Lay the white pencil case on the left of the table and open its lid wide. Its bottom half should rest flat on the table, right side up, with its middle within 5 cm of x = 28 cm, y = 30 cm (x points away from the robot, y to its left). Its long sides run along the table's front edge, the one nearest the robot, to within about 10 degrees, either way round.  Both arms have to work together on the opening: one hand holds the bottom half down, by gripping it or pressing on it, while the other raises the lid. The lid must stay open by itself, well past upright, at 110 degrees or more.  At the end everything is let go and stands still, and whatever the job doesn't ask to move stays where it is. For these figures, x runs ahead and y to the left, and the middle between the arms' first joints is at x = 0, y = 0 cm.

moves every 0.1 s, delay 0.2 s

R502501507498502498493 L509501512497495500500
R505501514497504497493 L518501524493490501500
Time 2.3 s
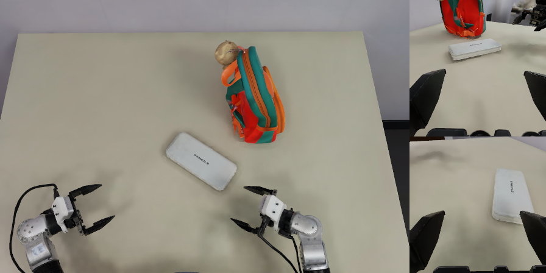C565 R521726306413525542541493591081e564715242 L442718305588512545545502411081e426712246

R506503518496505496500 L524502529492489502500
R507505518495505495492 L525503531491489502500
R507506519495506495493 L525504533491488502500
R508506518495506495500 L524504532491488502500
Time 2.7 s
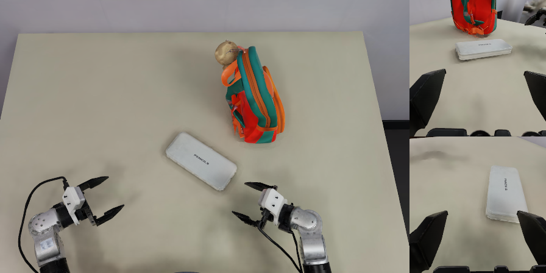C565 R522726311415530544545494589071e564714246 L449719314582517555556495418081e428713247

R508507518495506495492 L524506531491488502495
R507508518495505495493 L524507532491488502495
R507508518496505495500 L523508530491488502500
R507510518495506495492 L523510530491488502500
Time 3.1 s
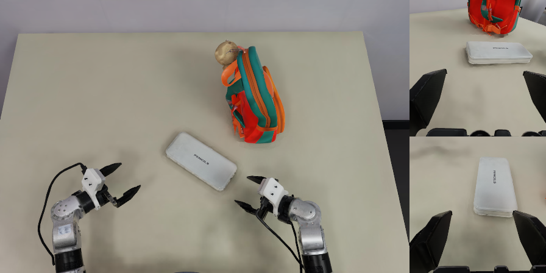C565 R525728317420537547550497587061e564712250 L457721326572525564568487428077e432714253

R507511518495506495492 L524511530491487502500
R506510517495505496500 L523511530491488502500
R506511516496505495493 L521514530490487503500
R506511516496506495493 L521514530491488503500
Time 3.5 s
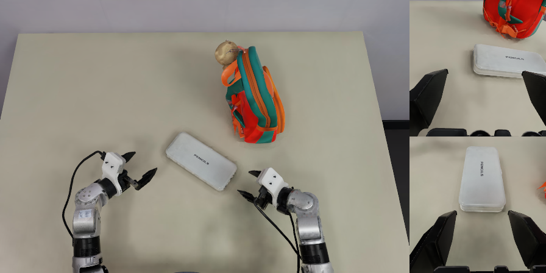C565 R527731323425544550555499583054e562710255 L465724337562533571578482441077e439714261

R505510515496505495500 L520514527492489503500
R504507511497503497500 L513510518494492502500
R503506509498503497493 L511508515495494502494
R502504508499502498493 L510505515496494502494
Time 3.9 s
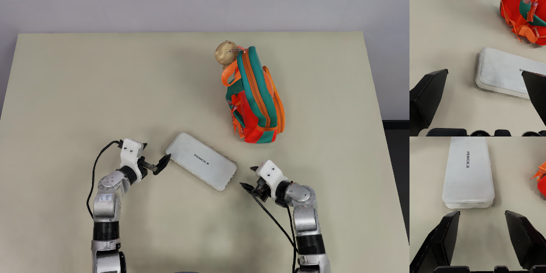C565 R529735328431550552560500580047e560709259 L472729346551542575586478454077e447712268

R501502509500502497500 L512504515497495502500
R501502508500502498500 L510502513498496501500
R500501507500501498500 L508500511499496501500
R500500506 L508498510500497501500
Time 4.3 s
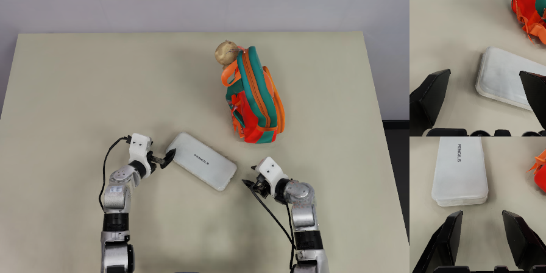C565 R530738330433553553562501578041e559709261 L474733350545547576589476461071e452710271

R500499506500501498500 L508497510501498501500
R500499506 L508496510501498501500
R499499506 L508497509500498501500
R500499505500501499500 L507496508
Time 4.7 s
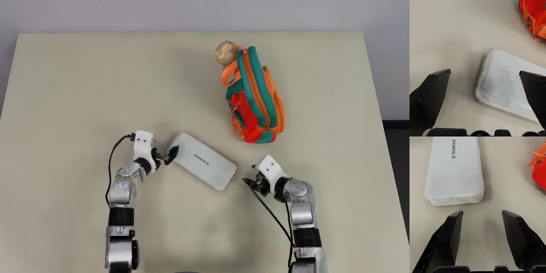C565 R530739331435554553563501577041e558708262 L476735353542549576591476466071e454707273

R498498504 L506494506
R498496503 L505493504
R498496503 L506492504
R498496503 L506491504503501501500
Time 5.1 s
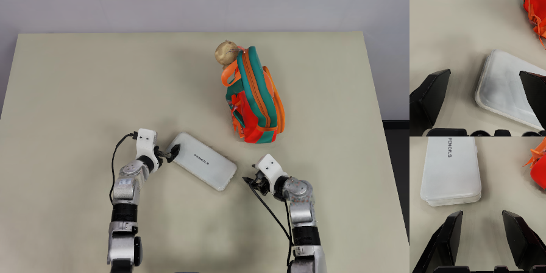C565 R531740331436555553564501576041e558708263 L476736354540551576591475468071e456705275

R498496503 L506491503
R499497502 L503493502
L503494502
L502498500
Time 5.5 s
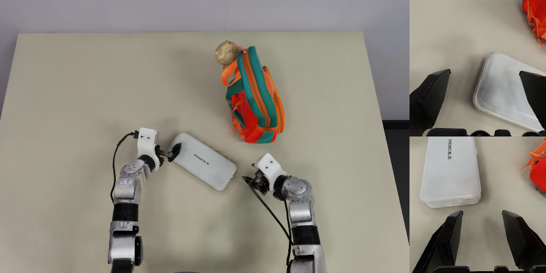C565 R530739332436555553564501577041e558708263 L477734355540549577591476467071e456705275

hold
hold
hold
hold
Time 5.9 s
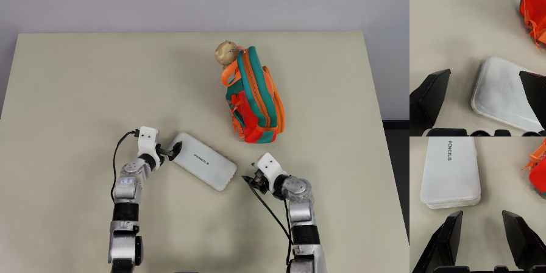C565 R530739332436555553564500577041e557708264 L478733355541549577591477467071e456705275

hold
R494513505500499500500 L507512497
R488526510 L514522494
R490523508 L512517496
R495516506 L505510498
R495509506 L503509498
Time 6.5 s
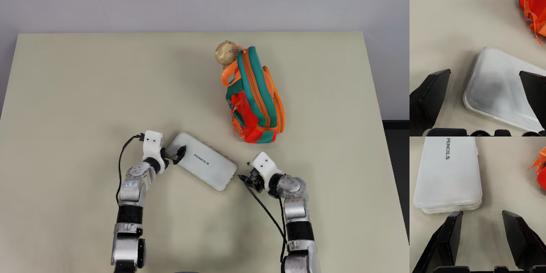C565 R527744335435555553564501577041e554708266 L482739353541550576591476466071e458708274

R491505506 L506508495
R492504505 L508501495
R490501499500496499500 L502499488500503500500
R488500494500492499500 L494499483499506500500
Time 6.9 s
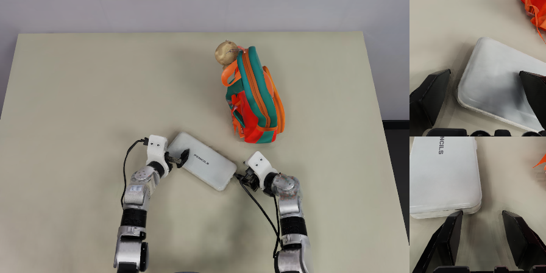C565 R525746337436555553564500577041e551707268 L483741352540549577591477467071e458711272

R482499487501487500500 L489498473497510500500
R478498483501484500500 L486499466496511501500
R481498484501486500500 L490499469496510501500
R481500483500487500500 L489499469496510501500
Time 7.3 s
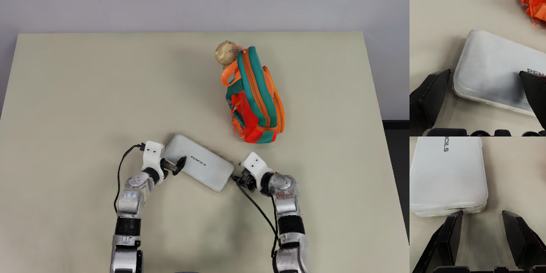C565 R521746334431555546555500583041e550707268 L479741344546552573589478460071e453715267

R480500481500486500500 L487499467496511500500
R482500484501487500500 L489498472497510499500
R480500483501486500500 L487497472498510499500
R479501481500485500500 L484498469497511500500
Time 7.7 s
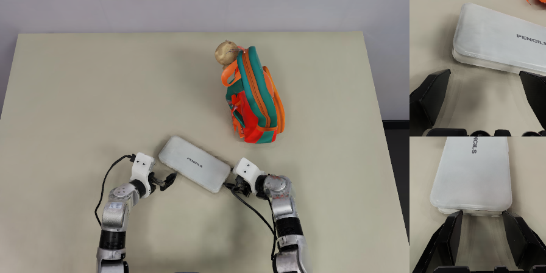C565 R515746328425556535542500591041e550708268 L473741333552556564584478451071e445717261

R481501483500487501500 L484498473497509500500
R481501482500487501500 L484497473497509500500
R479501480500485501500 L482498470497510500500
R481501483500487500500 L481499474498508500500
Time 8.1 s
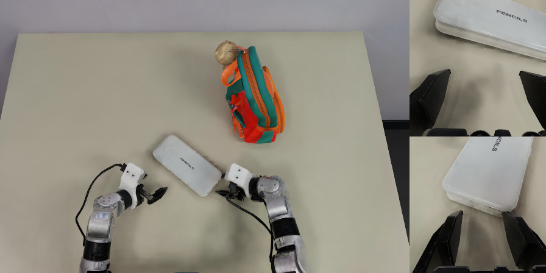C565 R509746323420555524528500596041e549709267 L468741323559559556578478442071e437717256

R480501482500486500500 L483496474498509500500
R479499481501485500500 L481496472498510500500
R481498484501487501500 L481496476499508500500
R480498483501487501500 L481496475499509500500
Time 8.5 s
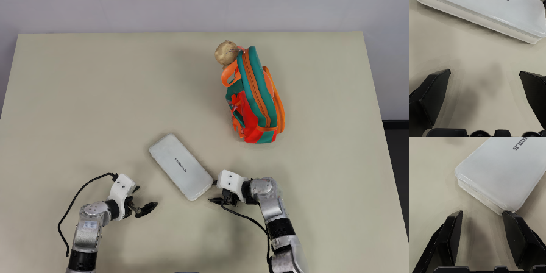C565 R503746317417555510513501599041e548710267 L461742312563563545571477434071e430714250

R477498481501485501500 L479495473499510500500
R480498483501487500500 L478494478500507501500
R480499483501486500500 L480494477500508500500
R478499481500485500500 L477494474500509501500
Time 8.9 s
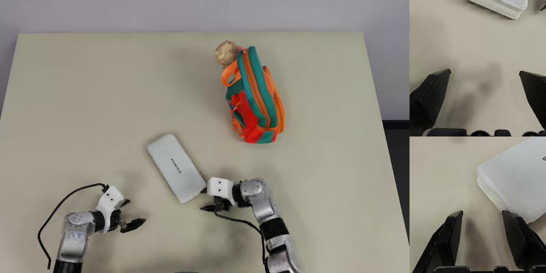C565 R496746311417555498498500600041e545710268 L455742302567566535563476426071e425710243

R481499483500487501500 L478495478500507501500
R482501482500488500500 L477494479501507501500
R480501480500486500500 L474495475500508502500
R481499483500487500500 L475496478500506502500
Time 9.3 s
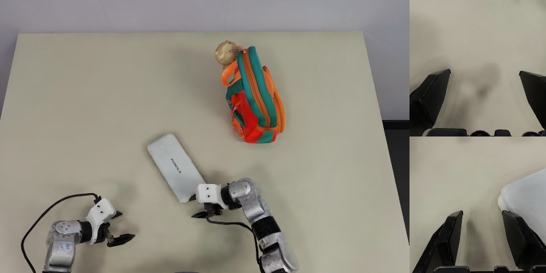C565 R490746306418555486483500599041e542710269 L450742293570567525553474419071e421707238

R492499490500492501500 L477493493502502502500
R503502495 L476493503
R503501497e507496501 L480494515501497501500
R501501497e507496501 L488496523501497501500e500492520
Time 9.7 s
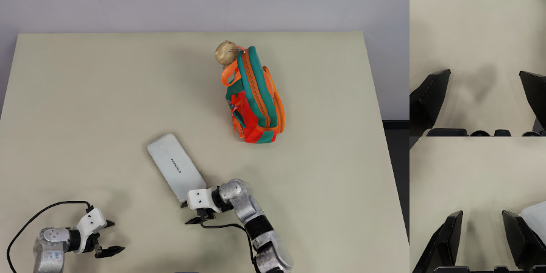C565 R487745302420555477473499596041e540710270 L444741287571568520548475416071e420704236

R499500497 L492499517e499492516
R496499497 L494503512498497500500
R498498499 L497501514499497499500
R498498499 L497499516
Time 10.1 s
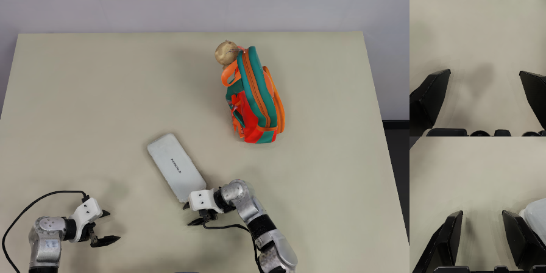C565 R488746301420556477472500596041e542709270 L443740294570569520548476416071e420702241

R498499499 L494502510499497501500
L495503504499497501500
L498503501499497500500
L499502500500497500500e497495497
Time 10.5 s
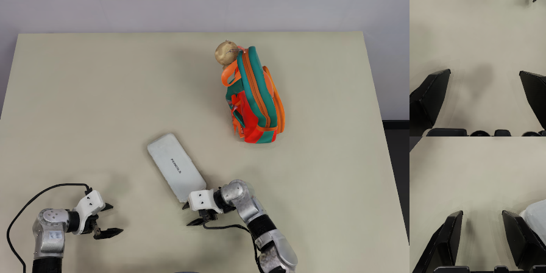C565 R487746301420555477472500596041e542709270 L444740298570568520547476415071e421703245

R498500500 L501501499e496494495
R496500500e500496503 L503499499501498500500
R495501501e499495504 L505498499503498500500
R496502500 L500498500502497501500
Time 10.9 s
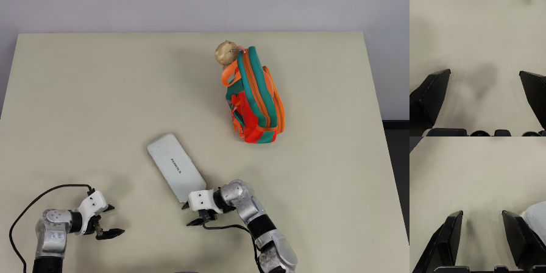C565 R486746301419554476472500596041e542709270 L446741297570569520548477415071e420702245

R499502501 L497496502502497500500
L494494504502497500500
L494494504502497499500
L494494504502497499500
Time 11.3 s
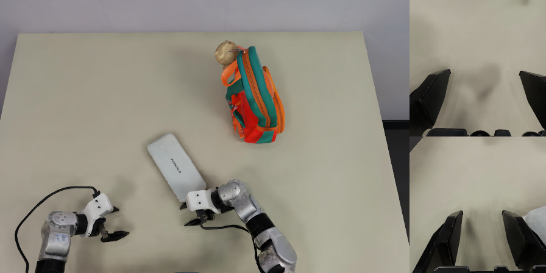C565 R486746301420555476472500596041e541708271 L448742297569570520548477415071e420702244

L494495504501497499500
L494497502501497500500
L496498501
L498499501
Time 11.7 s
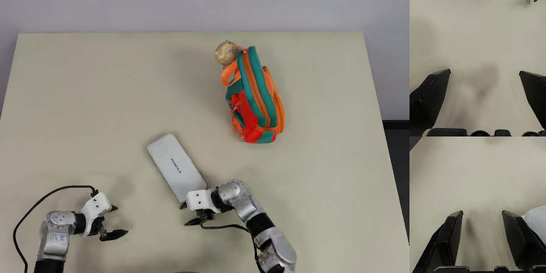C565 R486746301420555476472500596041e541708271 L446741297569569522549478416071e420702243

L500499500
hold
hold
hold
hold
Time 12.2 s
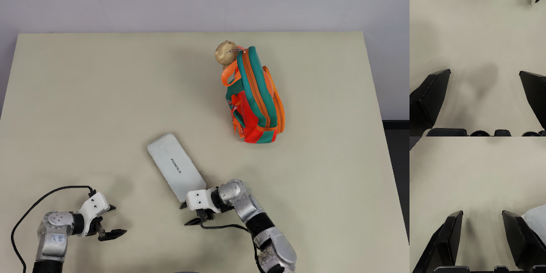C565 R486746301420555476472500596041e542707271 L446741298568569524550479416071e420702243

hold
R502490497 L505498504501497500492
R504480494 L509495507503495500492
R505475497498507501500 L513493510504494500489
R504477501494515502500 L515493510504493500493
R505479508492520503500 L516494511504493500489
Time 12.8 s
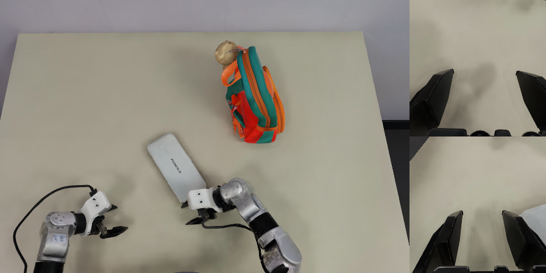C565 R487741301419555478474500596041e545707271 L448740300566569529554482418061e420702243

R506480512491521503500 L516494511505493500492
R506483515491522504505 L515495511505493500488
R507485517491522503505 L515494511505493500492
R507488520492522503505 L514496511504493500489
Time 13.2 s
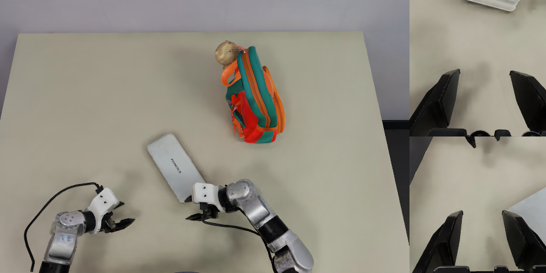C565 R489734305414551494498508600042e550706269 L453738304563568538561487422047e421704243

R508491522492522503500 L515496511505493500492
R507494524492523503500 L515497512505493500489
R506498524491522503500 L516497512505493501492
R506501524491522503500 L515498512505494501489
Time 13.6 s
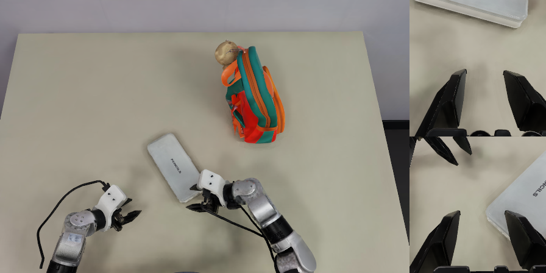C565 R490731312413549512523518596047e550706269 L458737307559566547568490427033e423707244

R507503525491522503500 L515499511505494501492
R506503525492522503506 L515500511505493501489
R506506525492523502506 L516500512505493501492
R506506524492521502506 L514501511505494501490
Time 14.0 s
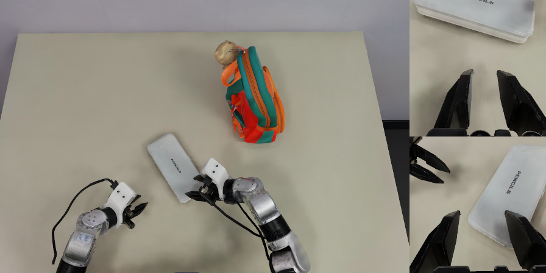C565 R491731320417548529545528585049e547708269 L463737311554564555574495433019e426711246

R505506520493518502500 L513502509504495501494
R506506517494515501500 L510502507504496501500
R504503510497509501500 L508502504
R503502508498507500500 L507501504502499502492
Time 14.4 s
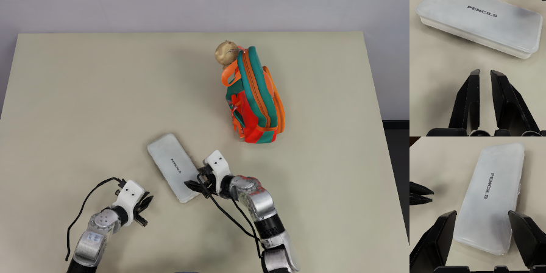C565 R491733327424549542562536570055e543709270 L467737315550561562579498439009e430715248

R502502507498507500500 L507502504502499502492
R501504508497508501500 L509502504502499501500
R502503508497508501500 L508503504502498501500
R502503508497508501500 L509502504502498501500
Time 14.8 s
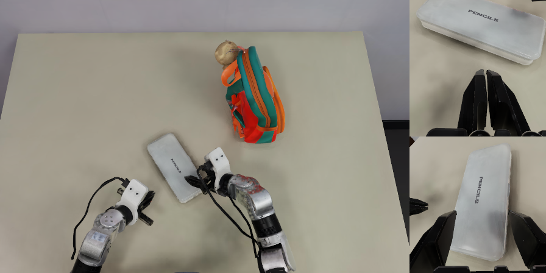C565 R491734330427549548567539563055e541709270 L468738316548560564581499441000e432717248

R502502507498506500500 L508501503
R501501504499503500500 L506500502
R501500502 L504500501
L504500501
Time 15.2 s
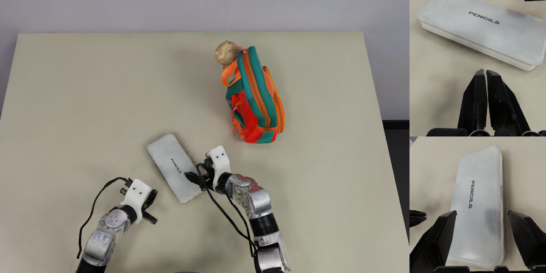C565 R492735332431550551572541556055e539710270 L469738317546560566582500443000e433718249

L504500501
L504500501
L503500500
L502500500
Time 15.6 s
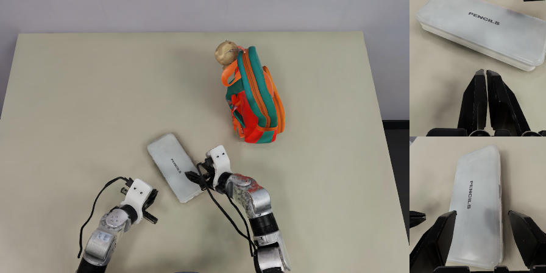C565 R492735332431550551572541556055e539710270 L470738317546560566582501443000e434718249

hold
hold
hold
hold
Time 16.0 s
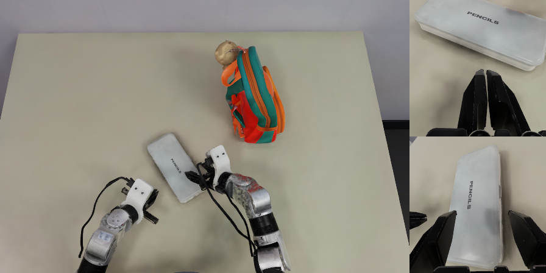C565 R492735332431550552572541556055e539710270 L470738318546559566582501442000e434718250

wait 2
R497510500 L507510506501501500500
R494520501 L514520511
R493523499 L516521512
R495523496 L513516510
R495514494 L511508508
R493508493 L511505508
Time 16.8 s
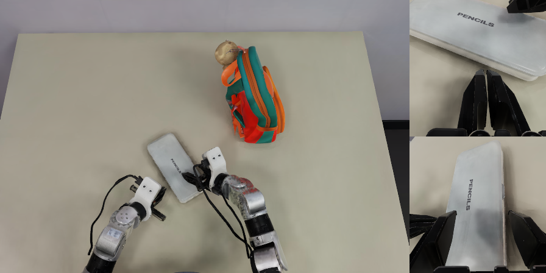C565 R489740332430550552571540557055e537711270 L476743321547558566581501441000e437720251

R494506489498497499500 L507503499
R493505485498492500500 L504502491
R488505477497485501500 L502500479499503499500
R486505472497482502500 L500499472499503499500
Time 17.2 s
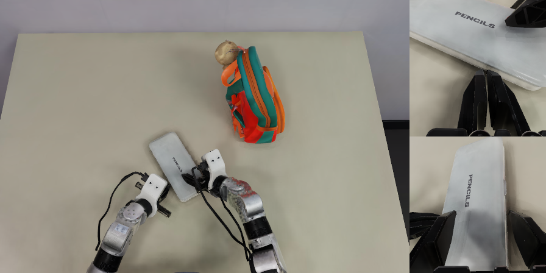C565 R489741332432550553573537558055e538712269 L477745322545559567582503443000e439721252

R485505470497480501500 L501497469500503498500
R484505469497479501500 L503496470501503498500
R484505469496479501500 L502495471501503498500
R484504470496479501500 L501494472501503498500
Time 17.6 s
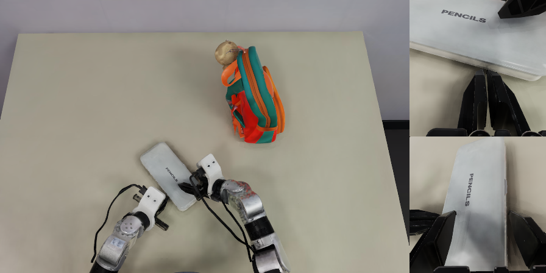C565 R486741324422550538559538571056e539711269 L476746312546560565580503441000e436722244

R485504470497480501500 L500495472501503498500
R485504471497480501500 L500495473501503498500
R489504479497486501500 L501494484501502498500
R491504481496487501500 L501494486
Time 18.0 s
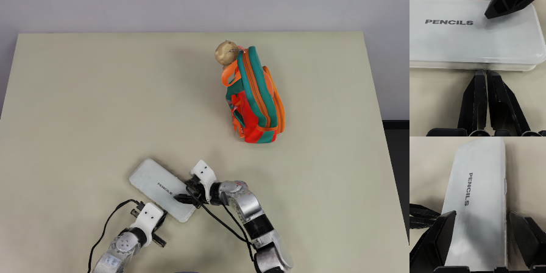C565 R482741316416551520542538583056e540709270 L475746302547561564579503439000e434722236

R491503481496488501500 L500495486
R490503480496487501500 L499496485501501498500
R493503485497492501500 L500496491
R494503487497493501500 L500496493
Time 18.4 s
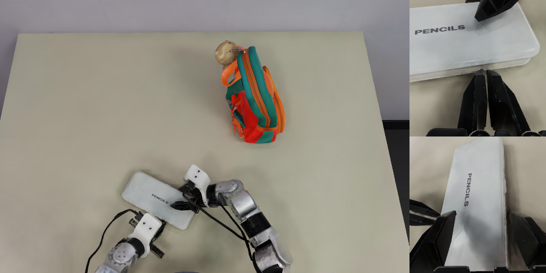C565 R479741312414551508531538587056e539708271 L475745296549561563578502437000e432721231

R494503487497493501500 L500497493
R493503486496492501500 L499497492501501499500
R494503487496493501500 L499497492
R494503487496493501500 L499497492
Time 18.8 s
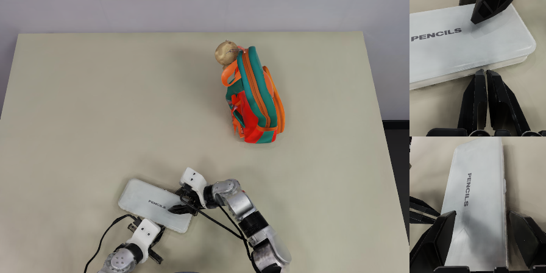C565 R478741309414551502524537590056e538707272 L475745293550560562577502437000e431720227

R494503487497493501500 L499497492
R496503490497495500500 L500497495
R498503492497497500500 L500498498
R499502494496499501500
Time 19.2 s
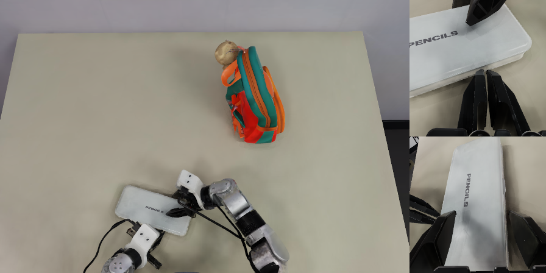C565 R476741307414551496518538591056e537707273 L475745290551560562577501436000e431719225

R499502494496499501500
R499502494496499501500
R499502494496499501500
R499502495496499501500
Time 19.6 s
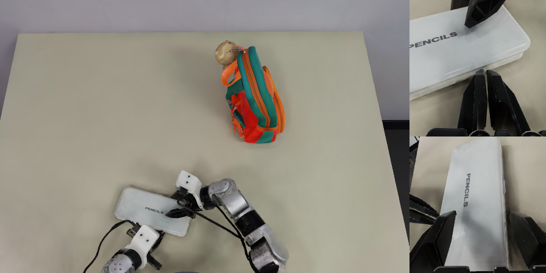C565 R476741307414551496518537591056e537707273 L475745290551560562577501436000e431719224

R499502495497499501500
R499502496 L499499502
R499502496 L499499502
R499502496
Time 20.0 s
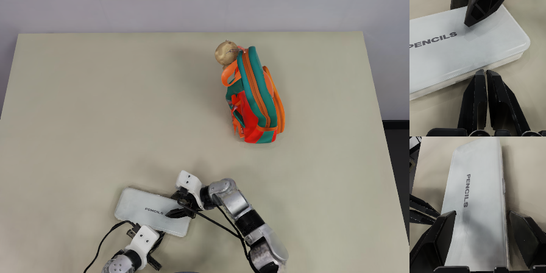C565 R476741307414550495517539591056e537707273 L475745290551560562577501436000e431719224

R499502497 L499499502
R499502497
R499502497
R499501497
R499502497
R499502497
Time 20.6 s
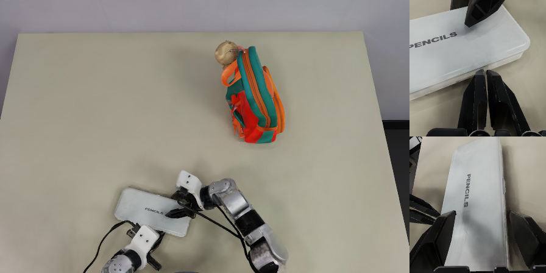C565 R476741307414550495517539591056e536707273 L475745290551560562577501436000e430719224

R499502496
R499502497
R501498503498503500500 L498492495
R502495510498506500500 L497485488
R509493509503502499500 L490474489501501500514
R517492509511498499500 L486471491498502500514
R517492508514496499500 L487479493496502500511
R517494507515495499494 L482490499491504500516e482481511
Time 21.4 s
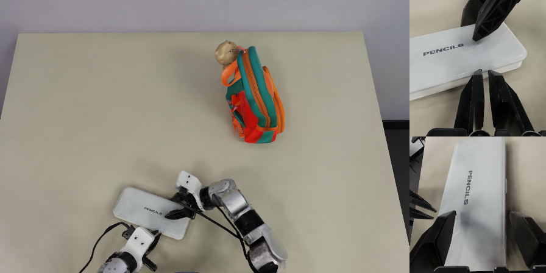C565 R477740305413550492516542589056e537707272 L471735290550556566578505437013e428716223

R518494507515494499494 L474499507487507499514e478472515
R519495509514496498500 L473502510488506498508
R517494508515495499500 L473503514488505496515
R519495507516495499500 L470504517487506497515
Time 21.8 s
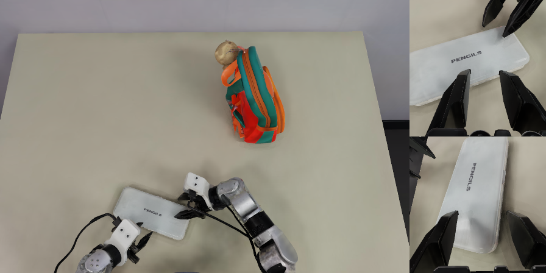C565 R483740305414551491509532595050e543707271 L464731292554560558573500432028e422709228

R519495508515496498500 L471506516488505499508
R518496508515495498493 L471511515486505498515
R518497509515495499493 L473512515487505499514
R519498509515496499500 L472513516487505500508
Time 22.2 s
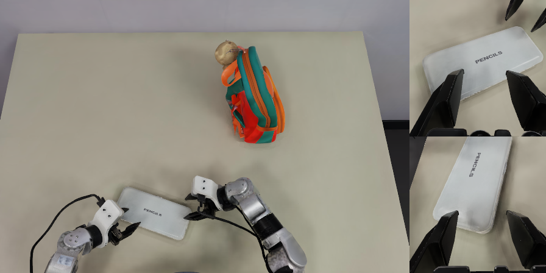C565 R488739305415552489501521598047e547707270 L456729299562563548567491426048e419703236

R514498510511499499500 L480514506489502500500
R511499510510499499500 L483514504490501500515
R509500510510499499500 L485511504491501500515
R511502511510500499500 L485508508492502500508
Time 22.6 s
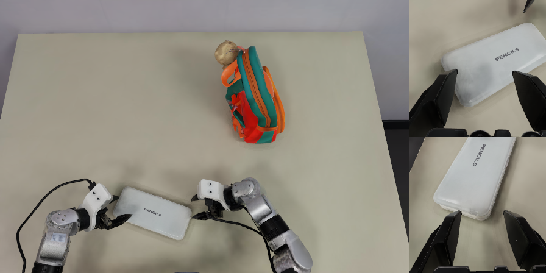C565 R492740305416553488494512599044e549707269 L450731304565565539562484423062e419700244

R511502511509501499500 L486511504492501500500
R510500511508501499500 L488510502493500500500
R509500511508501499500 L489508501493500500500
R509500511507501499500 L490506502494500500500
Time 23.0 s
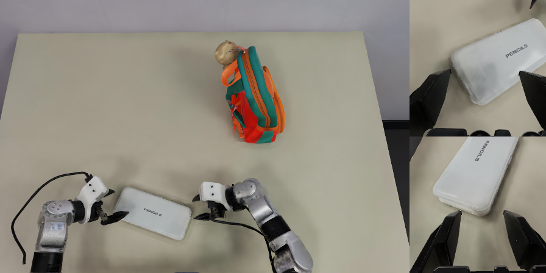C565 R493741305416553488491507599044e549707269 L447732307566567534559481422070e421699249

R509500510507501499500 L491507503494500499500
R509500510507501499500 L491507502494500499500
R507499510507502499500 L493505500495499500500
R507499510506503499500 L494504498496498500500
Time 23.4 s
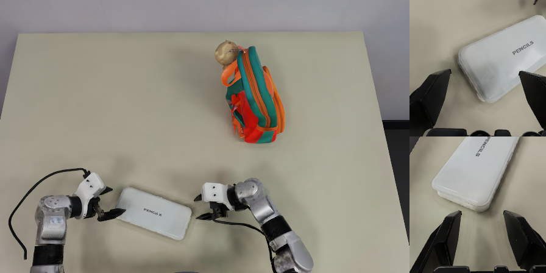C565 R495742305416554488488504599044e550707269 L445733310568567531557479421070e422699252

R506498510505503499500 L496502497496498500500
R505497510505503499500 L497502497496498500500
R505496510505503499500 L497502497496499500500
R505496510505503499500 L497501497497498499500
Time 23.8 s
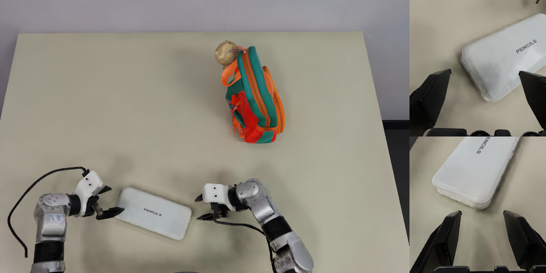C565 R495742305417554488488504599044e550707268 L444734310567568530557478421070e423699253

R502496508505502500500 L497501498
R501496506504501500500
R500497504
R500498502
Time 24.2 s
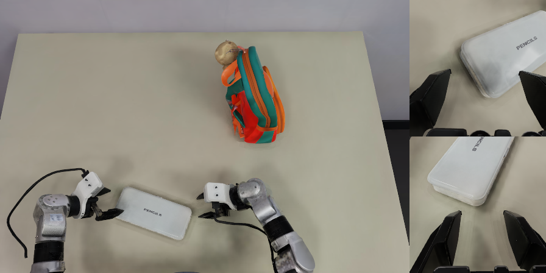C565 R496742307417555492490501600044e550707268 L443735309567568529558476422070e422699253

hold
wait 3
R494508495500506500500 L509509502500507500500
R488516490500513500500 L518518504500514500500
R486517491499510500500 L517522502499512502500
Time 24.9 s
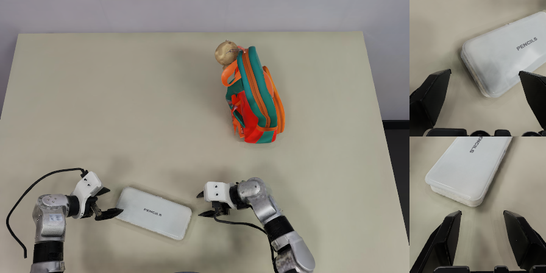C565 R496742308417555494492499600044e551708268 L444734309568567529557475422070e423699254

R485511497499505500500 L508521497499506503500
R488506502 L507512495499502502500
R491506503 L511506495
R494504500499498499500 L508502494
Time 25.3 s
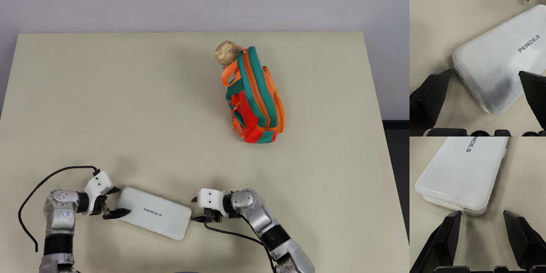C565 R491746306416555502501499600044e550710265 L448740310570568522550476417070e425701256

R494504497499495500500 L506500490
R493502493500490500500 L505500485500502498500
R492502491500487501500 L503500481
R493502493500491501500 L505499486501503498500
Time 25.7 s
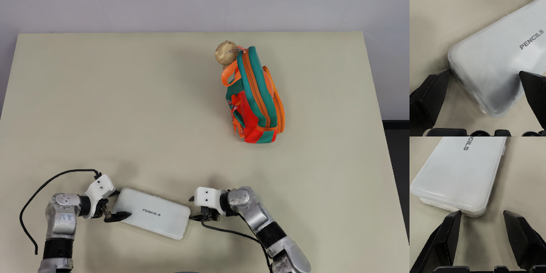C565 R490746306417556498497499600044e548710267 L448741307567570524552478418071e424702253

R494502494499492501500 L505499487500503498500e493495489
R493501493499491500500 L505500487500503498500e494495489
R494502493499491500500 L505501486
R495502495500494500500 L507500491501503498500
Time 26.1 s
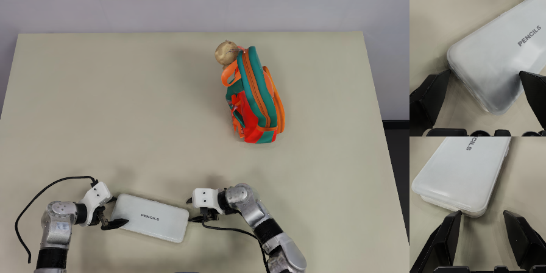C565 R488746304417555488486500599044e546709269 L446741303567570524553478418071e421701249

R495502495500495500500 L507500491500502498500
R494501495500494500500 L506500490
R494502494500494500500 L505500489500502498500
R494502495500494501500 L504500489500502498500
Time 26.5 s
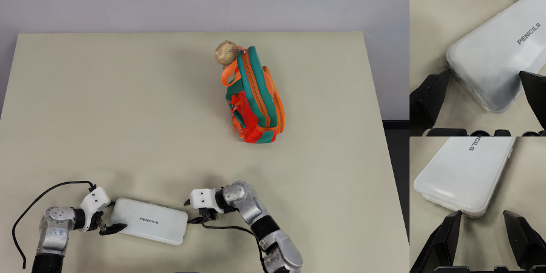C565 R488746303419556483479500598044e544708270 L446741300566570525553479418071e420699245

R494501494500494501500 L505500490500503498500
R496501496499496500500 L505501493500503498500
R495501497 L506501495500503498500
R496501498 L506501496500502498500
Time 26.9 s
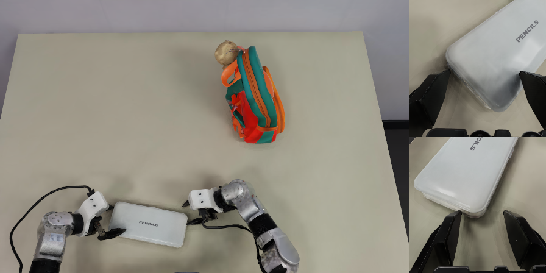C565 R487746302420556478474500596044e542708271 L445741298566570525553480418071e419699243

R496501498 L506501496
R496501498 L506501497499502498500
R496501498 L506501497499502498500
R497501499 L506501497499502498500
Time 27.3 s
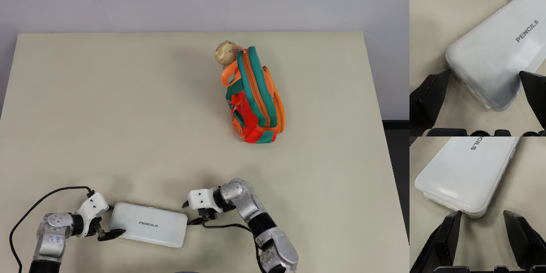C565 R487746302420556477473500596044e542707271 L445741298566570526553480418071e419699242

R497501499 L506501497500502498500
R497501499 L506501497500502498500
R497501499 L505501497
R497501499 L505501497
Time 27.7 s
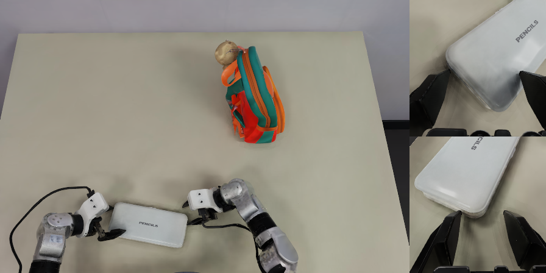C565 R487746302420556477473500596044e542707271 L445741298566570526553480418071e419699242

R497501499 L505501497
R497501499 L505501498
R497501499 L505501497
R497500499 L505501497
R497500499 L505501498
R496500499 L506501497500502499500
R494500498 L507502497502503500500
R493500498 L508503497503503501500
R492499498 L509504496503503501500
R492499498 L509502496507502500500
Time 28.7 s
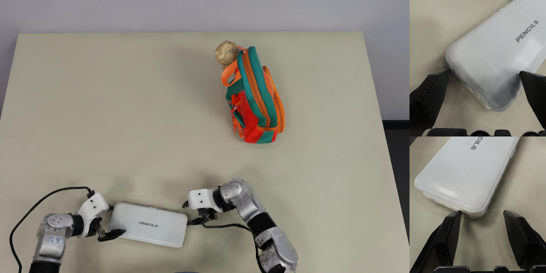C565 R487746302421556477473501596044e542707271 L445741298566571527553482417071e418698241

R492499498 L508501496511502498500
R492499498 L508499496516502495500
R492499498 L508498495519502494500
R492499498 L507497494521502494500
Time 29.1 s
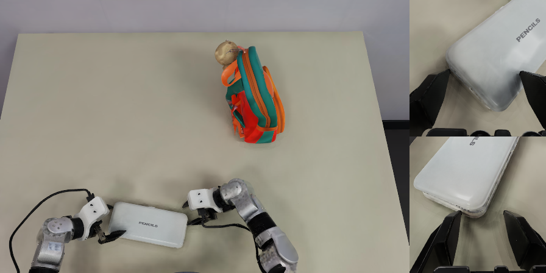C565 R487747302421557477473501596044e542707271 L445739298565567536553493415072e418699237

R492499498 L507496495522502495500
R492499498 L507496494522502495500
R491499498 L505497492522503496500
R491498498 L504497491521503497500
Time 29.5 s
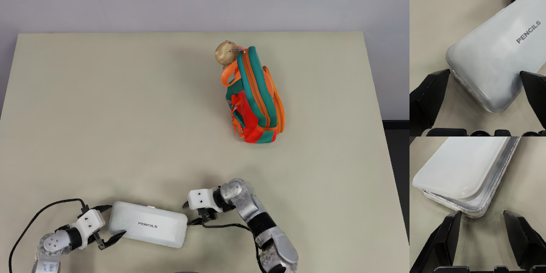C565 R488747302421557477473501596044e542707271 L446737298569550552554512417072e419702230

R491499498 L504498491520503498500
R491498498 L504500491516503499500
R491498498 L504501492513504500500
R491499498 L505504492506504501500
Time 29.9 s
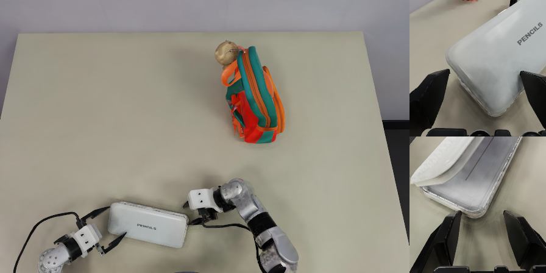C565 R488747302421557477473501596044e542707271 L446735297570532564556530423072e422708225

R491498498 L505505493502504502500
R491498498 L505506494499504502500
R490498498 L505507494498504502500
R491498498 L505507494498504502500
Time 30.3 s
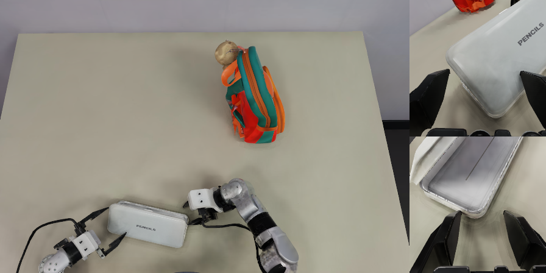C565 R488747302421557477473501596044e542707271 L446734296571526566556535425072e423710224

R491498498 L505507494497503502500
R491498498 L505507494497503502500
R491498498 L505507494497503502500
R491498498 L506507494498504502500
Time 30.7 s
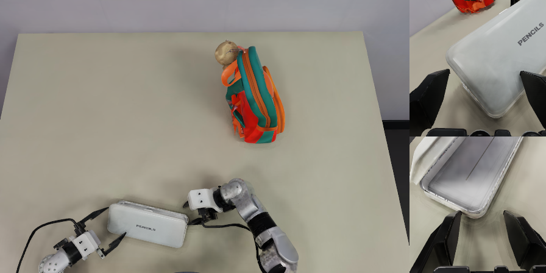C565 R488747302421557477473501596044e542707271 L446734296571526566556535425072e423710224

R491498498 L506507494498504502500
R491498498 L505507494498504502500
R491498498 L505507494498504502500
R491498498 L505507494497504502500
R499498498 L500502496497503502500
R508498499 L493496498497503502500
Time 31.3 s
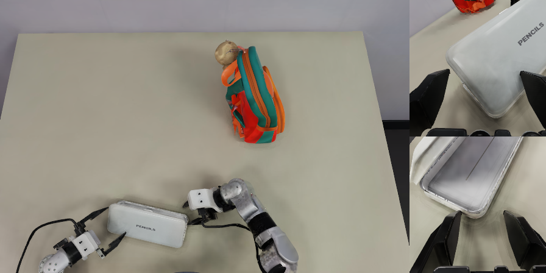C565 R488747302421557477473501596044e542707271 L446734296571526566556536425072e423710224

R509496499501504502494 L490495498497503501500
R506494498500508501495 L487495499
R506494499499512500495 L485498502495502503500
R504494499499512499500 L485501503491506506500
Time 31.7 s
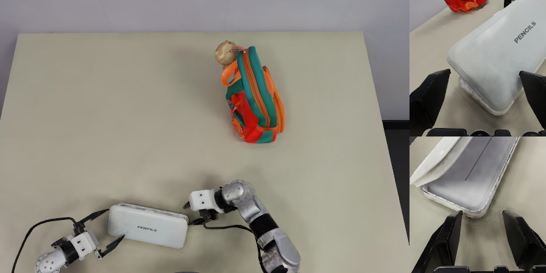C565 R489746302419556481477499597039e545708270 L445733295574529560551533421071e422708226

R505494499499513499500 L486505503486508507500
R504493499499513499500 L487512500483508507500
R504493500499513499500 L489515499483508507506
R504493500499513499500 L490516499483509508506
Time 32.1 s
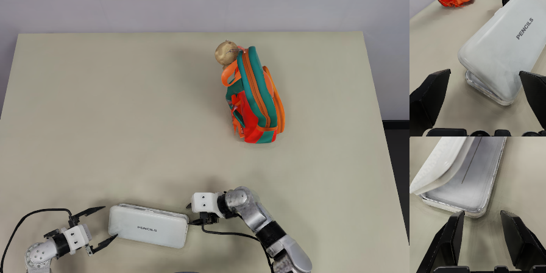C565 R489744302418557493491499600037e550709266 L442733295578540547539528412071e421706232

R504494500498512499495 L490518498483508509506
R504495499498511499495 L490517497484507509500
R503496499498509499500 L491515496486505507500
R504497499499509499500 L492514497487505507500
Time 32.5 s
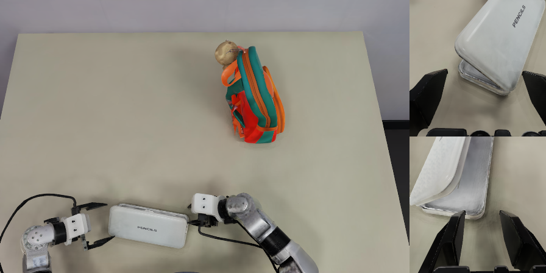C565 R489742302419558504505499600033e553710264 L440736295580552529525515404078e421705241

R503497500499510499500 L493514497487505507500
R504497500499509499500 L494513498488505507500e503492519
R504499500499506499500 L494510498492502505500e501492511
R503500499498503500500 L494506498496499503500
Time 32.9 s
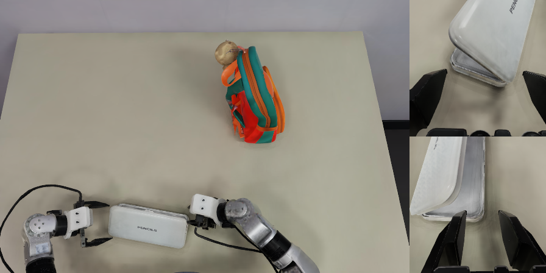C565 R489741302420559513515498599032e554711263 L440739295579560515515505401078e422704247

R503501499 L495503498498498501500
R503501499 L495500501
R504501499 L496500501
R503501499 L496500502500497501500
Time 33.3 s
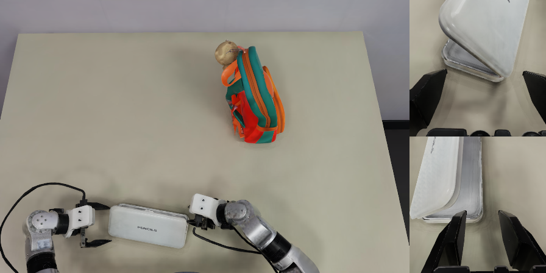C565 R489740302421559514517499598032e554711262 L439741294578561511513501401078e422703249

R502501499 L497500502
L498500501
hold
hold
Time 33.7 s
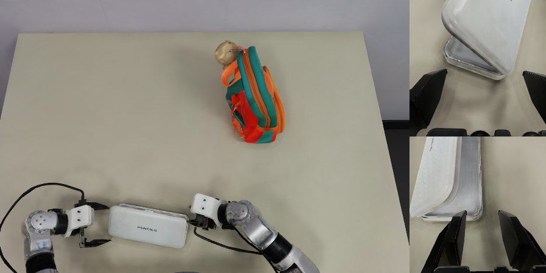C565 R490741302421559515518500598032e554712262 L438741294577562512515501401078e422702249

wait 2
R493502502500499500494 L504500499
R486504503500499500494 L509500498
R483508504 L513499497
R486509505 L514498498
R490508504 L511498499
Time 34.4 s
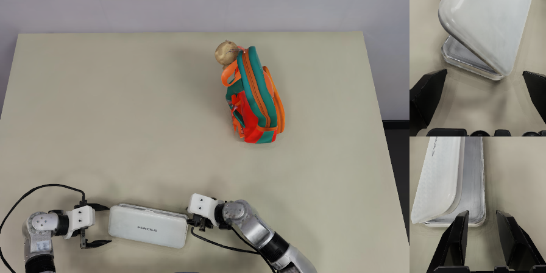C565 R486741301420559512516502599027e552712263 L440741293577563513516500401078e421702247

R494506504502500498493 L510498499
R496505503502499499493 L509499498e495492495
R496504503 L509499498e495491495
R497503502502499499479 L510499497
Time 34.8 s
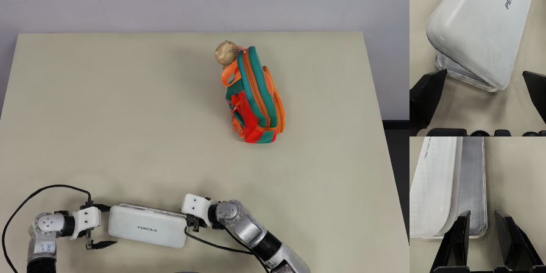C565 R484744302420559513517501599021e549713264 L443741293577563513516501401078e420701245

R498501502501500499480 L513499498
R498500502501500499492 L510499497
R498500501501500499494 L507500498
R499500501501500499494 L504500499
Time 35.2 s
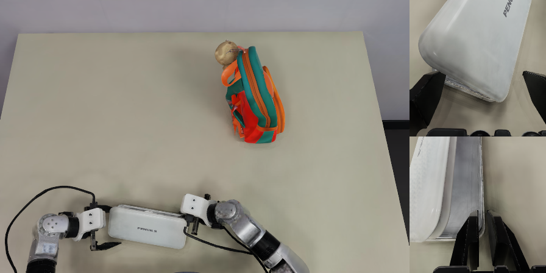C565 R483745302421559513517501599007e548713264 L446741292577563513516501401078e419699244

R499500501501500500494 L502499500
hold
hold
hold
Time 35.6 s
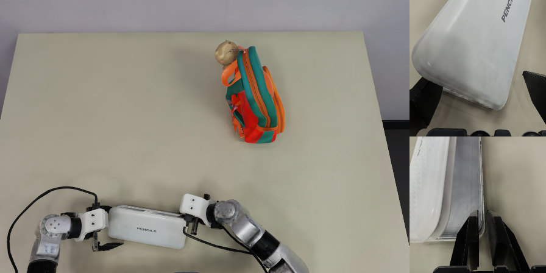C565 R483745302421559513517500599007e548713264 L447741292577563513516501401078e419699243

hold
hold
hold
hold
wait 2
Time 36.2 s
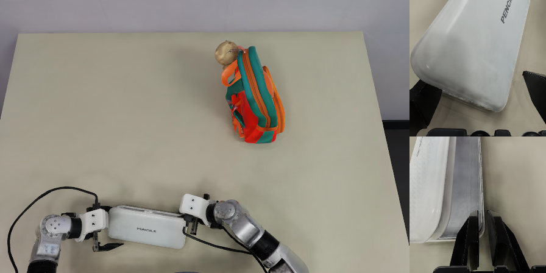C565 R483745303421559513517500599006e548713264 L447741292577562513516501401078e419698242

hold
L501493494500498500500
L501486488500496500500
L501481485
L504479487
L503481486502501498500
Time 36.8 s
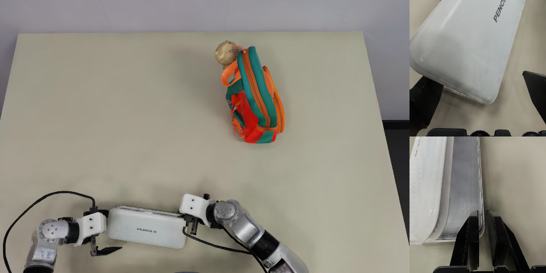C565 R483745303421559513517500599006e548713264 L446738288575564515520499402079e417693239

L502483484503501498500
L500487482503501498500
L500489483504501498500
L500493483504501498500
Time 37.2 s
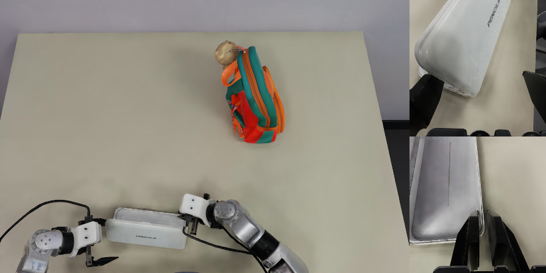C565 R483745303421559513517500599006e548713264 L445734281575564515520498402079e416684235

L499495483504501498500
L499499484504500498500
L499503484504500498500
L486503493
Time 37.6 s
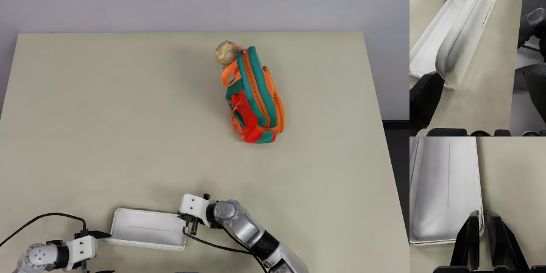C565 R483745303421559513516500599006e548713264 L445733273576564514519500402079e417676234

L474500502
R501499500 L468488509500495499500
R501498500 L470478509500492498500
R500497500 L474470509501489494500
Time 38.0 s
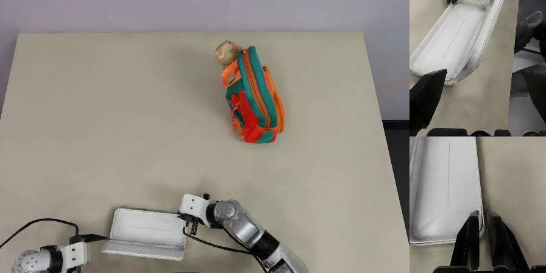C565 R483745303421559513516500599006e548713264 L440731274578560518520503402079e417675234

R498493501 L478465519506487492500
R496490501 L478466523505486492500
R493486501501499500494 L477470522503486492500
R485485501501497501494 L478473524502486493500
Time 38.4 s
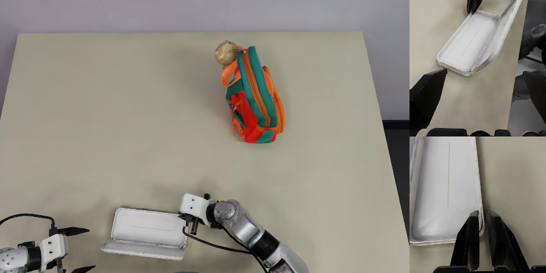C565 R483744303422561514518500598006e547713265 L433720279580553528531503405079e417673236

R479486501500497501494 L480474528503486493500
R477489503 L481475529502487494500e494524492
R472494503499498501494 L482480529500488494500e494529499
R468496504499497500494 L481487529497487494500
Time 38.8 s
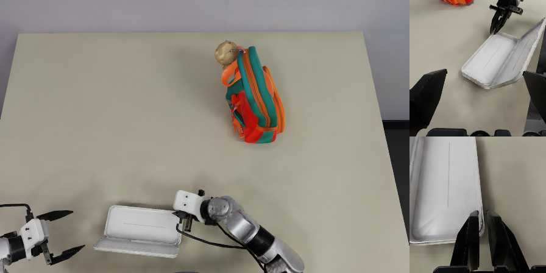C565 R477739304421560513515499599006e543711268 L428708289581540544546506411079e417676236

R467498506 L481495527493487495500
R463498506501497500494 L485503515493490497500
R462500507501497500494 L490508504493494500500
R468502507 L494511497494497502500
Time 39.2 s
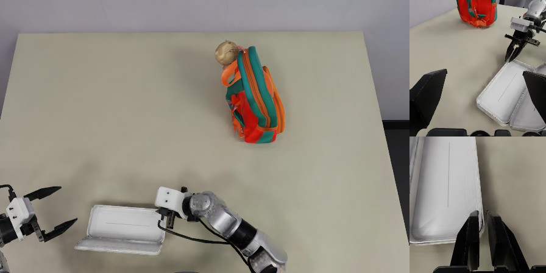C565 R466738305421560510513500599006e533708271 L425700301578531554556505417079e416683238

R472504508501498499494 L497504499
R472504505 L497504500
R475504506501498500494 L497504499
R483502503 L498503499
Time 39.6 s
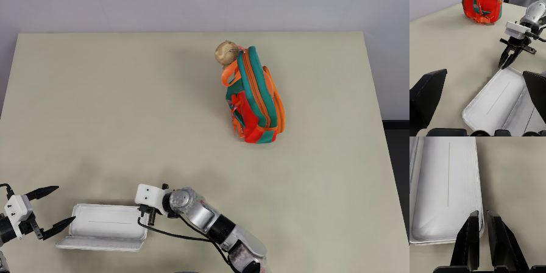C565 R454739307421560509511500599006e523705273 L424702300577534554557501418079e416684239

R488503504 L498502499
R488504502501498500494
R489504503
R489503501501497500494
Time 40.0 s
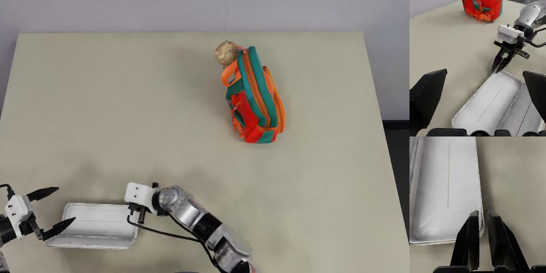C565 R449741309421560509511500599006e515701273 L423702300576535554558501418079e416684239

R494502501
R499504502e492494498
R499505499
R501504502
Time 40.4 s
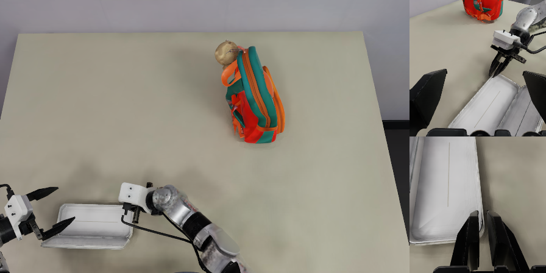C565 R446743308420560507510501600006e509697272 L423703300576535554558501418079e416684239

R498502499502498500494
R498502500502498500494
R498501500502498500494
hold
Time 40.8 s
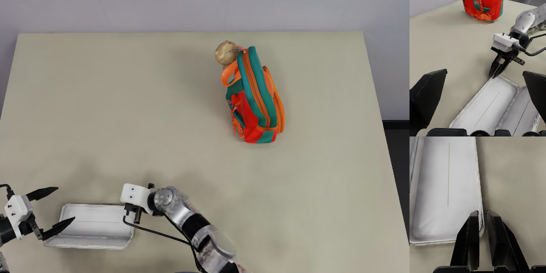C565 R446745308420560507510501600006e508696271 L423703300576536554558501418079e416684239

hold
hold
hold
R499500499 L493506488497500504500
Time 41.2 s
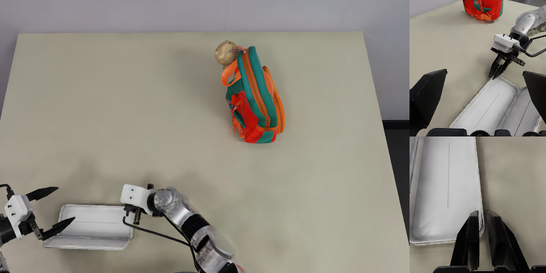C565 R446745308420559508510500600006e507696271 L423702300576536554558501418079e416683238

R500500499 L486511476494499507500
L486508474495499507500
L490509478498500507500
L491513480500501507500
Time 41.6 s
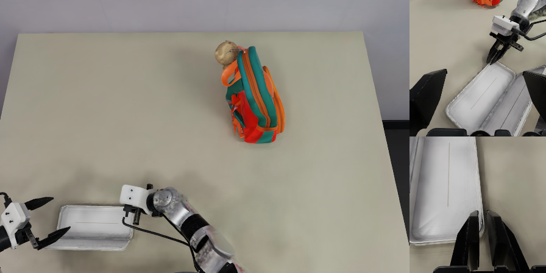C565 R446744308420560507508499600006e507696271 L418708292571548552560497420079e416680236

L492514484500500506500
L493518489500500507500
L493526490498499509500
L493530489496498508500
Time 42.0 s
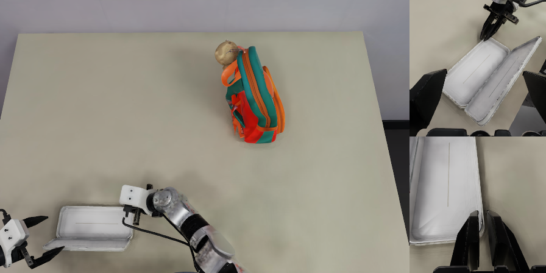C565 R446744308420560507508499600006e507696271 L415715284567557548559499419079e417676234

L494538488493498509500
L495539490492498509500
L497538491492498509500
L497530490492498506500
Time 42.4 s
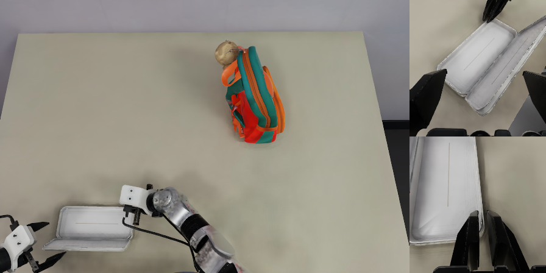C565 R446744308420560507508499600006e507696271 L413724283560565547560503420079e416677233

L498518486495498503500
L497510483497499500500
L499505485
L500500493503499498500
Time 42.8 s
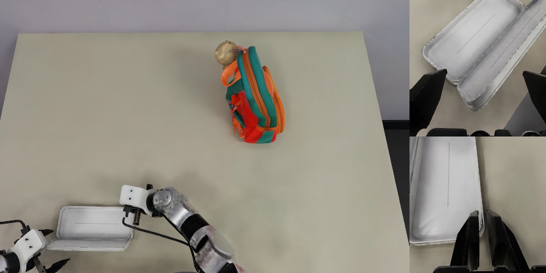C565 R446744308420560507508499600006e507696271 L412733277555573541560499420079e416678232

L498503492
L499502493
L499502495
L499504493
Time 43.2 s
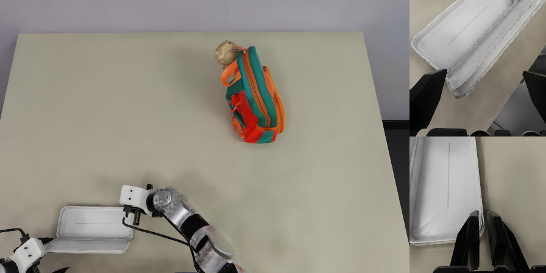C565 R446745308420560507508499600006e507696271 L413733275556572542560501420079e416677232

L499504494
L498505492
L498505493
L498504494
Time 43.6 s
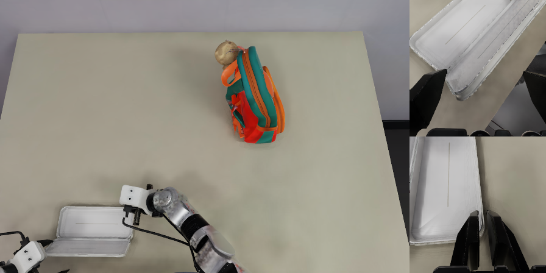C565 R446745308420560507508500600006e507696271 L413734274556571543559502419079e416677231

L498504495
L498503496
L498503496
L498503496
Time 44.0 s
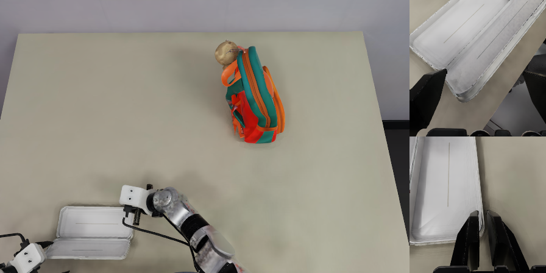C565 R446745308420560507508500600006e507696271 L413734273556571543559502420079e416677231

L498502497
L498501498
L499501499
hold
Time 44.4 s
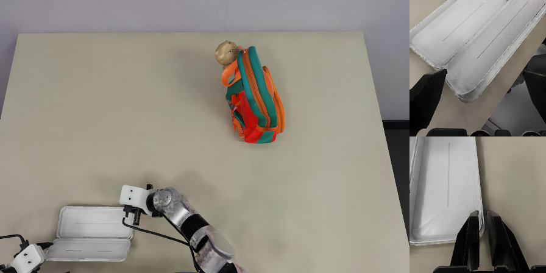C565 R446745308420560507508500600006e507696271 L413734272556571543560501420079e416678231

hold
hold
hold
R500500501500500500518 L497493501
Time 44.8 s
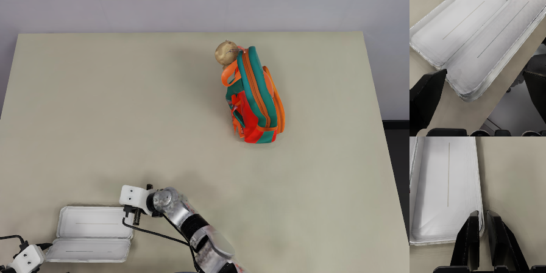C565 R446745308420560507508500600006e507696271 L412735272556571543561501421079e416677231

R500500501500500500518 L495487503
R499493501499499500516 L489476502501498501500
R500492500500500500505 L492480504503499501500
R500486499 L488477502504496501500
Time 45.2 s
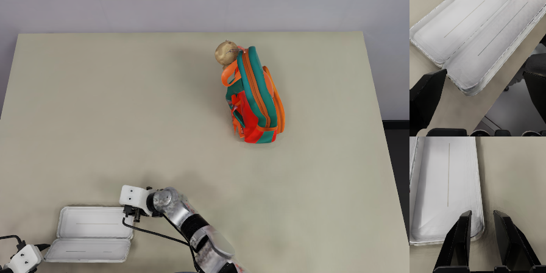C565 R446744308420560507508499600024e507696271 L411732271555572541562498421079e417675233

R504479498e527521505 L487467504505492499500
R506469498e532522507 L483462499500489501500
R514463494502500501506 L483471491492484501500
R517461491501498501506 L484484486485481500500
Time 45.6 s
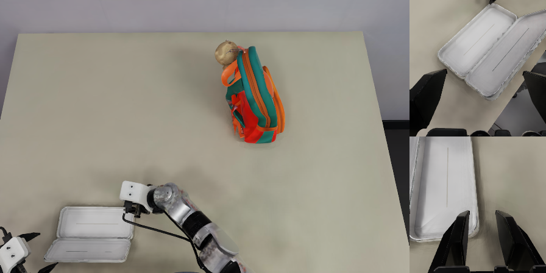C565 R449739310421561509511499599026e512697273 L409716280554565553563510423079e419670236

R518472489499498502508 L491490497490485499500
R516484492499499501505 L496490506497491499500
R511491494 L499494506500495499500
R507492494 L499493506501497500500
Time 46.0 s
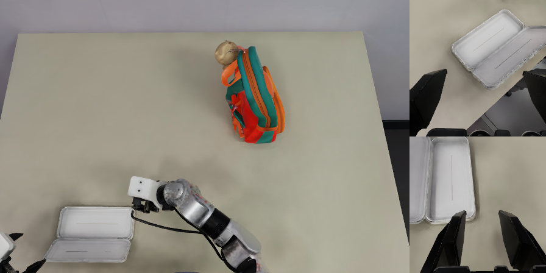C565 R455730308421561509509498600035e522701275 L405712277546571553576500435079e421663235

R508494497 L499493506501497501500e501497492
R507495497 L499493505e500499490
R507495498 L499498500498498502500
R506495498 L497503496495497502500
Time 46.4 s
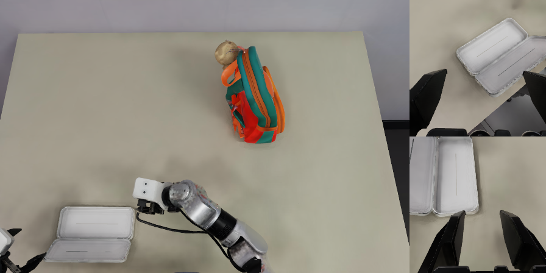C565 R458728307421561508509498600035e525702275 L405709280545568558578502437079e422662234

R505495498 L498499499497498501500
R503496498 L499498500
R501496499 L499498501
R500497499 L499498500
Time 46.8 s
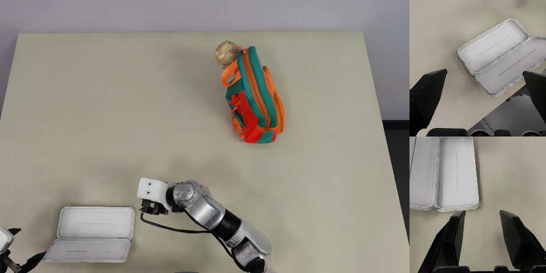C565 R461727307421561508508498600035e527702275 L405710280543570556580499440079e422662233

R500497500 L499498500
R500497500 L498498499
R500497500 L499499500
R499498500
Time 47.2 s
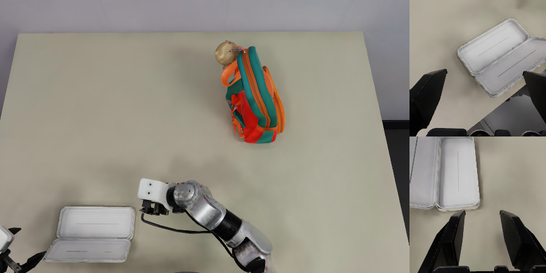C565 R461727307421561508508498600035e527702275 L405710280543571556580499439079e422662233

hold
hold
hold
hold
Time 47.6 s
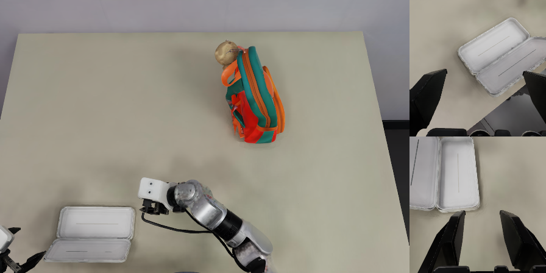C565 R461727307421560508509498600035e527703275 L405709280543571556579500439079e422662233

hold
hold
hold
hold
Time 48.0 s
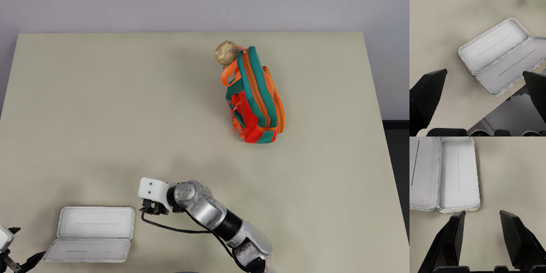C565 R460727307420560508508499600035e527703275 L405709280543571556579500439079e422662233

hold
hold
hold
hold
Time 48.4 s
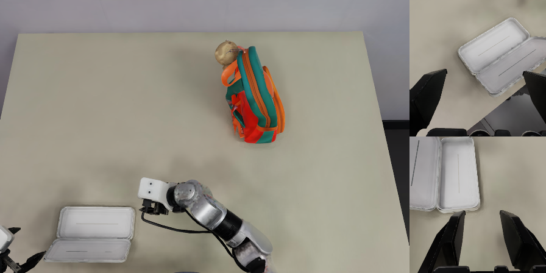C565 R460727307420560508508499600035e527703275 L405709280543571556579500439079e422662233

hold
hold
hold
hold
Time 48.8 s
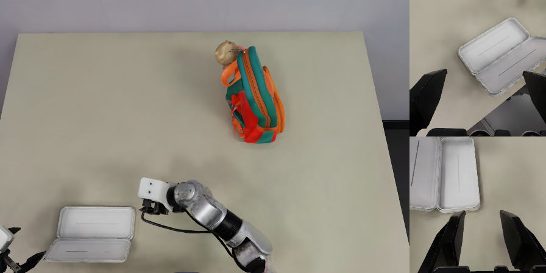C565 R460727307420560508508499600035e527703275 L405709280543571556579500439079e422662233

done
